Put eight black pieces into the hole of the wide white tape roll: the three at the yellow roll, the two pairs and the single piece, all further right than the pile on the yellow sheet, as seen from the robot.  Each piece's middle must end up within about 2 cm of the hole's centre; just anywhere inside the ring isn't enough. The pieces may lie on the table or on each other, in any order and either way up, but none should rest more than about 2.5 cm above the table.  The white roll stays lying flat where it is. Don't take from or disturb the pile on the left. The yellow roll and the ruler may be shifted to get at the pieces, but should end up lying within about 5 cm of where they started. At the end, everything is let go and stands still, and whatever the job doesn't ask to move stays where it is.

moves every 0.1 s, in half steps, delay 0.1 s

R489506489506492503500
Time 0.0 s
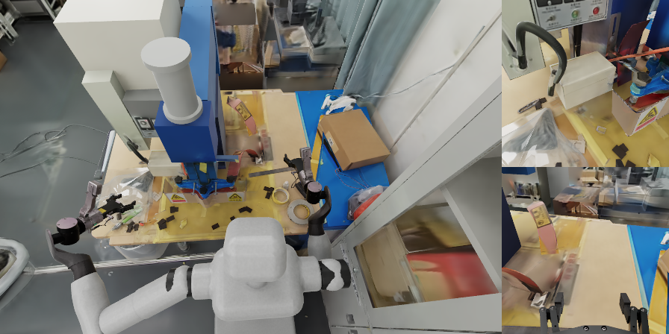C559 R550758427481529594598498521071e572781297 L365755365535559573590500456071e382733251

R480510478512484503500
R474524455518476502500
R470530441524470502500
R471542423526468499500
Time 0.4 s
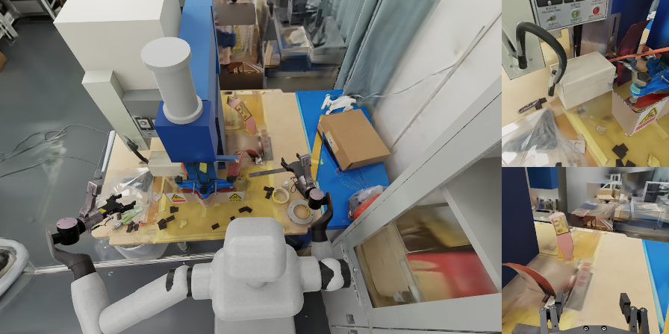C559 R543759420463513592593496537071e577781286 L365755365535559573590500456071e382733251

R474544413530470497500
R477546407531472491500
R481546408529472487500
R483542408530476481500
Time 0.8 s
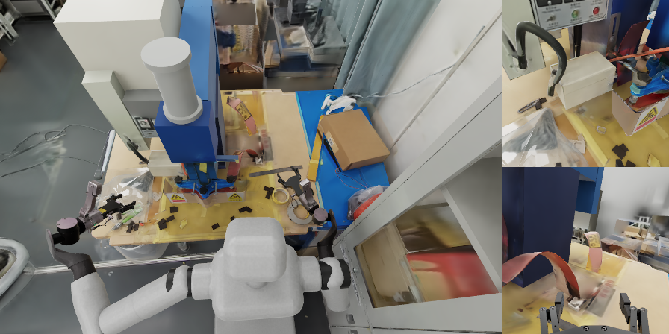C559 R537764402444492582582480554071e583777269 L365755365535559573590500456071e382733251

R483542410531480475500
R475542409527480468500
R472540411526480464500
R464536416522482458500
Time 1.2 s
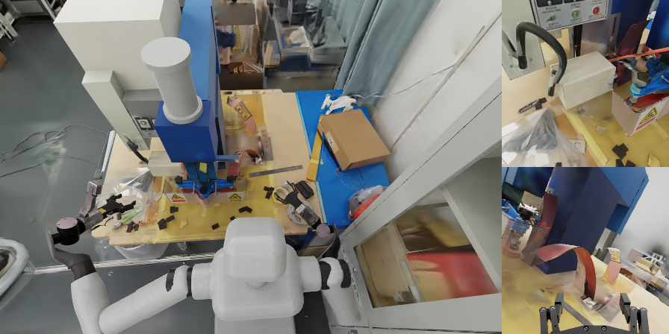C559 R532771383430489571565450557071e588772258 L365755365535559573590500456071e382733251

R455538421521484454500
R442534432519482448500
R431536441514482441500
R422532454510480437500
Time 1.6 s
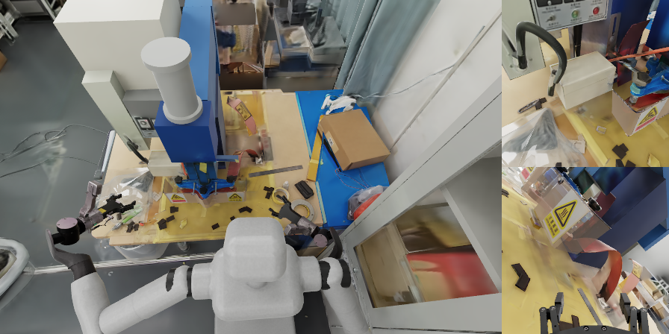C559 R521780370422511561532423555071e591769254 L365755365535559573590500456071e382733251

R415530462509478433500
R410524473505474426500
R406520479502470422500
R403512485500466420500
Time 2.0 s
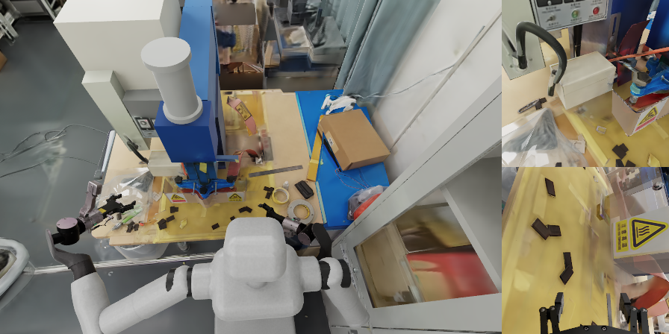C559 R505791363431554548476421556071e591772270 L365755365535559573590500456071e382733251

R401510486498464417500
R401508486494460417500
R401512482488456414500e458208954
R453552487486456392500e393136902
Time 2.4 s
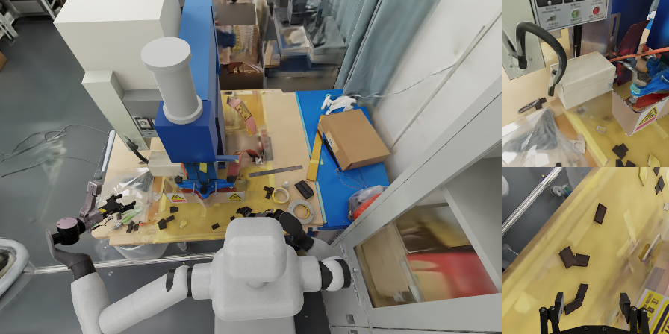C559 R481790355446580527435440547071e582769313 L365755365535559573590500456071e382733251

R490578501489456368500e308112825
R535586534497466369500e298146736
R567580571508478380500e309194650
R575546594519492411500e362276579
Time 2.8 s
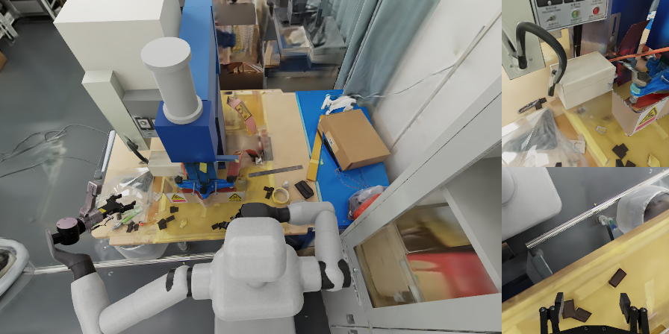C559 R473802344484599504406483529071e567739348 L365755365535559573590500456071e382733251

R550508589523502454500e427374527
R514494542511502487500
R502500504
hold
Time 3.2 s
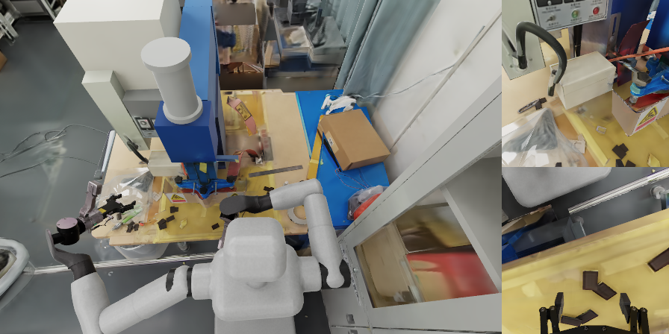C559 R479803355504599513404500529071e554718355 L365755365535559573590500456071e382733251

hold
hold
R500504496500498500468
R499508492500498500468
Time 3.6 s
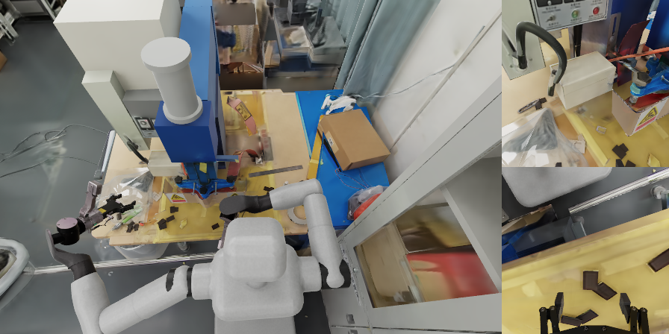C559 R480803355504599513404501529061e553718355 L365755365535559573590500456071e382733251

R497510488502498500479e488476501
R497508492500498500495e486464501
R500504498
R498506498
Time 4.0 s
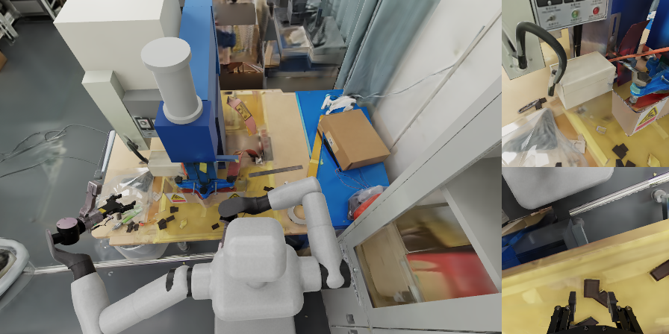C559 R479805353504599513404501528039e551714355 L365755365535559573590500456071e382733251

R497510492502498502500
R497512492e486472499
R499514492e482468498
R502506504
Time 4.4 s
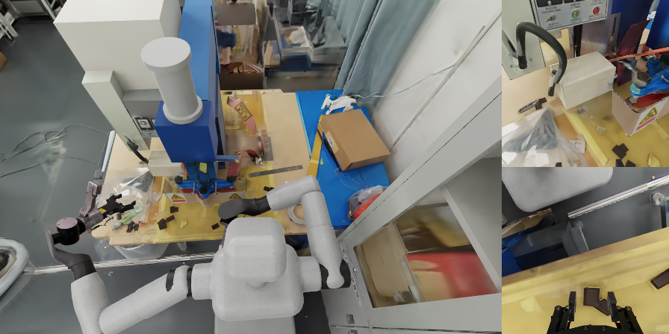C559 R479807351503599513404500527039e550712355 L365755365535559573590500456071e382733251

R500506502
R498508500
R498510500
R500512500e490490499
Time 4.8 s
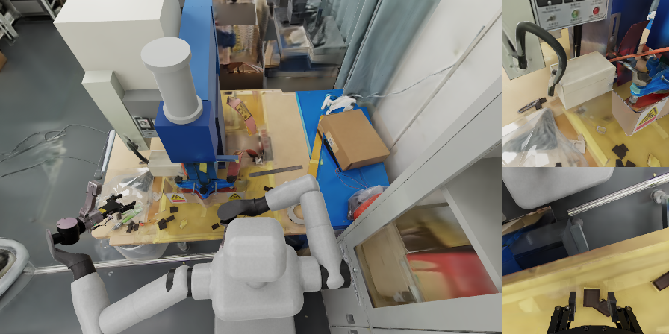C559 R479808351504599514404500527039e548711355 L365755365535559573590500456071e382733251

R500512500e488488499
R500508504
R500510502
R498510500
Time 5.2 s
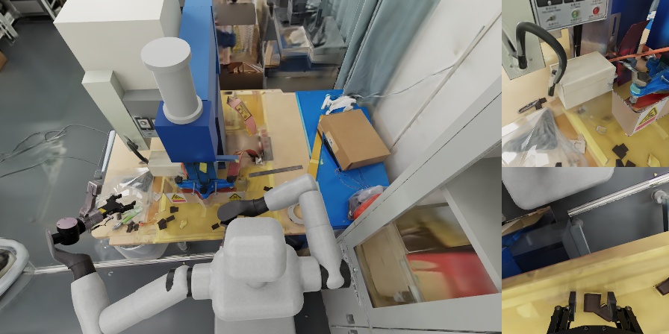C559 R479810351504599514404500527039e547710355 L365755365535559573590500456071e382733251

R498512500
R498512500
R500512500
R500510500
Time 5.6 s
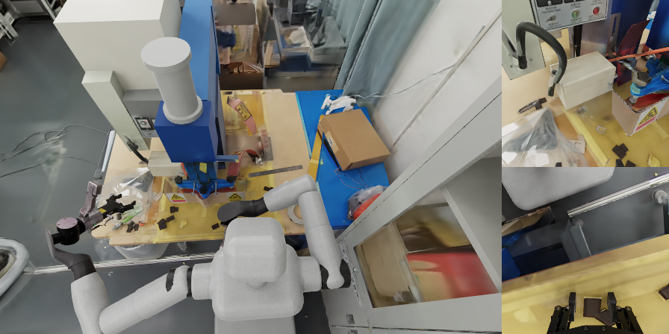C559 R479812351504599514404500527039e547711355 L365755365535559573590500456071e382733251

R500500500
hold
R500498500
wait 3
R499498506
R501498512
R501500512
R499502508
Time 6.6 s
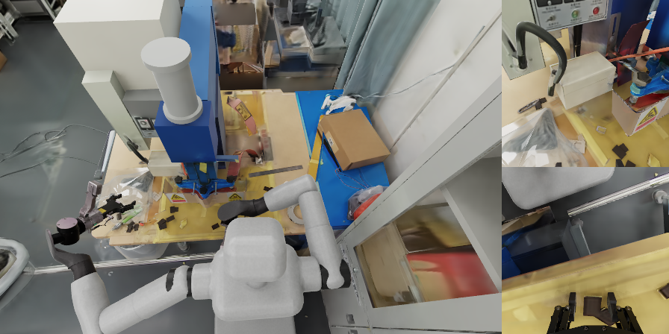C559 R479812353504599514404500527039e547711355 L365755365535559573590500456071e382733251

R500504504500500500492
R500506502500500500492
R500506500500500500485
R498506500500500500485
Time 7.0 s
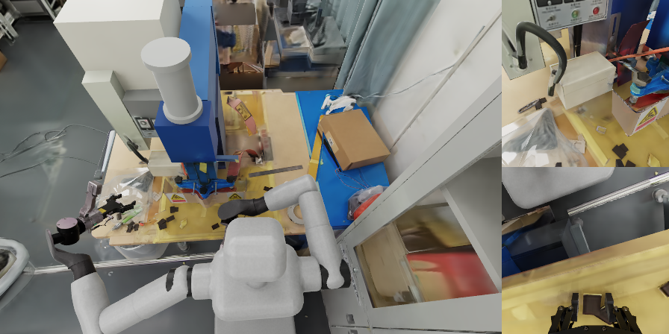C559 R479812353504599513404500527029e547711355 L365755365535559573590500456071e382733251

R498504500500500500485
R498504498500500500486
R498502498500500500487
R498502498500500500492
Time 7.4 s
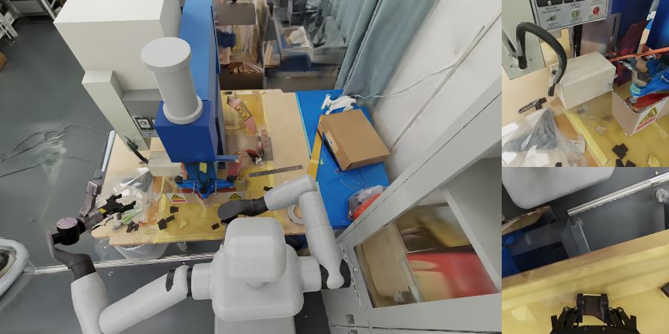C559 R479813353504599514404500527021e547711355 L365755365535559573590500456071e382733251

R498502498500500500492
R500502498500500500492
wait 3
R506484501
R514464501
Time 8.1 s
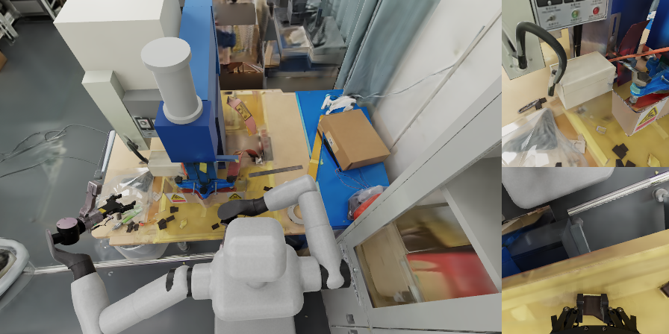C559 R480812353504599513404500527021e549710355 L365755365535559573590500456071e382733251

R551460515498500498490
R586470522499498494490
R618482529499500490490
R632488531497498486490
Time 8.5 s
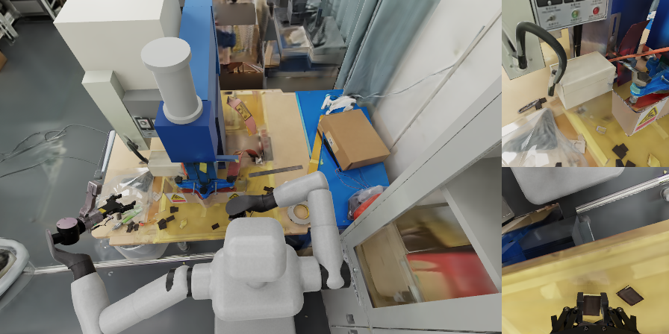C559 R495806356507599512403504526021e559703355 L365755365535559573590500456071e382733251

R637492533496498483490e574444485
R635492533496498483490e564440480
R637488537498498482490
R635490533498498482490
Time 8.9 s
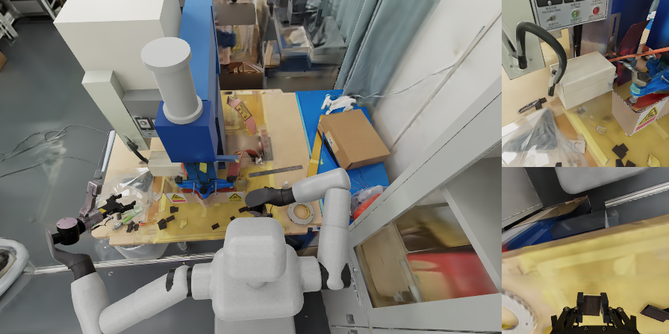C559 R522805362519598509404517522021e575695352 L365755365535559573590500456071e382733251

R636490531498500484490
R636490529496500483490
R624492528496500483490
R612494527497500486490
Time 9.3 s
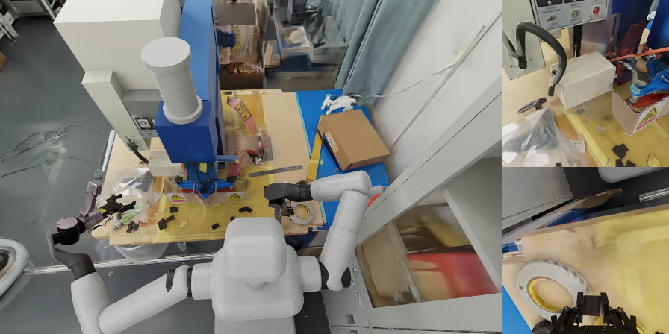C559 R549804368531595506406529520021e587691347 L365755365535559573590500456071e382733251

R586506520499500490490
R563518514499500494490e539524488
R531524507e529534495
R510524499
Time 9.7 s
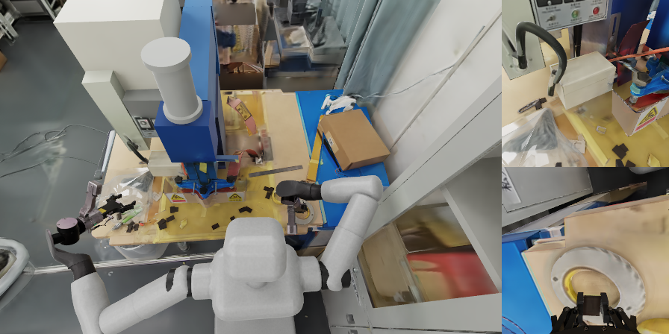C559 R562807371535593505408534519021e593692344 L365755365535559573590500456071e382733251

R500514498500502500514
R500506500502502500513
R498500502500500500510
Re506508499
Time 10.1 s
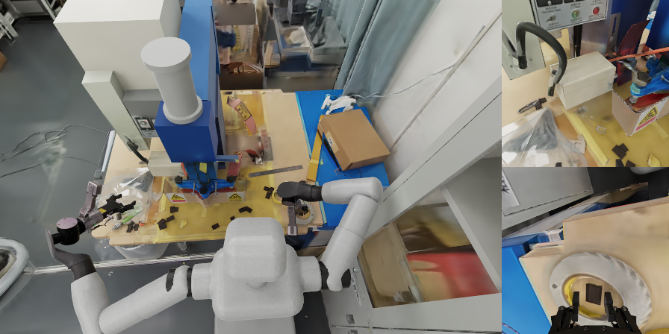C559 R562808371536593505408534519033e594695344 L365755365535559573590500456071e382733251

Re506508499
hold
hold
hold
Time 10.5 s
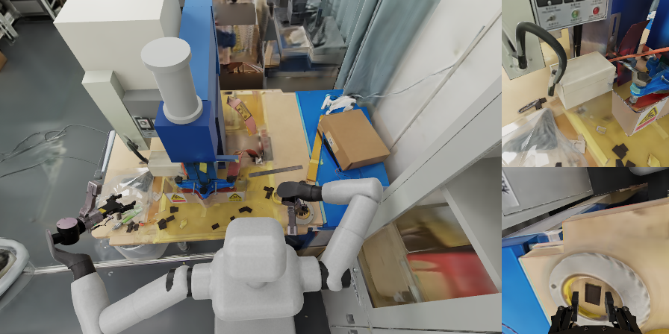C559 R562808371536593505408534519033e595695344 L365755365535559573590500456071e382733251

R490480499506496501500
R480462498510492501500
R439466484516486504500
R404478473520482504500
R376488454520474504500
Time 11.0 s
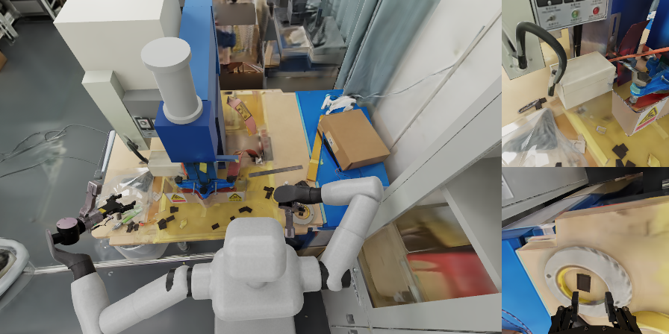C559 R551802368533593518406530516033e590693346 L365755365535559573590500456071e382733251

R367492445520470504500
R358498452515466508500
R354500468511464509500e367484523
R352504490509462513500e378480512
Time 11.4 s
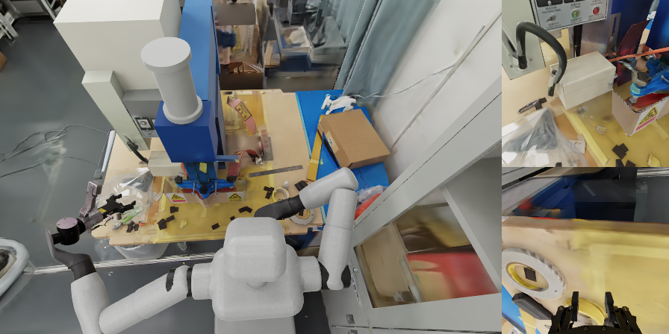C559 R523802360522591535403524499033e571693352 L365755365535559573590500456071e382733251

R352502514511456515500
R353506520506456521500
R353510520504454522500
R374508514502458522500
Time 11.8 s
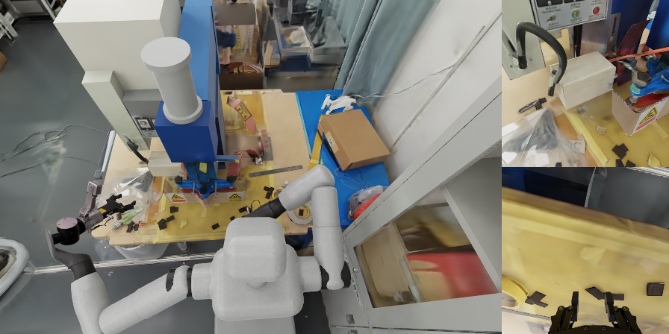C559 R492803364496590544406512468033e555693353 L365755365535559573590500456071e382733251

R391506508500464522500e497538508
R429512503498474516500e511546511
R458520496497484512500
R482514496498492504500
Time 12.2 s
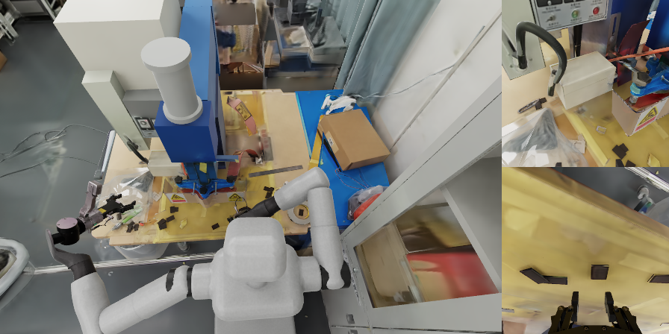C559 R476804365476588541414500449033e554698354 L365755365535559573590500456071e382733251

R496506498
hold
Re506510503
Re506510503
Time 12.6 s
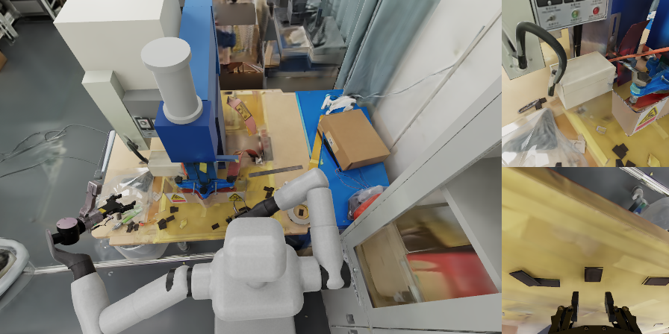C559 R475805365476588540415501448033e554699355 L365755365535559573590500456071e382733251

hold
hold
hold
R500514498
R500530496
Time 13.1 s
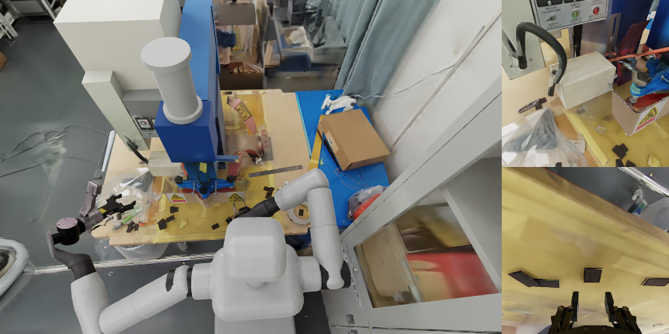C559 R475806365476588540414500448033e554702355 L365755365535559573590500456071e382733251

R501532494
R499526494e510544505
R498518498e518544504
R500516496
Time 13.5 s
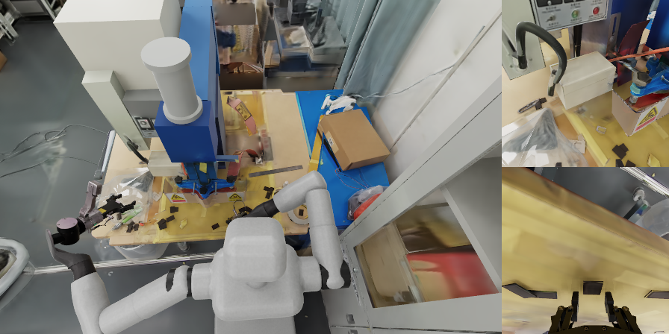C559 R475811364476588540415501448033e554706355 L365755365535559573590500456071e382733251

R500508498
R500506500
R500506498500500502492e514524501
R502506498500500502492e516530502
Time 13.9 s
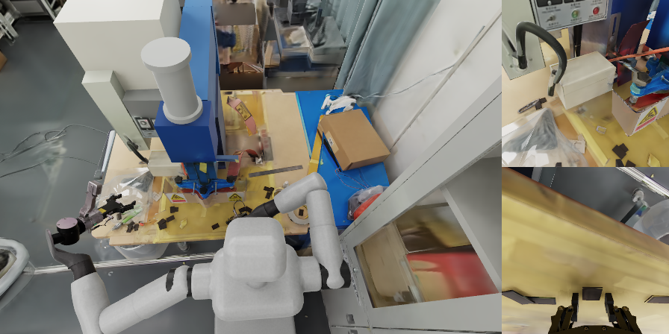C559 R475812365475588541415500448031e555710356 L365755365535559573590500456071e382733251

R503506494498502500485
R501506492498500500485
R499506492498500500486
R501504492498500500487
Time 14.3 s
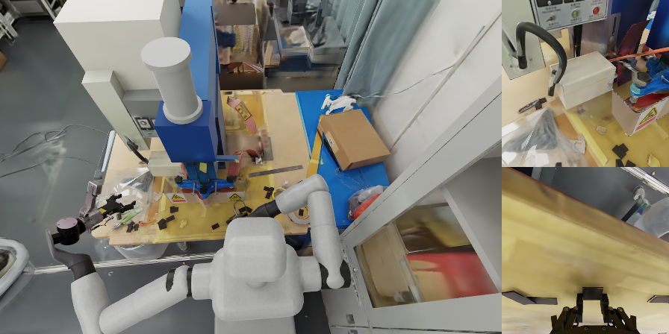C559 R475812365476588541414500449022e557712356 L365755365535559573590500456071e382733251

R501504492498498500492
R501504492498498500492
R501504492498498500492
R501504492
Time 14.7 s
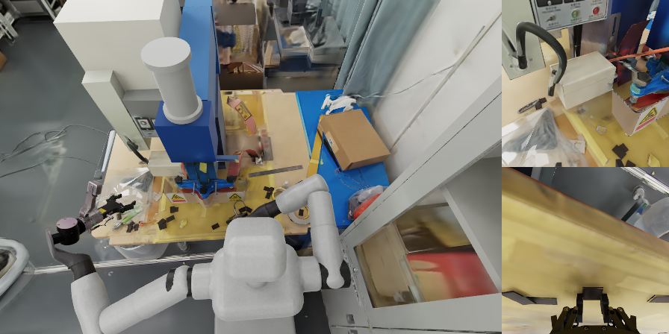C559 R475812365475588541414500449022e558711356 L365755365535559573590500456071e382733251

R505482492
R509458491
R549452497502512498490
R589460493500524496490
R624484482496540496490
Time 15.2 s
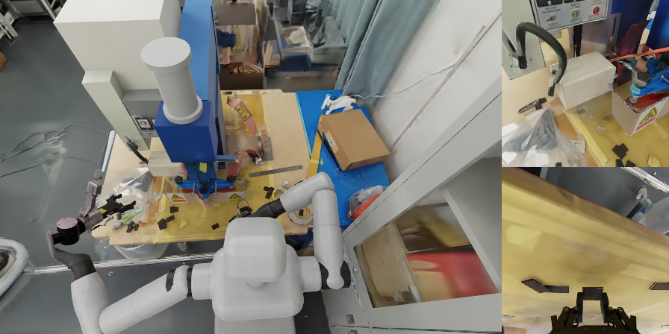C559 R485805363481589542410501456022e565708355 L365755365535559573590500456071e382733251

R639498479497552494490
R649508480495560489490
R646508486493564489490e552478487
R644504506491568489490e552466483
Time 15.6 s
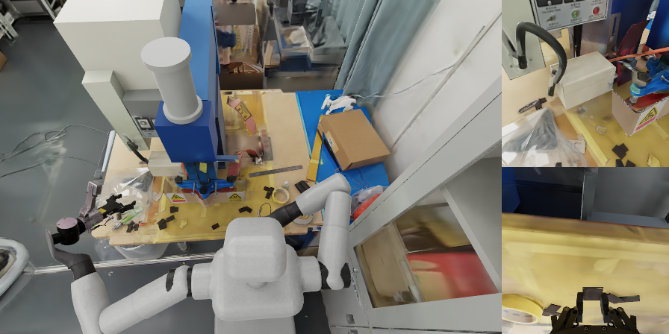C559 R515805359505591541400506498022e578706353 L365755365535559573590500456071e382733251

R644496532493570487490
R642492548493574485490
R639492554492576483490e546476476
R623490554493568485490e528470483
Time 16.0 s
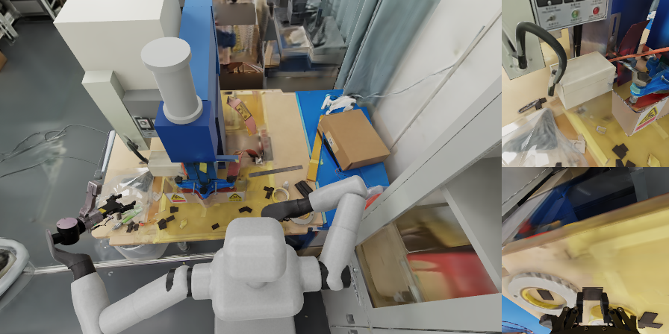C559 R544805366533591524414518548022e588702349 L365755365535559573590500456071e382733251

R613490553495560485490
R589506535497544488490
R566522522499530492490
R536528503496516496490e487494505
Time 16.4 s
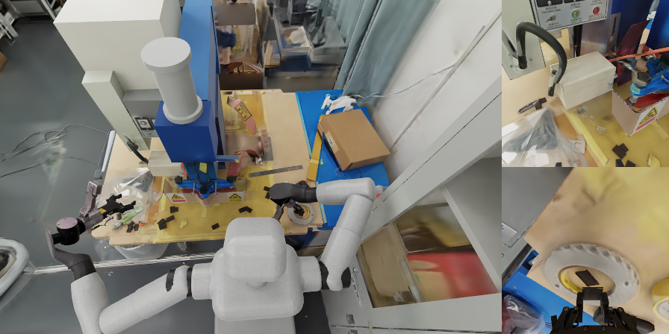C559 R562805374546589509436526572022e592699347 L365755365535559573590500456071e382733251

R516526500e477486510
R505510507502498498514
R504504502500498498512
R500502500500500500509
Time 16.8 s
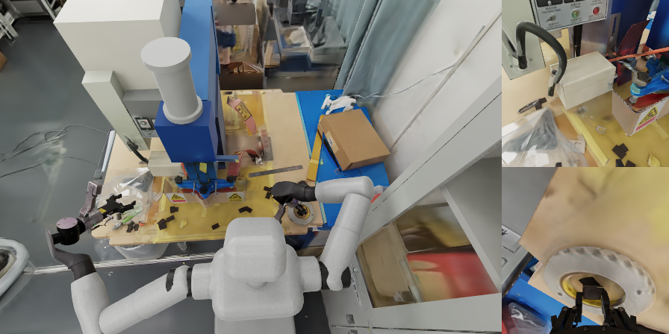C559 R564809374546588507438527574032e590699348 L365755365535559573590500456071e382733251

hold
hold
hold
R494484501502484502500
R488468503504470504500
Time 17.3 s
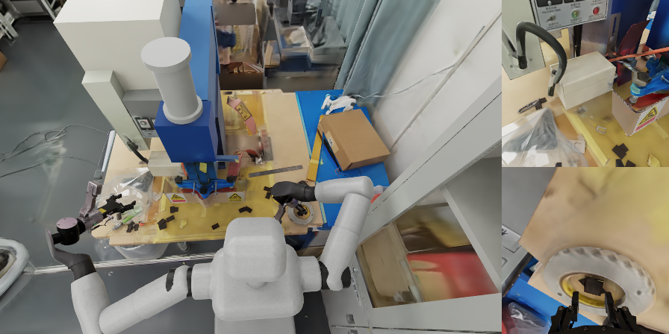C559 R563808374545589509435526571033e590698347 L365755365535559573590500456071e382733251

R455470504503450508500
R425480505505436511500
R401490503505428513500
R389496501505422513500
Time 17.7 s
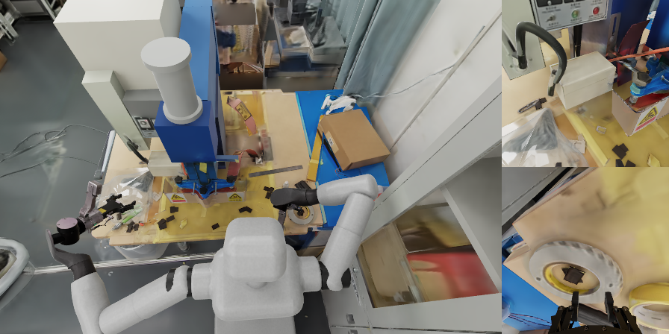C559 R549803376530591529409518537033e590692346 L365755365535559573590500456071e382733251

R387498501507420513500
R390500499507420513500
R390500499505422513500e506522503
R391500502505422513500e514532503
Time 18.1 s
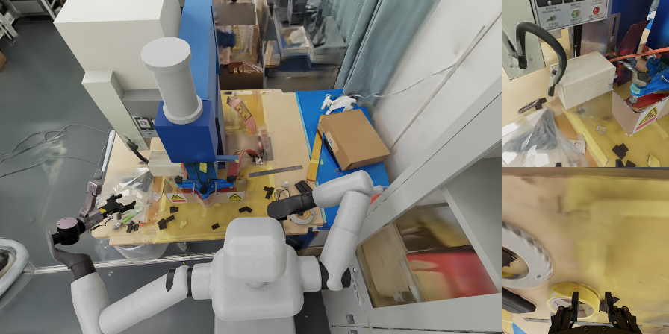C559 R525803377498590543403508479033e586691347 L365755365535559573590500456071e382733251

R390504499505424515500
R391502502505424513500
R405504501505432511500e495524510
R421502504505440509500e501534508
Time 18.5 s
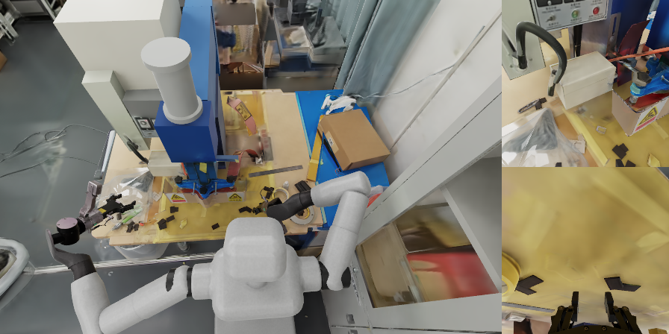C559 R502803377466587537429502430033e586695349 L365755365535559573590500456071e382733251

R448512501501460508500
R472516503501474506500
R488514499500486502500
R500508500e504514500
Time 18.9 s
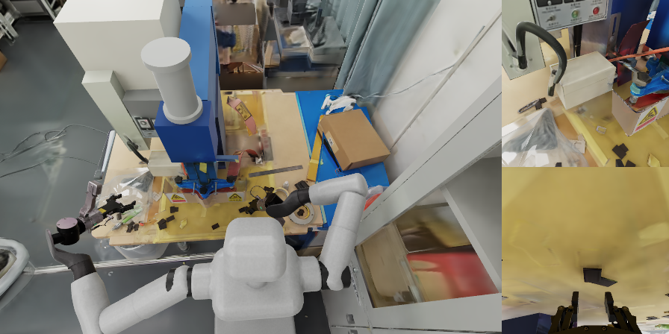C559 R494805377455584529446499416033e586699350 L365755365535559573590500456071e382733251

R500502500e506512499
hold
hold
hold
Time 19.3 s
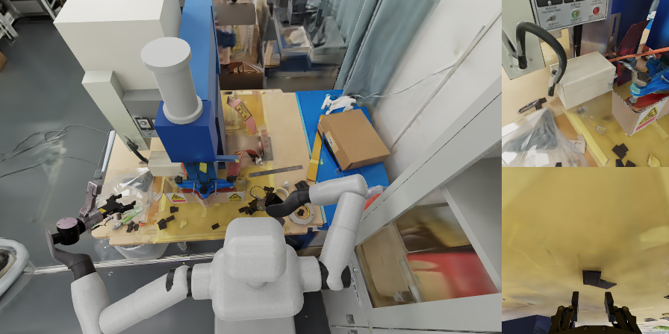C559 R494805377455585528446499416033e586700350 L365755365535559573590500456071e382733251

hold
R502506500
R504512498
R504512496
R504512496e512526499
R504514498502500498500e514530497
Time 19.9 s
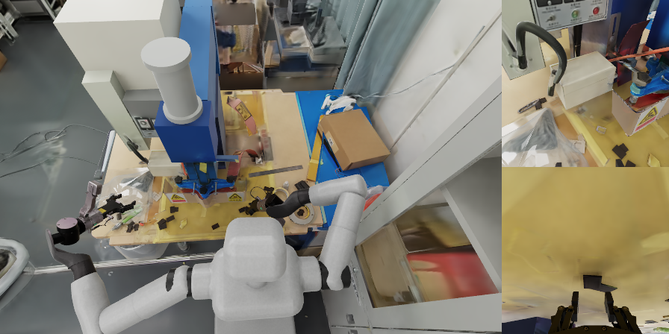C559 R495807377455585529446500416033e586702350 L365755365535559573590500456070e382733251

R500512496
R498512496
R500512498
R500510498
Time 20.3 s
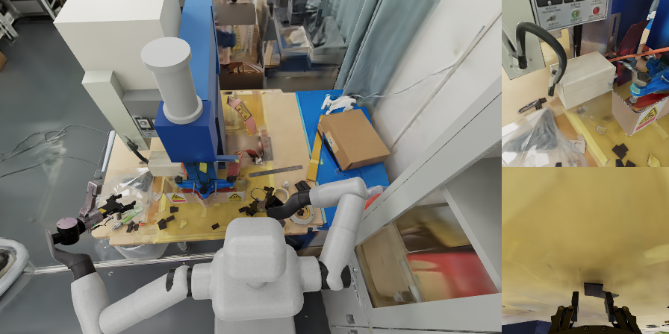C559 R495809377456585529446501416033e588706350 L365755365535559573590500456070e382733251

R500512496e508520499
R498512498e508522497
R500512498
R500510500
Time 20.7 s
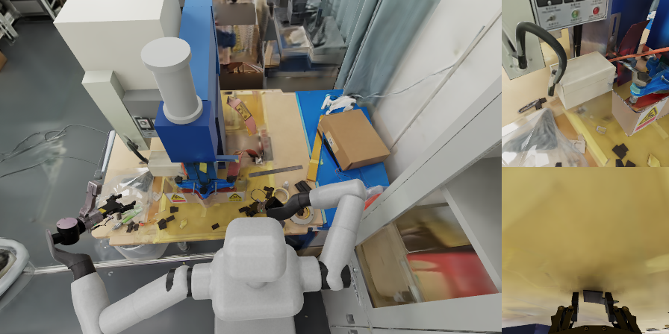C559 R495812377456585529446501416033e588708349 L365755365535559573590500456070e382733251

R500500500
R500500500
hold
hold
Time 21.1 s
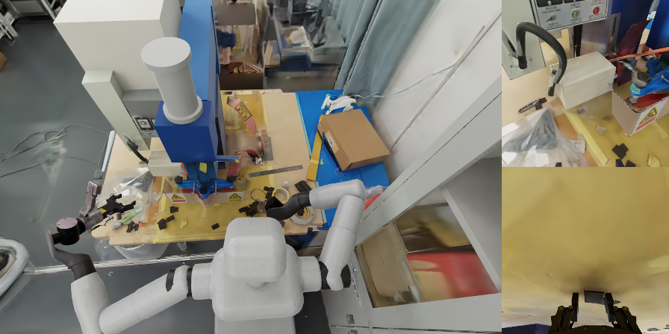C559 R495812377456585530446501416033e588709349 L365755365535559573590500456070e382733251

R498504498500500500492
R498506498500500500492
R498504498500500500485
R500504496500498500485
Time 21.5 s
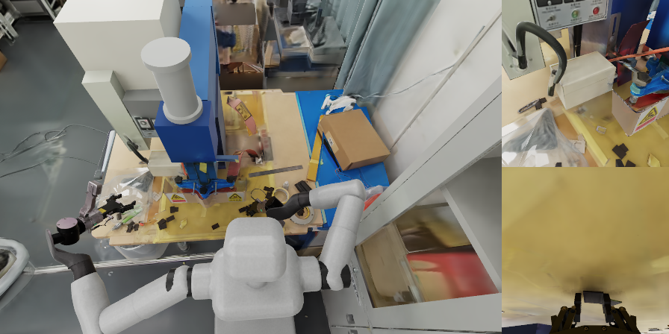C559 R495812378456584530446501416022e588709350 L365755365535559573590500456070e382733251

R501504494500498500486
R501504494498500500492
R500504496498500500492
R500502496498500500492
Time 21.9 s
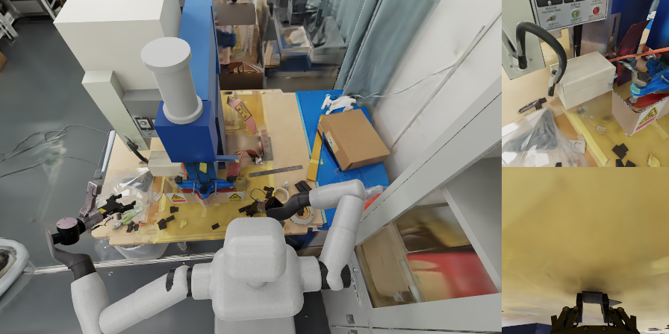C559 R495812378455584530446501416022e588709350 L365755365535559573590500456070e382733251

R500504496
R500504496
R502488496
R502474496
R518458502500516498490
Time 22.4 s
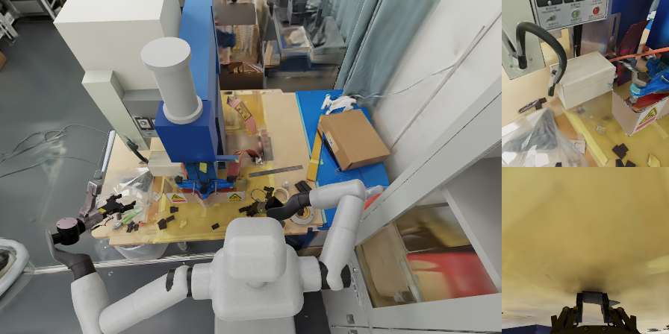C559 R496810377456585529446500416022e589708349 L365755365535559573590500456070e382733251

R536450505500532496490
R558462504499550494490
R576476507497564492490
R582490502495574489490
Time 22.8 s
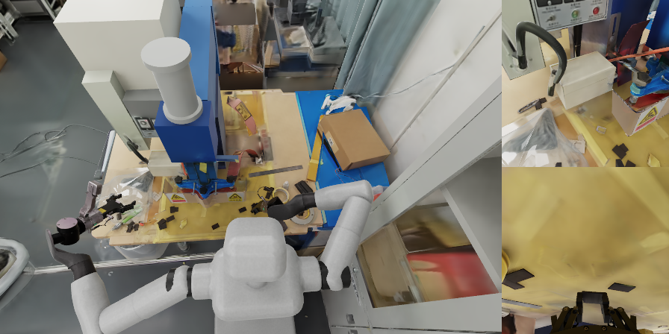C559 R508803378474588540419503441022e593706347 L365755365535559573590500456070e382733251

R582496502495580489490
R581500498497578492490e498522502
R579500496497576492490
R581500492497574492490
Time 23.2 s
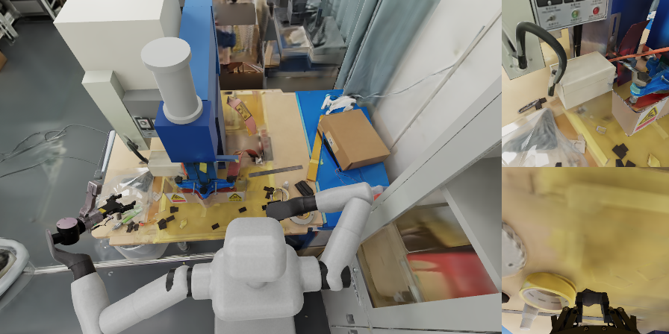C559 R527803378507590543401510497022e594708347 L365755365535559573590500456070e382733251

R581498496499572492490
R581498494499572494490e485468507
R581496494499570494490e481448506
R586490500503568492490
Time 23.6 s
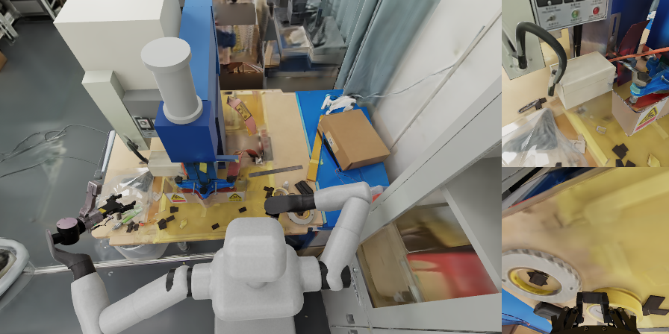C559 R544804375532590529414515548022e593707347 L365755365535559573590500456070e382733251

R586492500503566494490
R581500496500560496490
R574506499500552496490e513484491
R550518499500538498490e500492498
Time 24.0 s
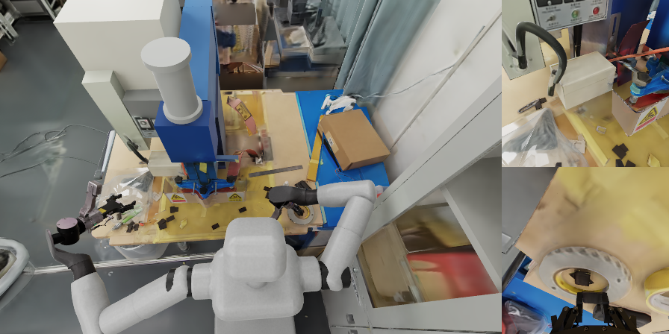C559 R560804373544589511443518580022e594703346 L365755365535559573590500456070e382733251

R530524505502524498490
R514522503500510498490
R504518500
R500510502500500500514e479482508
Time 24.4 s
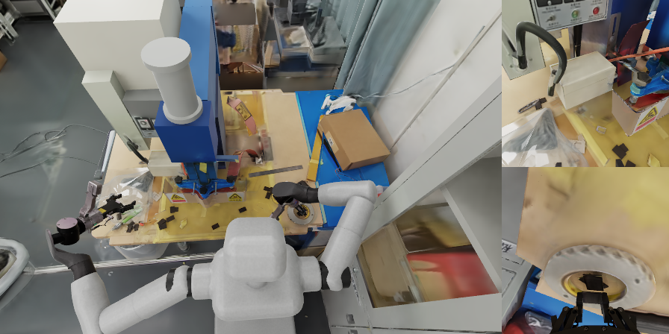C559 R564808373546588507452519586022e594702346 L365755365535559573590500456070e382733251

R500506502500500500512e477474508
R503496508504498498509
R502498504
hold
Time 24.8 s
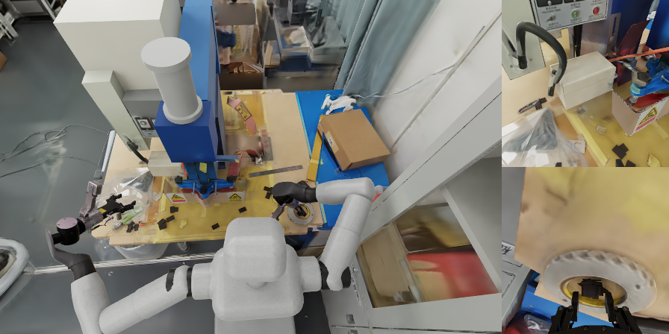C559 R564809373546589507452518586033e591700347 L365755365535559573590500456070e382733251

R502498504
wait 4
R490482499500490500500
R480464498500480502500
R441468490500466504500
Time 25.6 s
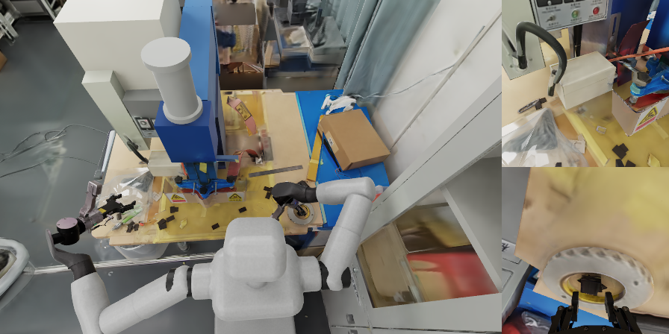C559 R562805373545589511446518582033e590698347 L365755365535559573590500456070e382733251

R407482485499458506500
R376494478497448508518e421478527
R364500477499446508518e407478527
R362498477501444506512
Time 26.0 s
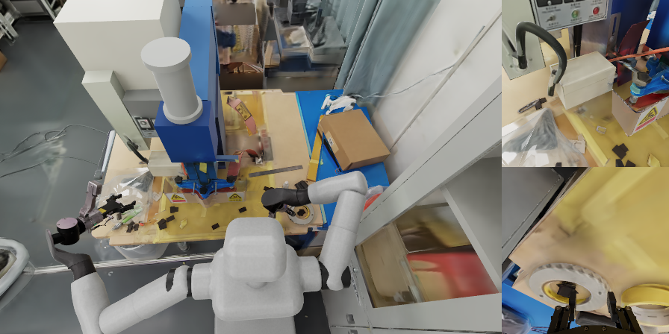C559 R540803370535591524421515559049e579694350 L365755365535559573590500456070e382733251

R360500476499444506500
R360502472497444506500
R360502472499444508500
R360502474499444508500
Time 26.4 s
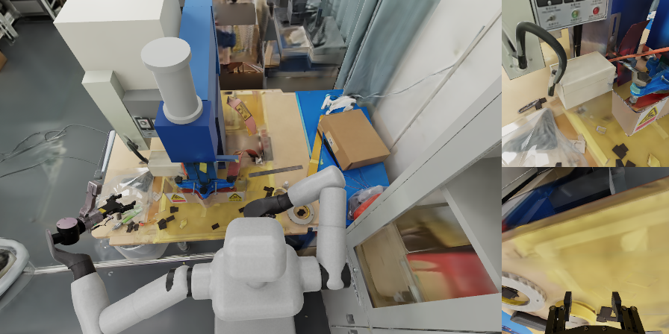C559 R512803365518592535403510523051e561693353 L365755365535559573590500456070e382733251

R360502472499446506500e418504498
R358500472499446508500
R358500472499444508500
R362500473499446508500
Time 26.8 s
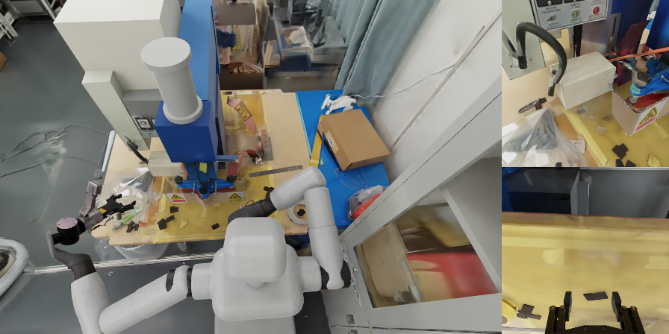C559 R483804361499593538402505483051e547696353 L365755365535559573590500456070e382733251

R362502473499446508500e448546497
R378502476499452506500e470564503
R396504472497460506500
R430512477498472504500
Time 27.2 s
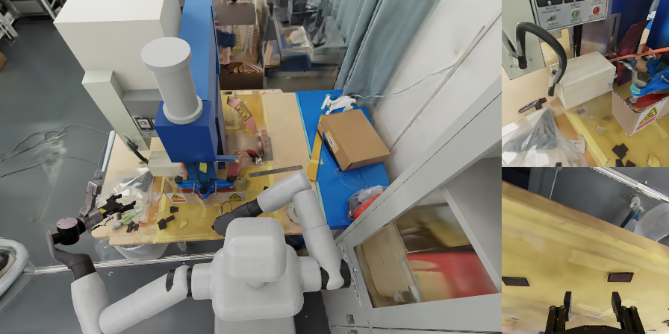C559 R458803357481592535414502449051e539704353 L365755365535559573590500456070e382733251

R457520484496484504500e500564502
R481514488496492502500
R495506493
hold
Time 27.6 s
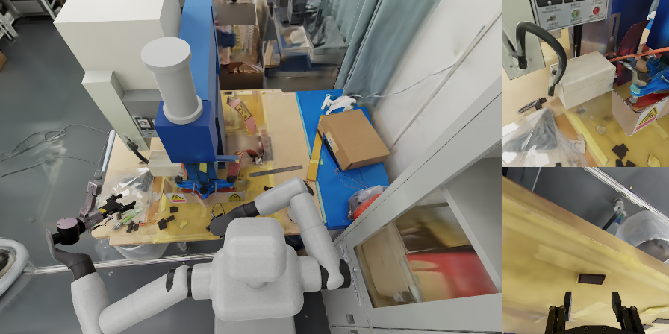C559 R453806355478592532418500442051e538713353 L365755365535559573590500456070e382733251

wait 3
R498512500
R498524500
R500528498
R500526496
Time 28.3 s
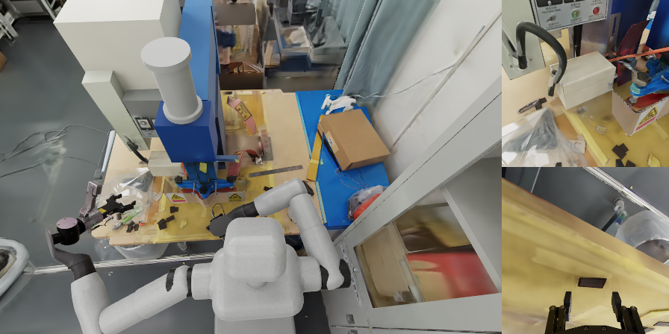C559 R453809356477592532418500443051e538715353 L365755365535559573590500456070e382733251

R500518496e506536499
R500514496e508534499
R500510496
R500506498
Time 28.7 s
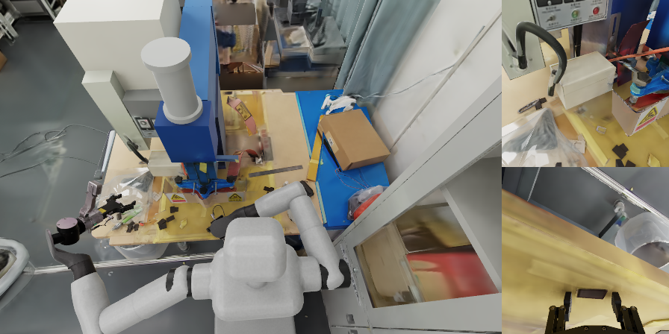C559 R453812355477592532418500442051e539720352 L365755365535559573590500456070e382733251

R500504500500500500492
R500504500500500500492e506520499
R500504498500500500485e506520499
R502506496498502500485
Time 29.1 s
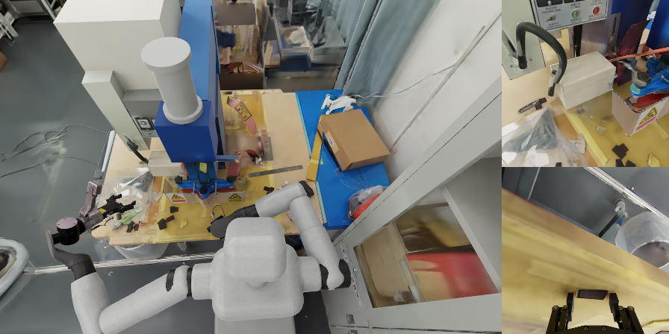C559 R453812356477592533418500442041e539722352 L365755365535559573590500456070e382733251

R501504494498500500485
R501504494498500500485
R501504494498500500492
R501504494498500500492
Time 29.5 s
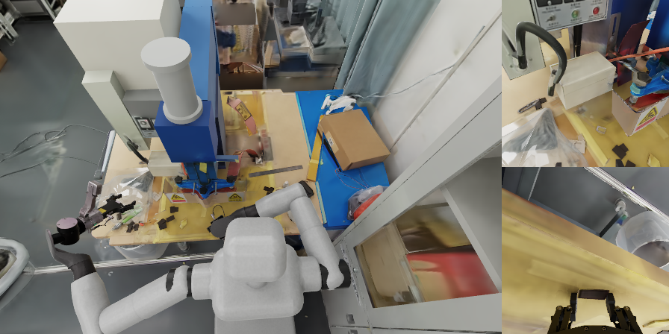C559 R453812356478592533418500443036e540723352 L365755365535559573590500456070e382733251

R501504494498500500492
R501504494
R509484495
R514466497
R551460511500508498490
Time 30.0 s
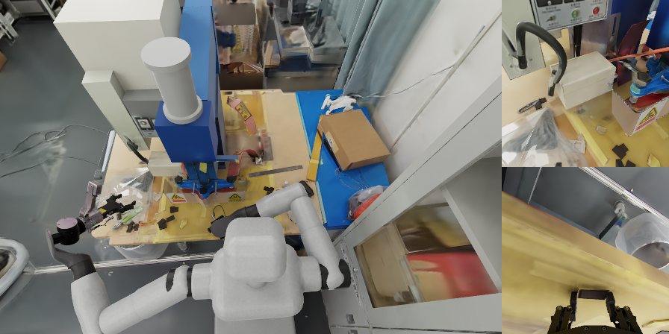C559 R454809355478592532418500443036e543721353 L365755365535559573590500456070e382733251

R587468516503518494490
R617478519503530490490
R627482516503536488490
R633484517503542486490e554448505
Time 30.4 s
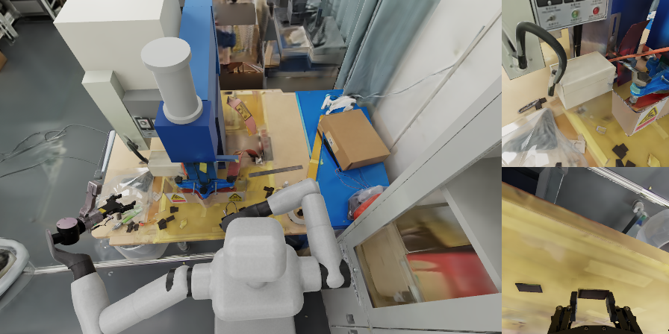C559 R476804359491593537408507460036e554716355 L365755365535559573590500456070e382733251

R635486515503544486490e546438502
R636484525505544486490
R636488523503546486490
R636492523499548490490e563454490
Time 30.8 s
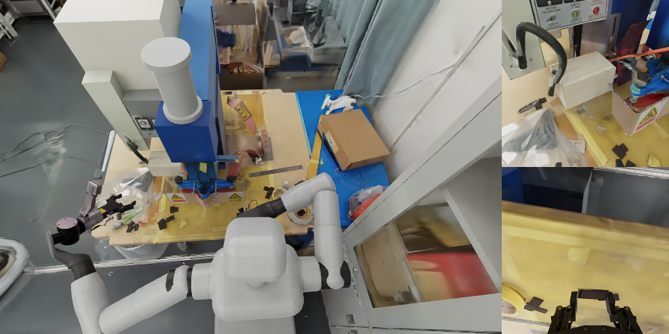C559 R504802362512592537402516493036e566708355 L365755365535559573590500456070e382733251

R634492527499548492490
R636494531499548492490
R636500527495548491490e575468475
R636502529493548493490e571464471
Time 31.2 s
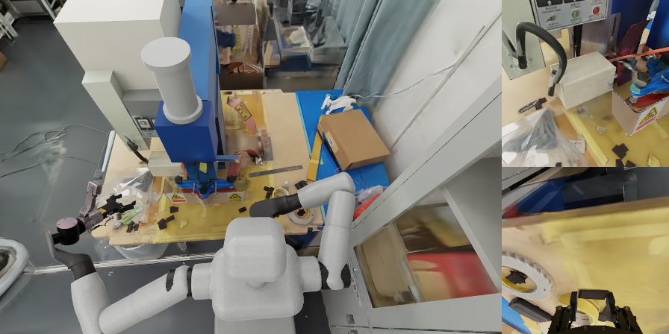C559 R531802366529592527406522526036e581702351 L365755365535559573590500456070e382733251

R635498539493548493490
R623500532492544495490
R614500527492540495490
R585512516494528495490e522478482
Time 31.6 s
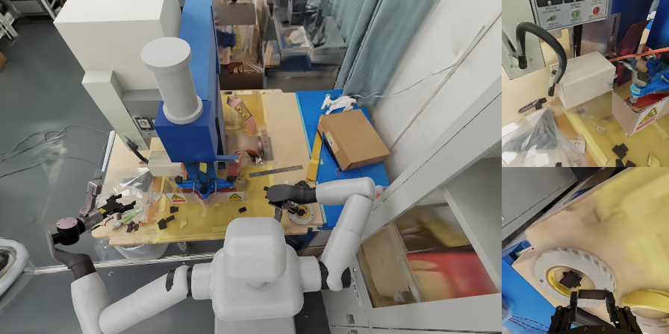C559 R556802373538592511419528551036e593698346 L365755365535559573590500456070e382733251

R561522514496518498490e503480494
R535520511498508498490
R514520503
R502516498500500500514
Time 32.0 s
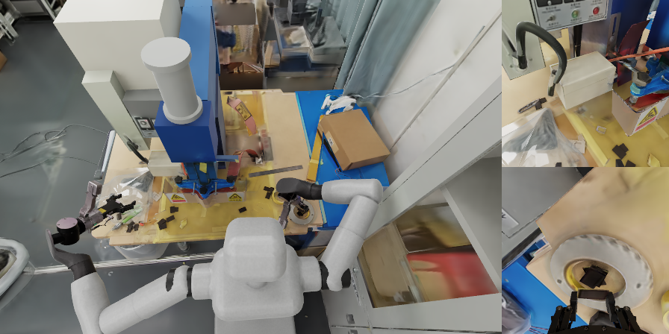C559 R564806375540592506424529558036e595697344 L365755365535559573590500456070e382733251

R502508498500500500511
R500502500500500500508e490490503
Re490490503
hold
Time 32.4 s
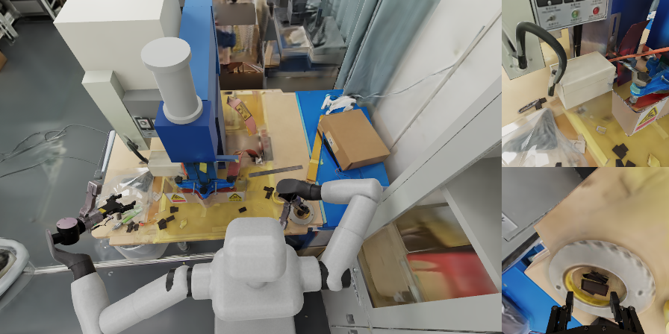C559 R564807374540592506424530557046e595697345 L365755365535559573590500456070e382733251

hold
hold
hold
R492484499504492502500
R486466501508482505500
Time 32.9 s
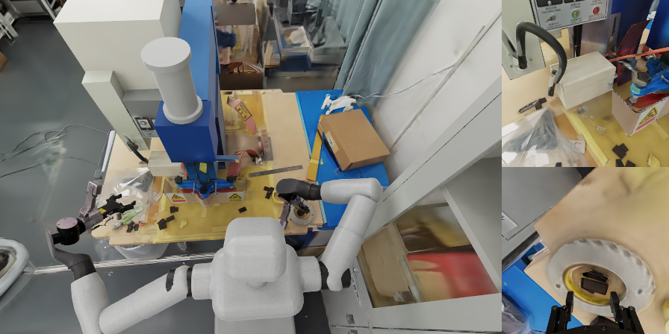C559 R563806374539592508422529556046e594695345 L365755365535559573590500456070e382733251

R449470503511470507500
R415484504513462509500
R387496501515454510500
R377500500517452512500
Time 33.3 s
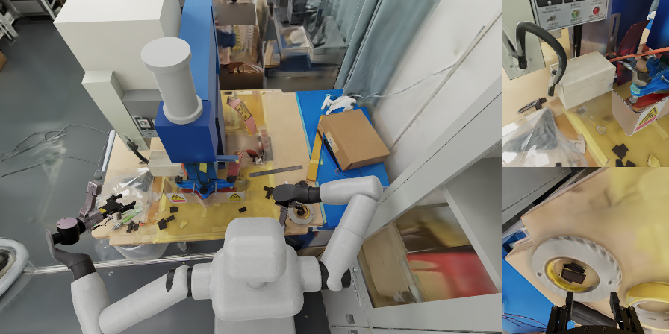C559 R549801376530592526409519537046e590692346 L365755365535559573590500456070e382733251

R372504496517452512500
R374506496517452512500
R372506494515450511500
R374506494515450510500
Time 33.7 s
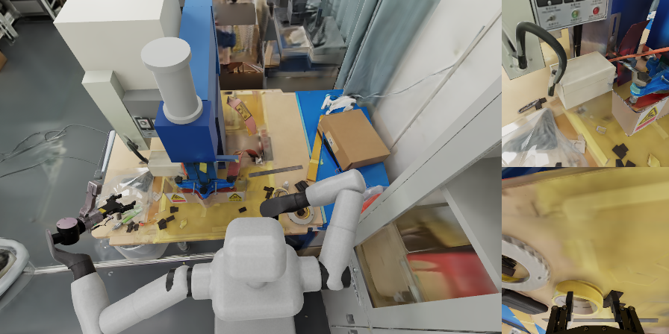C559 R522802377509589545400508505046e578693351 L365755365535559573590500456070e382733251

R374506494517452510500
R376506496517452512500e448530517
R392506496513456509500e465532513
R408508493509464509500
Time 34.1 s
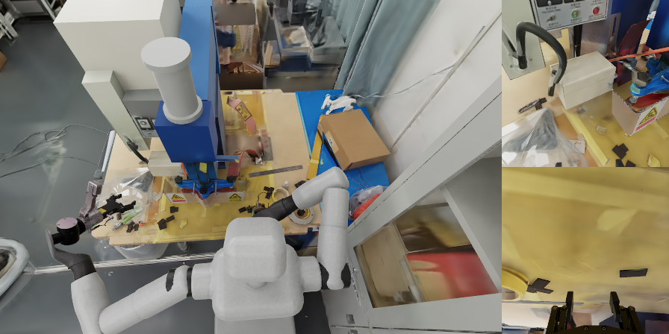C559 R498802377485582555404502472046e568696354 L365755365535559573590500456070e382733251

R436512496507474507500
R462520496506482503500
R486518497502492500500e500526504
R496508498e508520503
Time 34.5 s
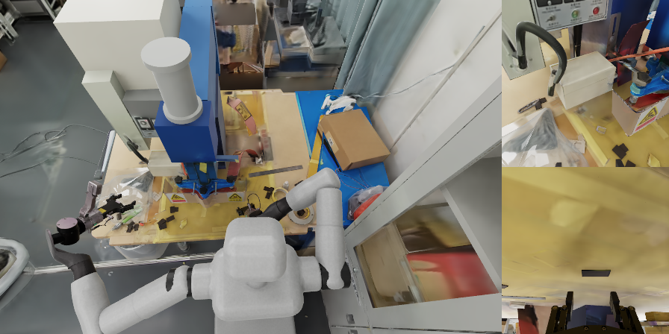C559 R488805377475579556409500458046e564700355 L365755365535559573590500456070e382733251

hold
hold
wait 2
R498516502500504500500
R494530503502510500500
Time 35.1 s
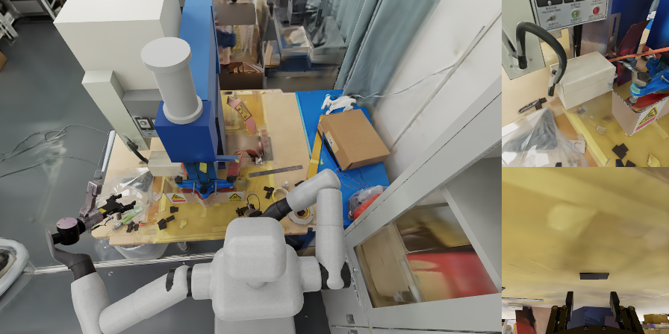C559 R488806377475579556408500460046e564703355 L365755365535559573590500456070e382733251

R492532499500506500500
R492526497e502542502
R496518500e512538501
R500514496
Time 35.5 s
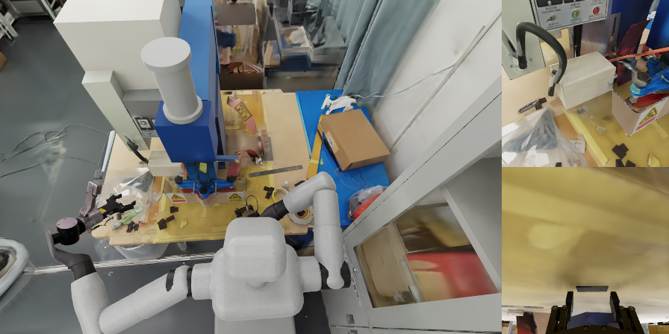C559 R487811378477579557407500463046e562708356 L365755365535559573590500456070e382733251

R500508498
R500506500
R500506498500502500492e508520499
R502508496500502500492e510522499
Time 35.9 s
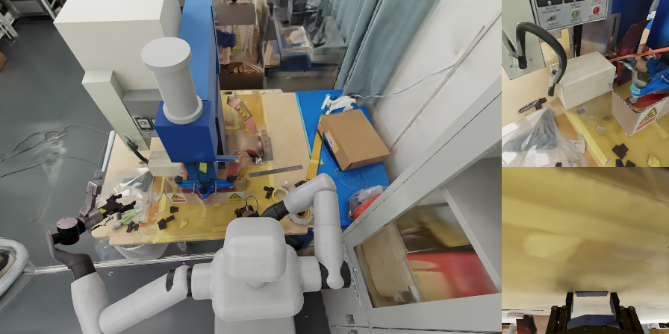C559 R487811378477578558407500463044e563711356 L365755365535559573590500456070e382733251

R503508494498500500485
R501506494498498500485
R499506492498498500485
R499506492498498500492
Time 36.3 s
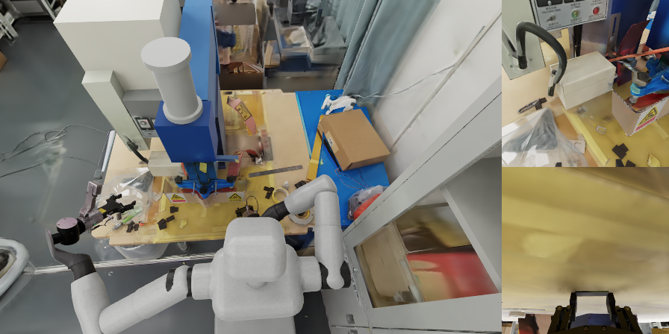C559 R487811378477578558407500464037e565713356 L365755365535559573590500456070e382733251

R501506492498500500492
R501506492498500500492
R501506492
R501506492
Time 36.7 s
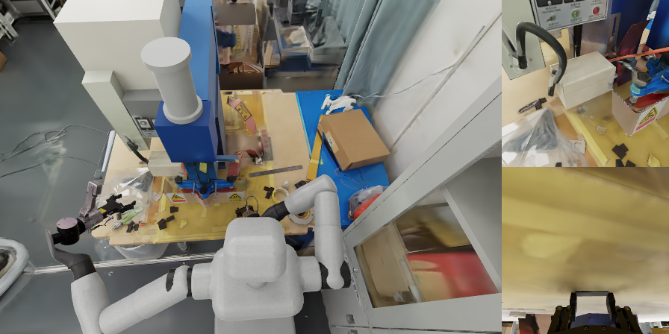C559 R487811378477578558407500464037e566712355 L365755365535559573590500456070e382733251

R509490491
R519474490
R553464495496512498490
R581466498494526497490
R603476498492544497490
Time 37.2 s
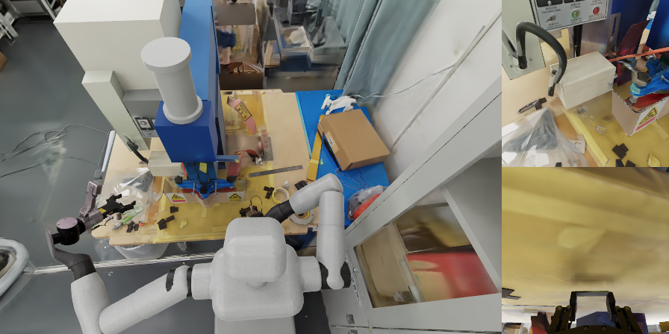C559 R497806376484580557404500473037e572709354 L365755365535559573590500456070e382733251

R615486497490558497490
R617490495488566495490
R619492495486570495490e527474491
R617492497486572497490e527466489
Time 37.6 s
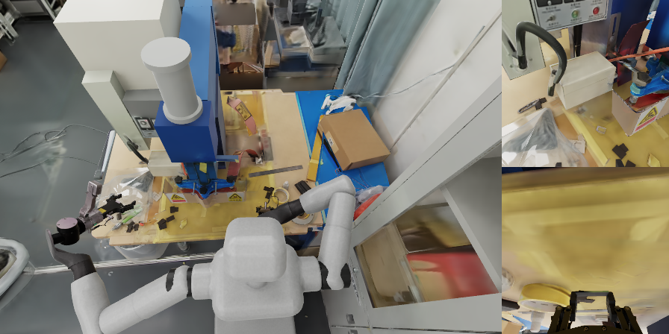C559 R522805374514586549402504520037e581707352 L365755365535559573590500456070e382733251

R620486508490570495490
R620488504489572493490
R619488499486574495490e542480480
R608490502490566497490e536474479
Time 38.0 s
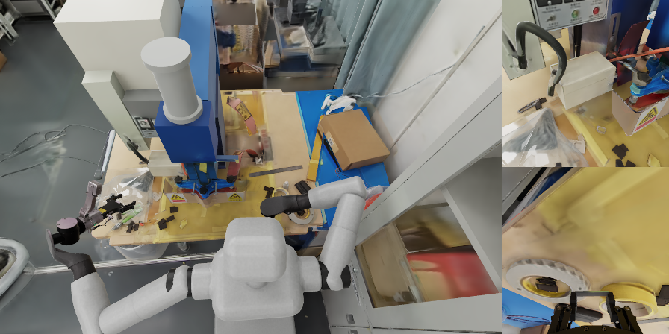C559 R547803373538589525426513566037e589703349 L365755365535559573590500456070e382733251

R604490508492556495490
R578506504494540495490
R554520503496528496490
R526526497496514498490e489492505
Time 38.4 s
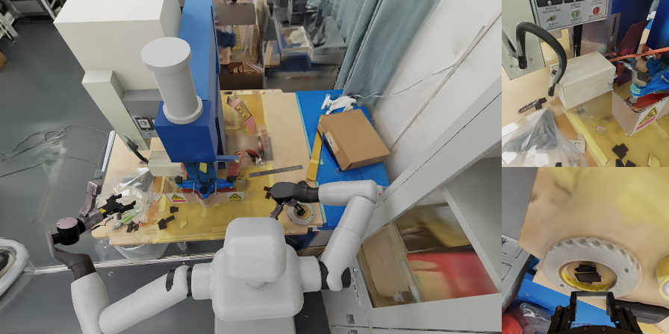C559 R563804374546588509450518585037e594701346 L365755365535559573590500456070e382733251

R510522497e479482508
R503508506502498498514
R504502504502500498510
R502500502502500500507
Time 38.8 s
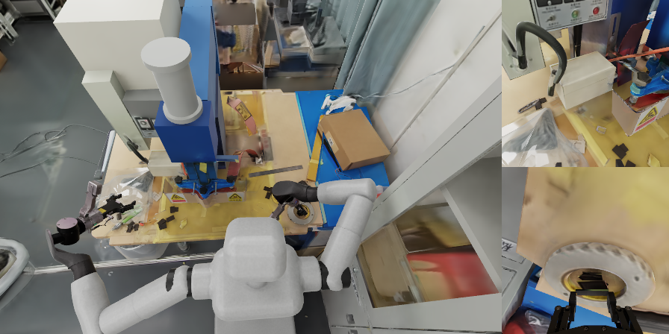C559 R565807374546588507452519586046e593700346 L365755365535559573590500456070e382733251

Re492488503
Re490488503
hold
hold
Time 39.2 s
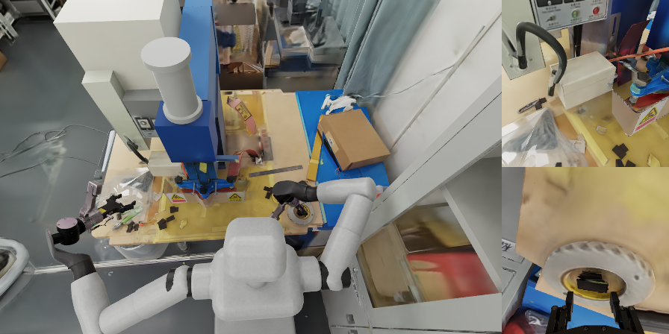C559 R565807374546588508452518586046e592699347 L365755365535559573590500456070e382733251

hold
hold
hold
hold
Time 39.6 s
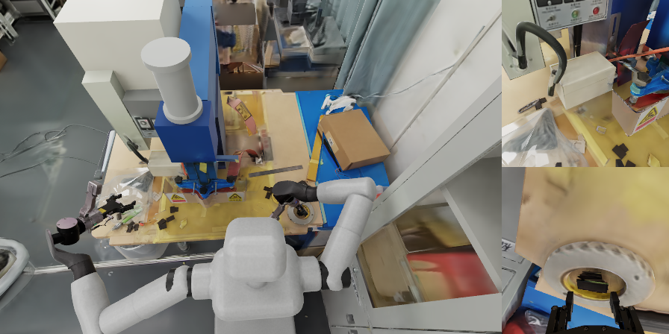C559 R565807374546588507452518586046e592698346 L365755365535559573590500456070e382733251

hold
hold
R489482505495488506500
R481464512491478513500
R448466537490466523500
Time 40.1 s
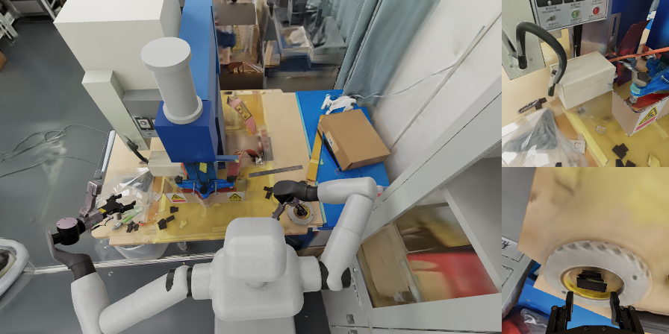C559 R562804375542591508444519580046e592697346 L365755365535559573590500456070e382733251

R418480558487458529500
R396490574485450533492e470496515
R386496579483446534492e453504526
R398494575485452531485
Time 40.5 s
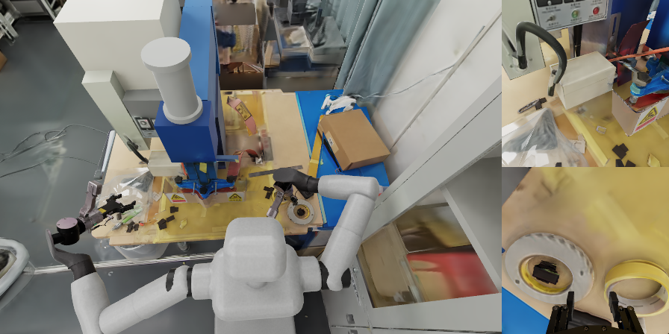C559 R542801387516598506415511551040e590696347 L365755365535559573590500456070e382733251

R411496564485458527486
R438504542490470519490
R459510528495482514500
R483510512497492506500
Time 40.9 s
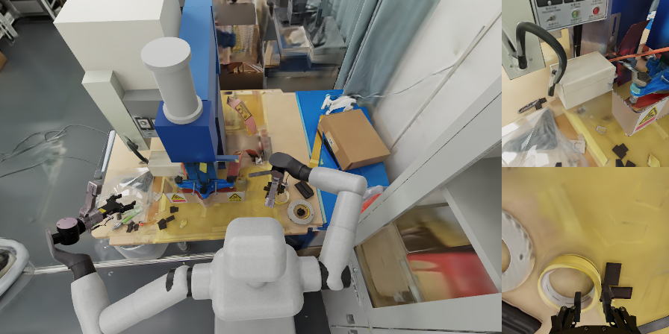C559 R528801397500600500404500529026e583699351 L365755365535559573590500456070e382733251

R495504506
hold
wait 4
R500512500
R500524500
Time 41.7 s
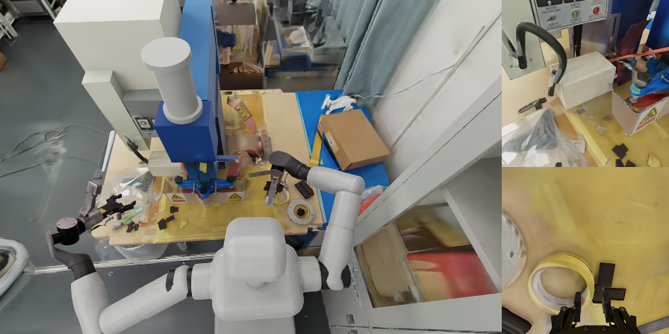C559 R528803398500600501404499528026e582701351 L365755365535559573590500456070e382733251

R500530498
R502532498
R502522498
R502514498
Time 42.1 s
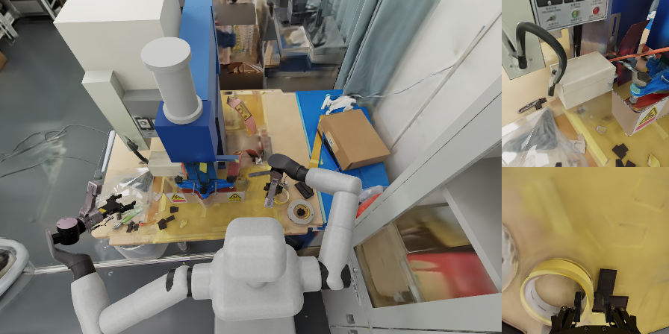C559 R527808397500600500404499528026e581703352 L365755365535559573590500456070e382733251

R502508500498500500492
R502508498498500500492
R502504498500500498486
R502502498500500498488
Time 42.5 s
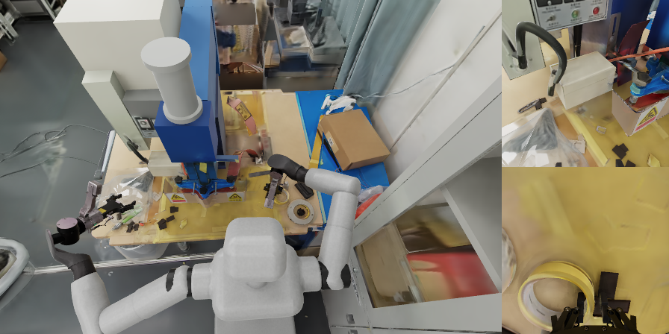C559 R528809398500600500404500529016e580704352 L365755365535559573590500456070e382733251

R500502498500498500490
R502500498500498500492
R502500500500500500495
R502494500500500500495
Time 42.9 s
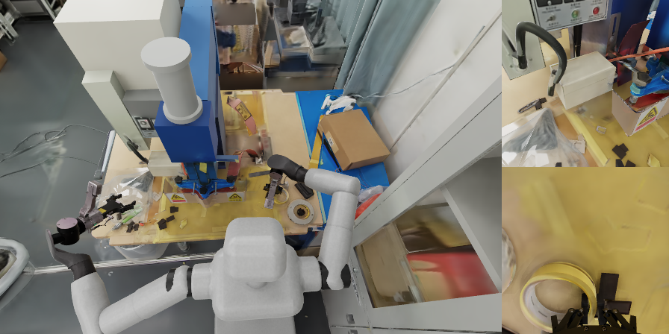C559 R527809397500600500404500528010e580704352 L365755365535559573590500456070e382733251

R502488500
R512490499
R520494500
R522502500
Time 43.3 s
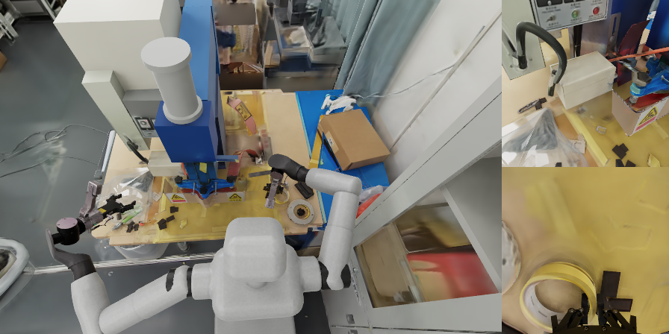C559 R530808397500600500404500528010e582703352 L365755365535559573590500456070e382733251

R518506500
R510508499
R504508500
R500506500500500500514
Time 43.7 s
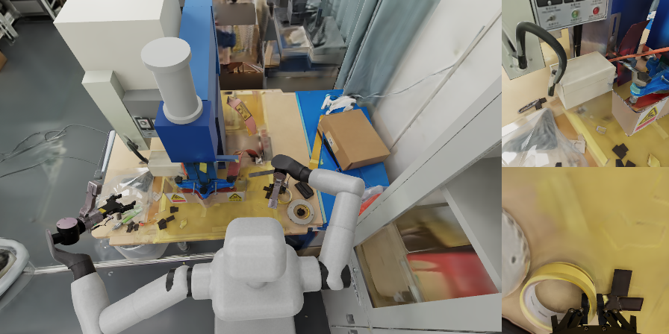C559 R532809397500600500404500528010e583703351 L365755365535559573590500456070e382733251

R500504500500500500510
R500504500500500500507
hold
hold
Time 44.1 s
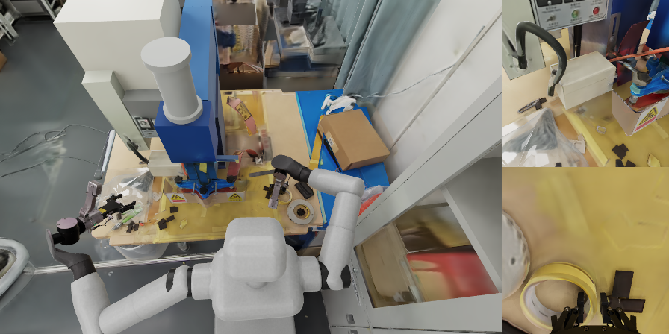C559 R532809397500600500404500528020e583703351 L365755365535559573590500456070e382733251

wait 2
R498478500
R500456500
R488452501504504498500
R476460498510506497500
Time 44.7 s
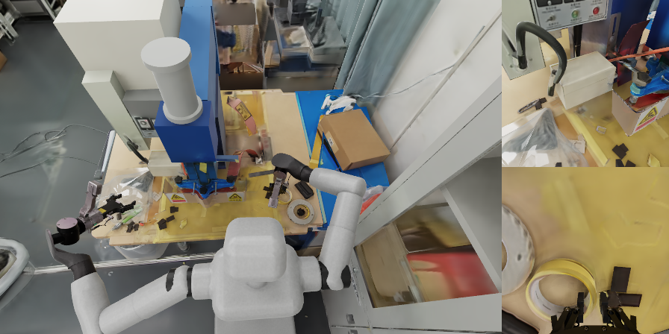C559 R532804397501600501405501530020e583701351 L365755365535559573590500456070e382733251

R447484487515508495510
R426502479517510496510
R446520481512506497507
R475532490508502497500
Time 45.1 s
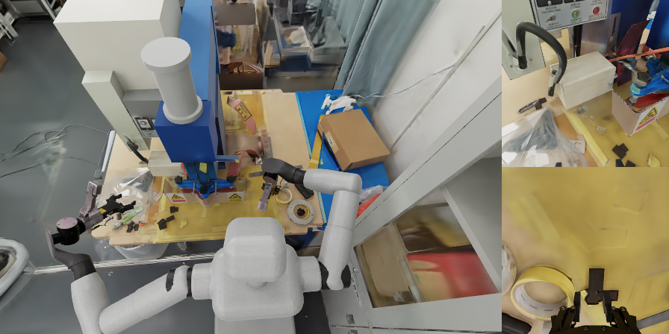C559 R521803395504599512407500536029e579699352 L365755365535559573590500456070e382733251

R494522495
R497510494
hold
hold
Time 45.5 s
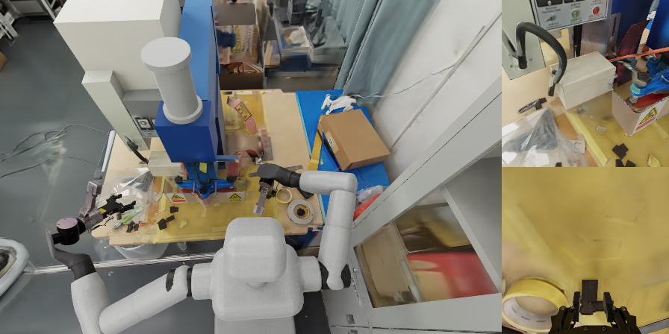C559 R520806394505599513407500537029e577701353 L365755365535559573590500456070e382733251

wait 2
R500514496
R501528492498498502500
R501528490
R502522496
R500516500
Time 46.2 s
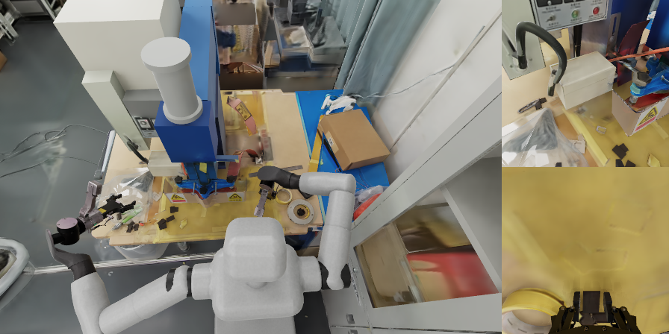C559 R520811393504599512407500536029e577703353 L365755365535559573590500456070e382733251

R500512500
R500506500
R502504502
R502504502500500500492
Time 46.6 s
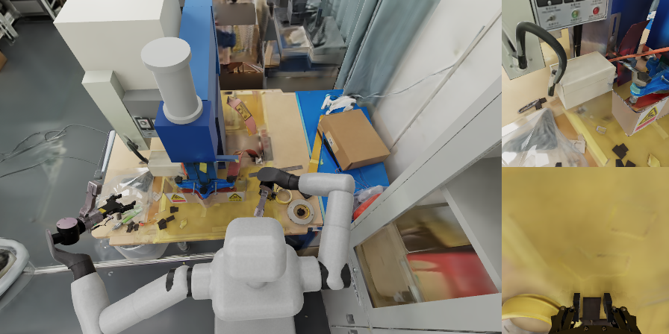C559 R520812393505599512407500536029e576704353 L365755365535559573590500456070e382733251

R502504500500500500492
R500504500500500500485
R500504498500500500486
R500504498500500500487
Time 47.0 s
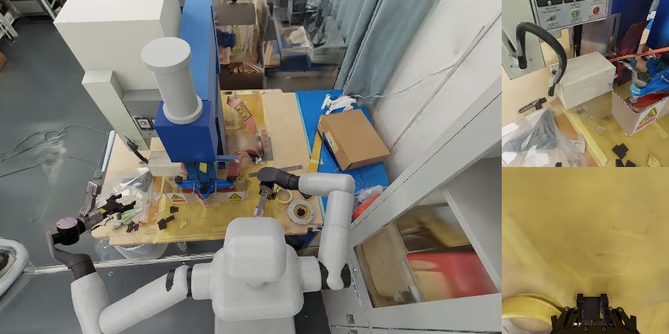C559 R520813393505599512407500536020e576704353 L365755365535559573590500456070e382733251

R500502498500500500492
R500502498500500500492
R500504498500500500492
hold
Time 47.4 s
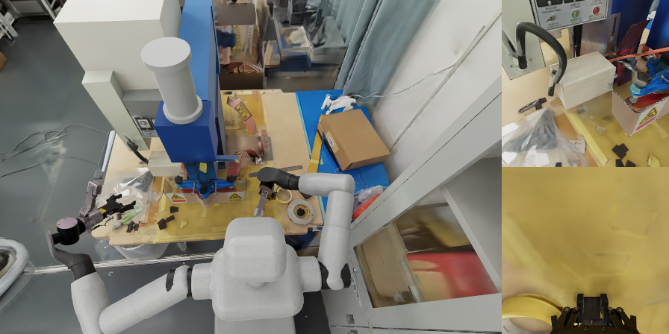C559 R520813393505599513407500536020e577703353 L365755365535559573590500456070e382733251

hold
R500482498
R502460498
R527438489498498496490
R548428477497496492490
R580444460496492483490
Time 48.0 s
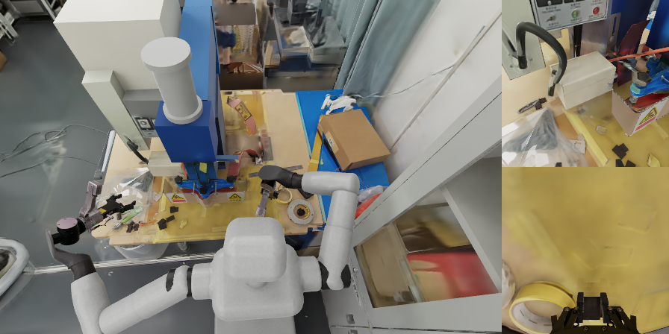C559 R525803390508599511406504534020e581698351 L365755365535559573590500456070e382733251

R604466448494490479490
R616484439492488475490
R616492439492488475490
R604500442492490477490
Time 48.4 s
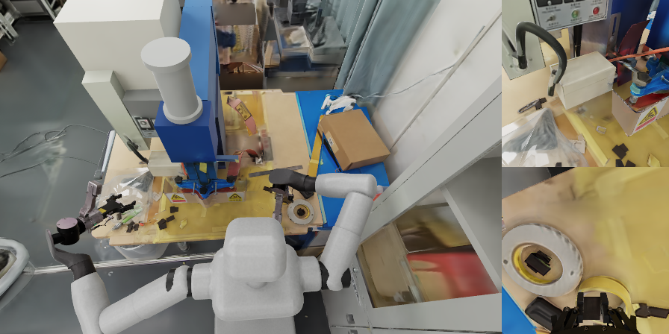C559 R547799378524597508406521525020e591691345 L365755365535559573590500456070e382733251

R596506447492492479490
R568520462493494485490
R543534476495496489490
R519532488498498496490
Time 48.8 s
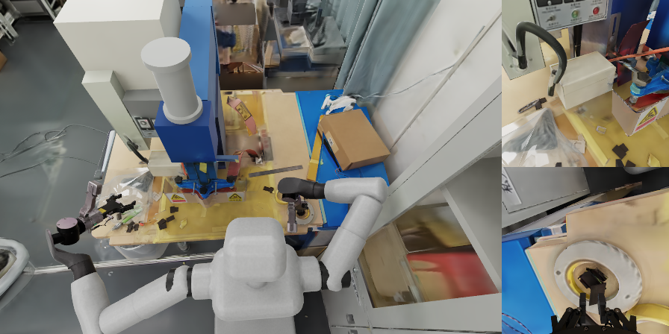C559 R562803371535594505408533520011e596691342 L365755365535559573590500456070e382733251

R507524493498500498492
R502512498500500500527e508520503
R500506500500500500533e510518499
R498502498500502500524
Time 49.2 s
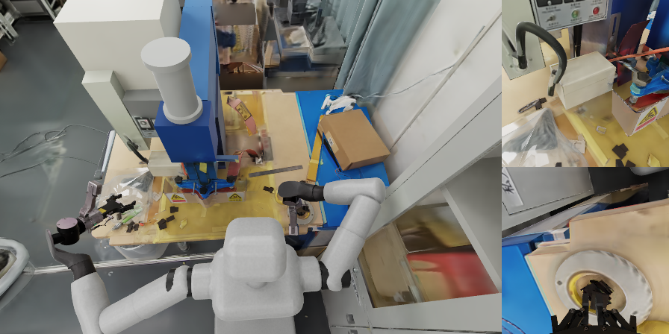C559 R563806370535593505408534519027e596693343 L365755365535559573590500456070e382733251

R500500500500502500506
hold
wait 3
R498484502494486499500
R496470502488474497500
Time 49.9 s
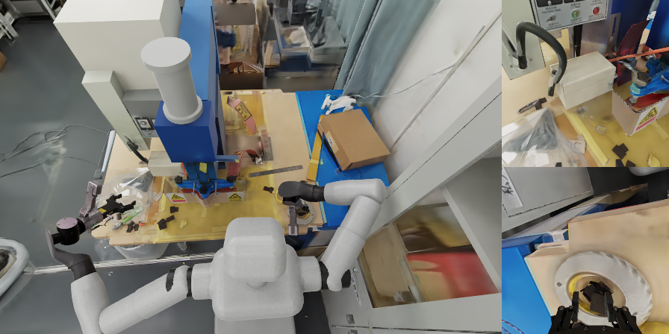C559 R563805369535593504407534515032e595693343 L365755365535559573590500456070e382733251

R478462522482460496500
R458462536476448498500
R438474554474440499519
R428488561472436501519
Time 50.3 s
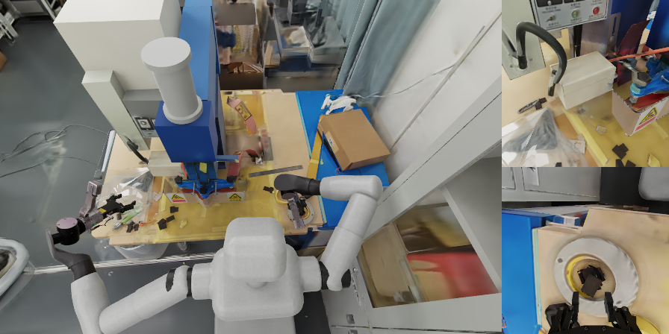C559 R555798375536593501410535475038e589692346 L365755365535559573590500456070e382733251

R426498563471434505512
R426502561473434507500
R430504564475434512500e396476518
R430506564476434516500e372448510
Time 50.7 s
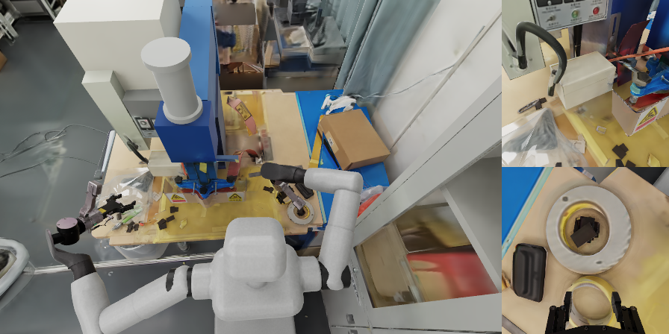C559 R541799387530595499429522433050e577694351 L365755365535559573590500456070e382733251

R440498581475418514500e381458507
R434494596470398515500e377476506
R441506589469388513500e391498508
R452516578467376509500e407520511
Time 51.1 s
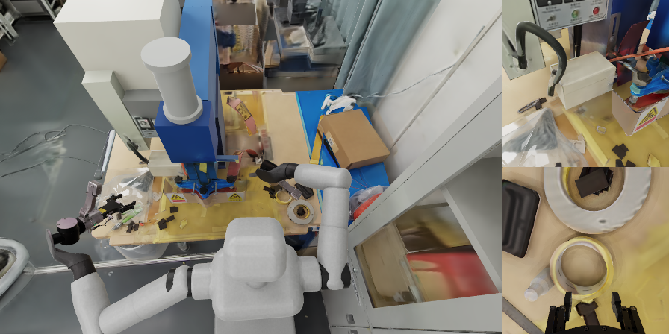C559 R530802399517598506445515418050e566693353 L365755365535559573590500456070e382733251

R475522548466384501500e433530510
R502530516467396493500e457538510
R523522494473426487500e473530507
R527514489481460486500e487518505
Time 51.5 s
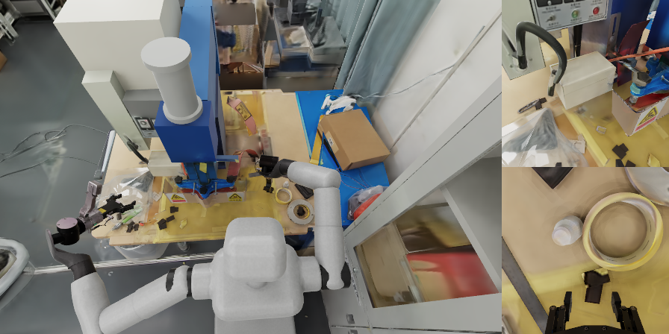C559 R526805405512599501492502400050e560695354 L365755365535559573590500456070e382733251

R509506495494492495500
R496502498
hold
hold
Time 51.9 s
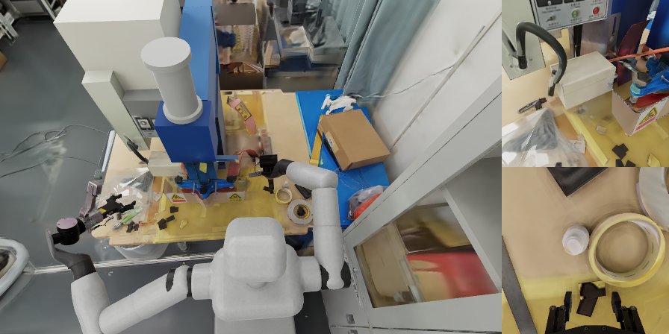C559 R527806405514599500496500400050e559697354 L365755365535559573590500456070e382733251

hold
R498516496
R497532494500498502500
R497532494
R498524496e518536506
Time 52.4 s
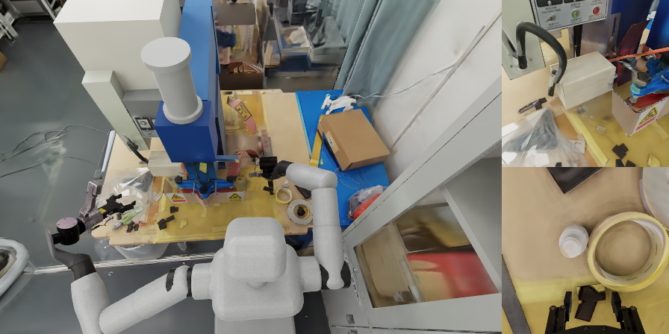C559 R527810404514599499497500400050e559700355 L365755365535559573590500456070e382733251

R500516500e522536504
R497514494
R498508498
R500506500
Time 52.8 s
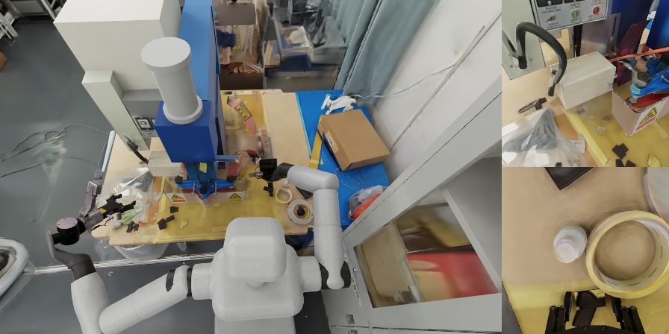C559 R526812404514599500497500400050e562704355 L365755365535559573590500456070e382733251

R500506500500500500492e508516501
R500506498500498498492e508518501
R500506496498500500485
R500506496498500500485
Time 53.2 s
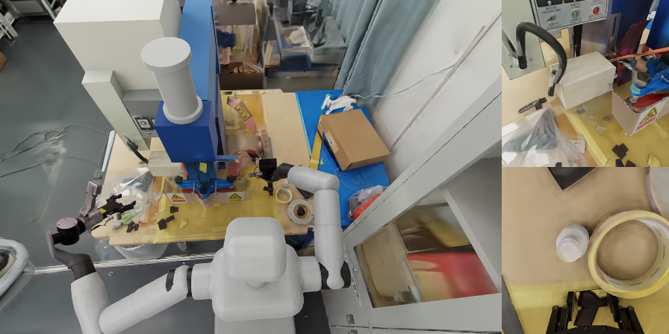C559 R526812405514599500497501400040e563706356 L365755365535559573590500456070e382733251

R501506494498500500485
R501506494498500500485
R501506494498500500492
R501506494498500500492
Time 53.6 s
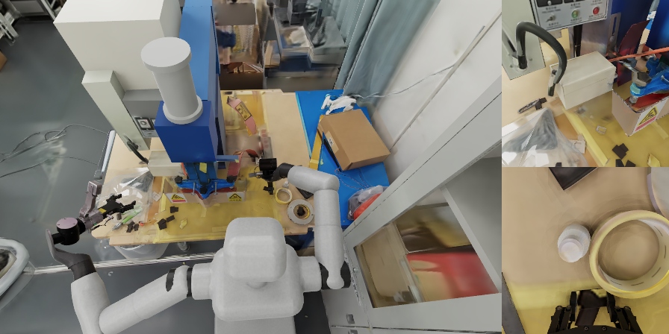C559 R526812405514599500497501400037e563706356 L365755365535559573590500456070e382733251

R501506494498500500492
R501506494
R499486494
R496466496
R498432498500506498490
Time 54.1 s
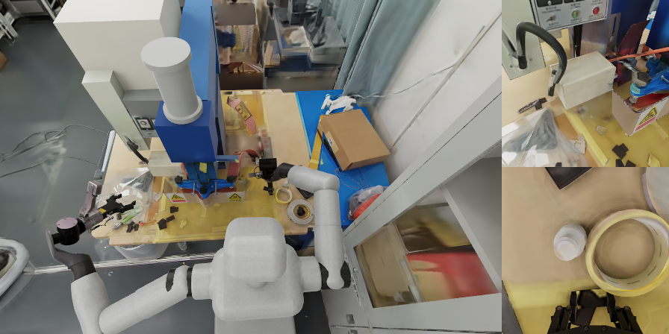C559 R526810404514599499497499400037e564703355 L365755365535559573590500456070e382733251

R500410496502512498490
R529420467502518496490
R560442438501524494490
R584472426499526494490
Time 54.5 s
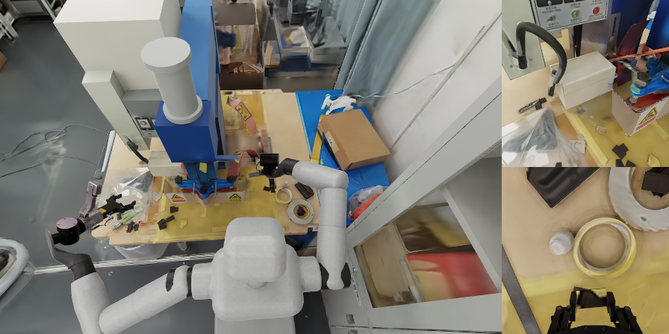C559 R532796397517598497483500401037e572695352 L365755365535559573590500456070e382733251

R590490426501528494490
R594506425499528494490
R594512423497526494490e558464465
R591522434497522490490
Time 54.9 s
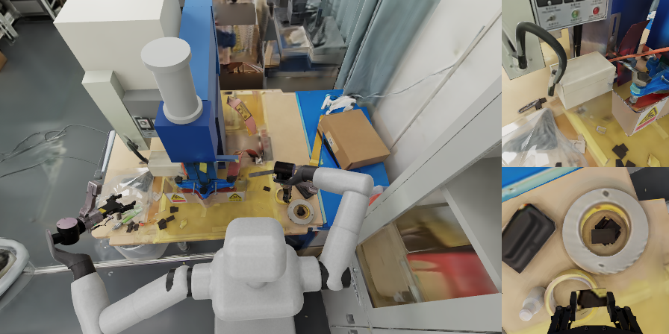C559 R550796381520598492463500407037e588692347 L365755365535559573590500456070e382733251

R583530448499520488490
R552542463499514494490
R532546479498508496490
R513540489
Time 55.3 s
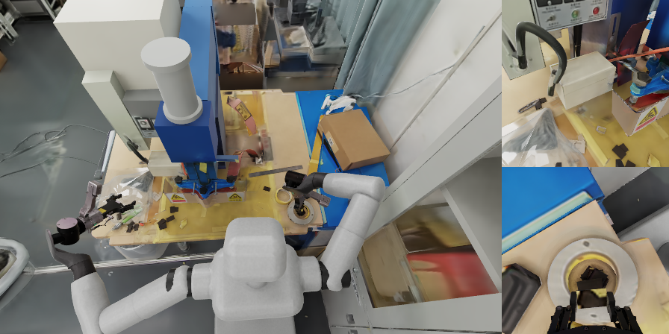C559 R562803374525596489454502411037e593691344 L365755365535559573590500456070e382733251

R505528494
R502514498500500500514e489498505
R500506500500500500511e487492505
R502500504500500498507
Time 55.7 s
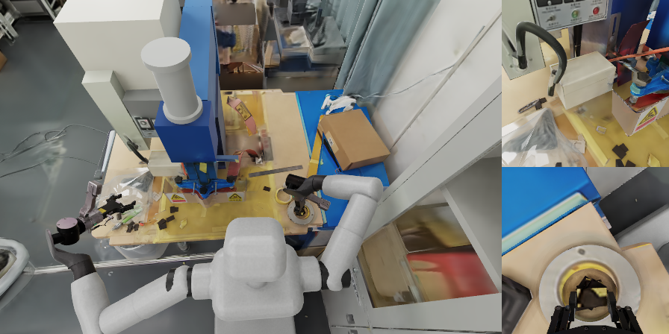C559 R563807373525596488453501412047e593693345 L365755365535559573590500456070e382733251

hold
hold
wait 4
R496478504502498504500
R489456509503496506500
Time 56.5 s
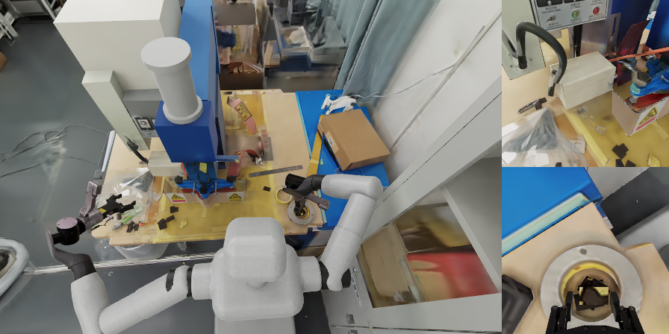C559 R562806373524596488453501412047e591691345 L365755365535559573590500456070e382733251

R456458538505494511500
R426472563507494513500
R397486585509492515492
R387496590506490517492
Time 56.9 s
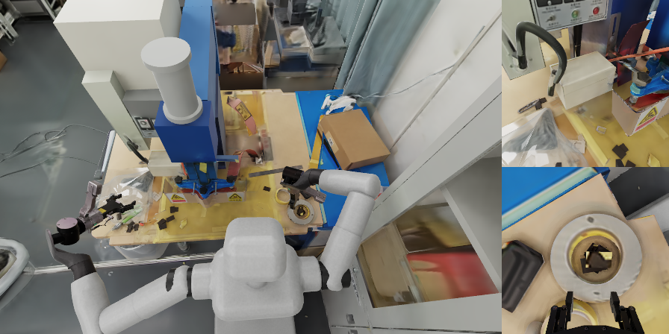C559 R549800384516598493457500410044e585689347 L365755365535559573590500456070e382733251

R383500591506490517492
R385502591509492515500
R400512577507492513500
R415522564505492513500
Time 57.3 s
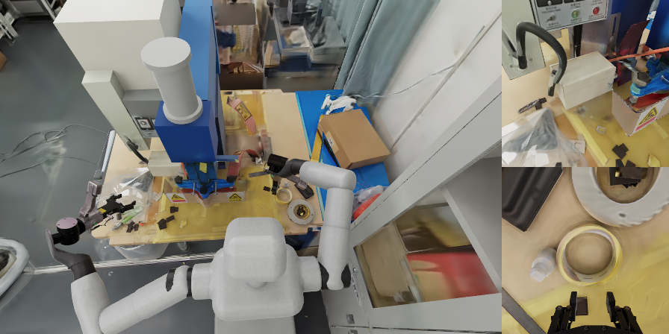C559 R526800402505600498463500407037e570694353 L365755365535559573590500456070e382733251

R452536538503496508500
R481542514503498506500e499548508
R496528502e512532503
R498510498
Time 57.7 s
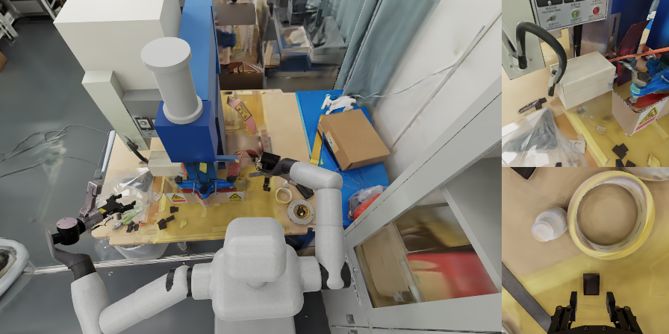C559 R520807406500600500465500406037e564701355 L365755365535559573590500456070e382733251

hold
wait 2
R500514502500498500500
R502526504
R502530500
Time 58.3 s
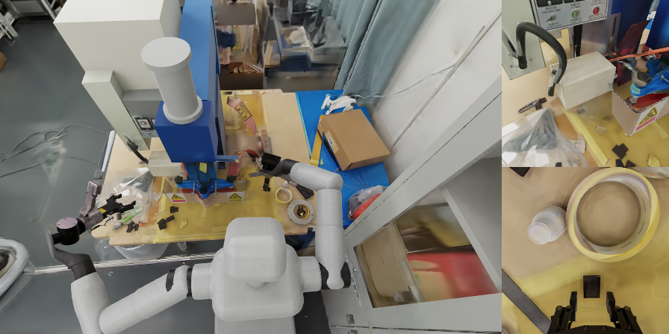C559 R520809407500600500466500406037e564703355 L365755365535559573590500456070e382733251

R500524498
R500518498
R500512498e508520501
R502508500e510518501
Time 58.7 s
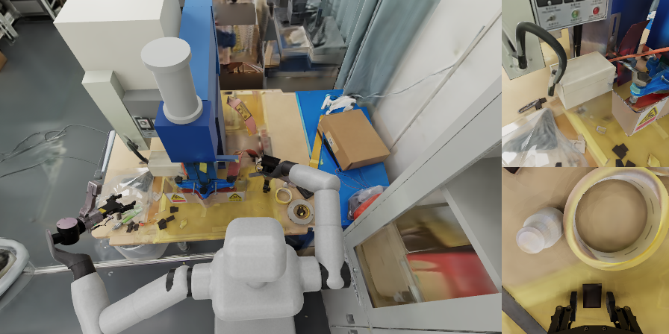C559 R520812407501600501467501406037e563706355 L365755365535559573590500456070e382733251

R498508496
R500506498500498500492
R500506498500498500492
R500506496498500500485
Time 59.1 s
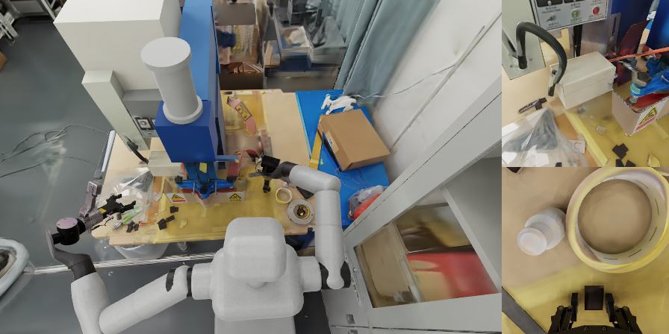C559 R520813407500600501467501406030e564708356 L365755365535559573590500456070e382733251

R500504496498500500485
R500504496498500500485
R498504496500498500487
R498504496500498500492
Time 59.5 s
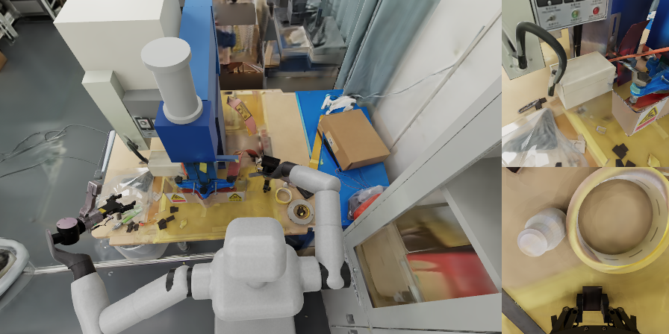C559 R520813407500600500467500406022e564708356 L365755365535559573590500456070e382733251

R498502496500500500492
R498502496498500500492
R498502496
R500504498
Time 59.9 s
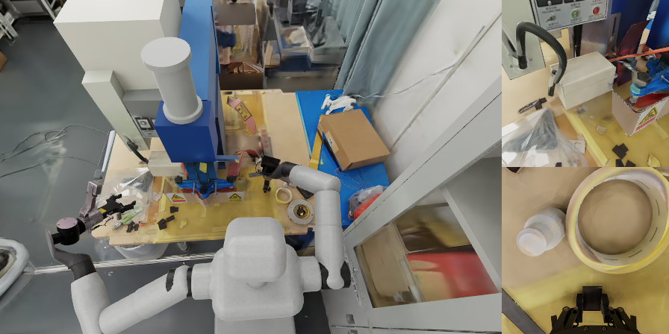C559 R520813407500600500467500406022e564707355 L365755365535559573590500456070e382733251

R500480496
R500456496
R530432483498504498490
R555422467497506494490
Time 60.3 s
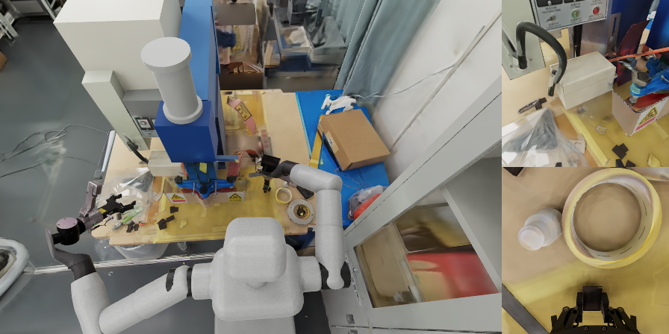C559 R522807404501600498467498406022e568703354 L365755365535559573590500456070e382733251

R586442444495508489490
R604466426491510487490
R615486415488512483490
R615492417488514483490
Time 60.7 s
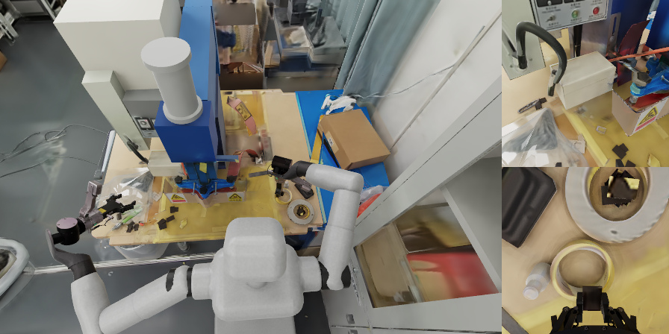C559 R541799389511599491460496408022e582694349 L365755365535559573590500456070e382733251

R604498424489512485490e555472467
R595502431491512485490e545474470
R569516452493508489490
R547530468495506493490
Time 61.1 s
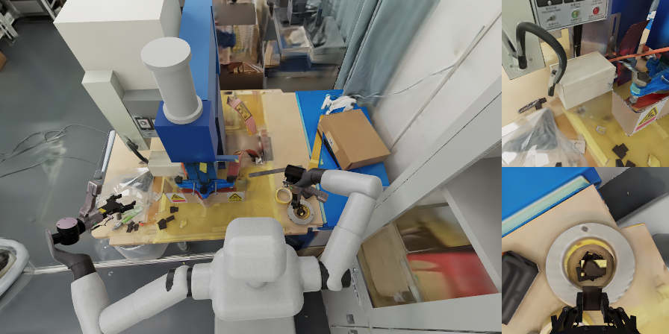C559 R560801375519597483453494412022e592691345 L365755365535559573590500456070e382733251

R523530486
R509526493
R502514502500500500514
R500504504500500500512
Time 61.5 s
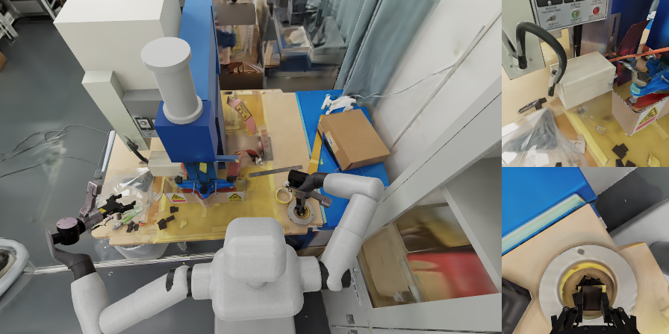C559 R563806373520596481452493413024e593693344 L365755365535559573590500456070e382733251

R500498504502500500509
hold
hold
R502498504
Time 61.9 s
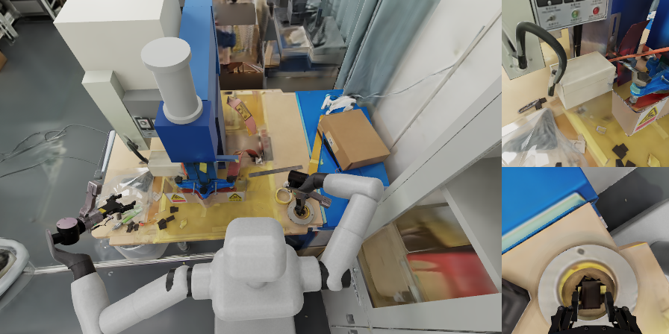C559 R562806373520596482452493412033e594693344 L365755365535559573590500456070e382733251

R502498504
hold
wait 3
R498484502
R496468504
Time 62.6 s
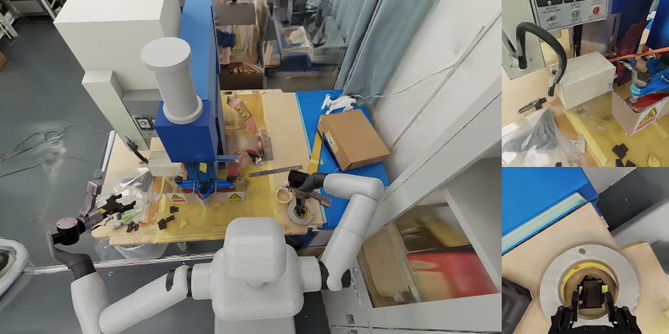C559 R563805373520596482452493413033e593692344 L365755365535559573590500456070e382733251

R493444507
R491428509
R491426511500500498510
R491430511500500498510
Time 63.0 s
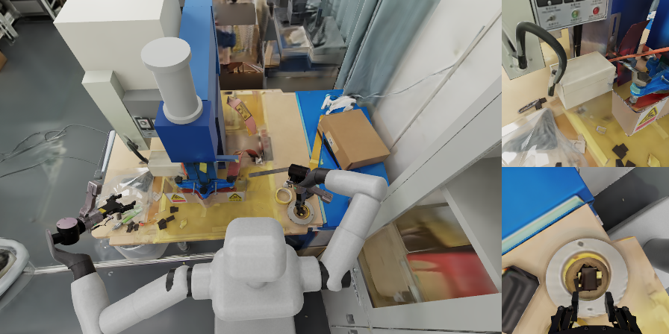C559 R561792374520596481451493413036e592685342 L365755365535559573590500456070e382733251

R495448512502500498507
R497462510
R500482502
R500494500
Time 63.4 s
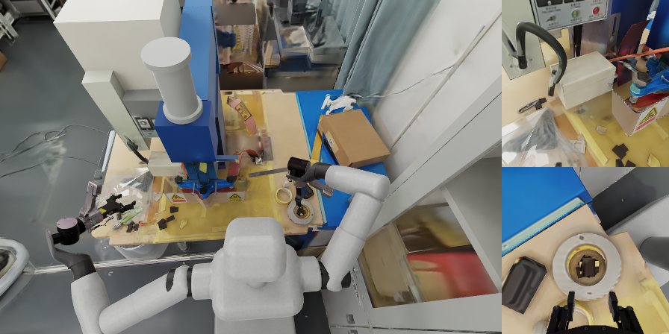C559 R559784376520596482451494413043e591679340 L365755365535559573590500456070e382733251

hold
hold
hold
hold
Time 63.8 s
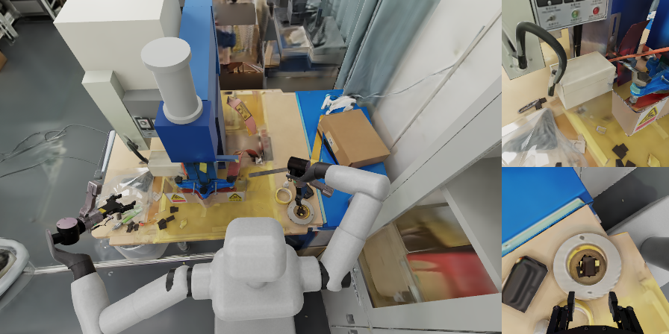C559 R559784376520596482451494413043e590679340 L365755365535559573590500456070e382733251

hold
hold
hold
hold
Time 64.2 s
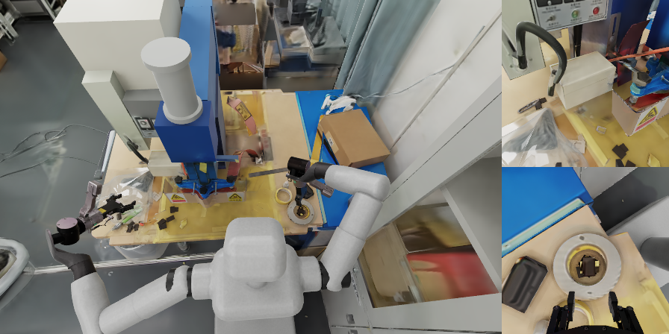C559 R560784376521596482451494413043e590679340 L365755365535559573590500456070e382733251

hold
hold
hold
hold
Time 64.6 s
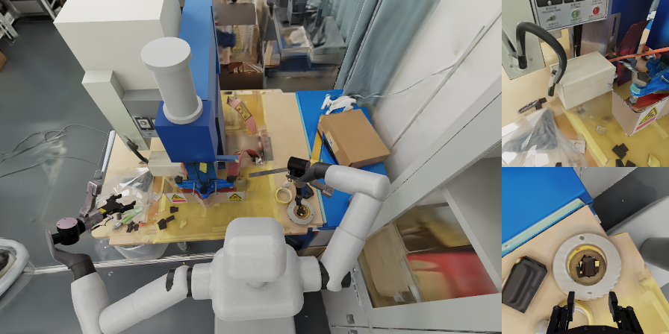C559 R559784376521596482451494413043e590679340 L365755365535559573590500456070e382733251

done
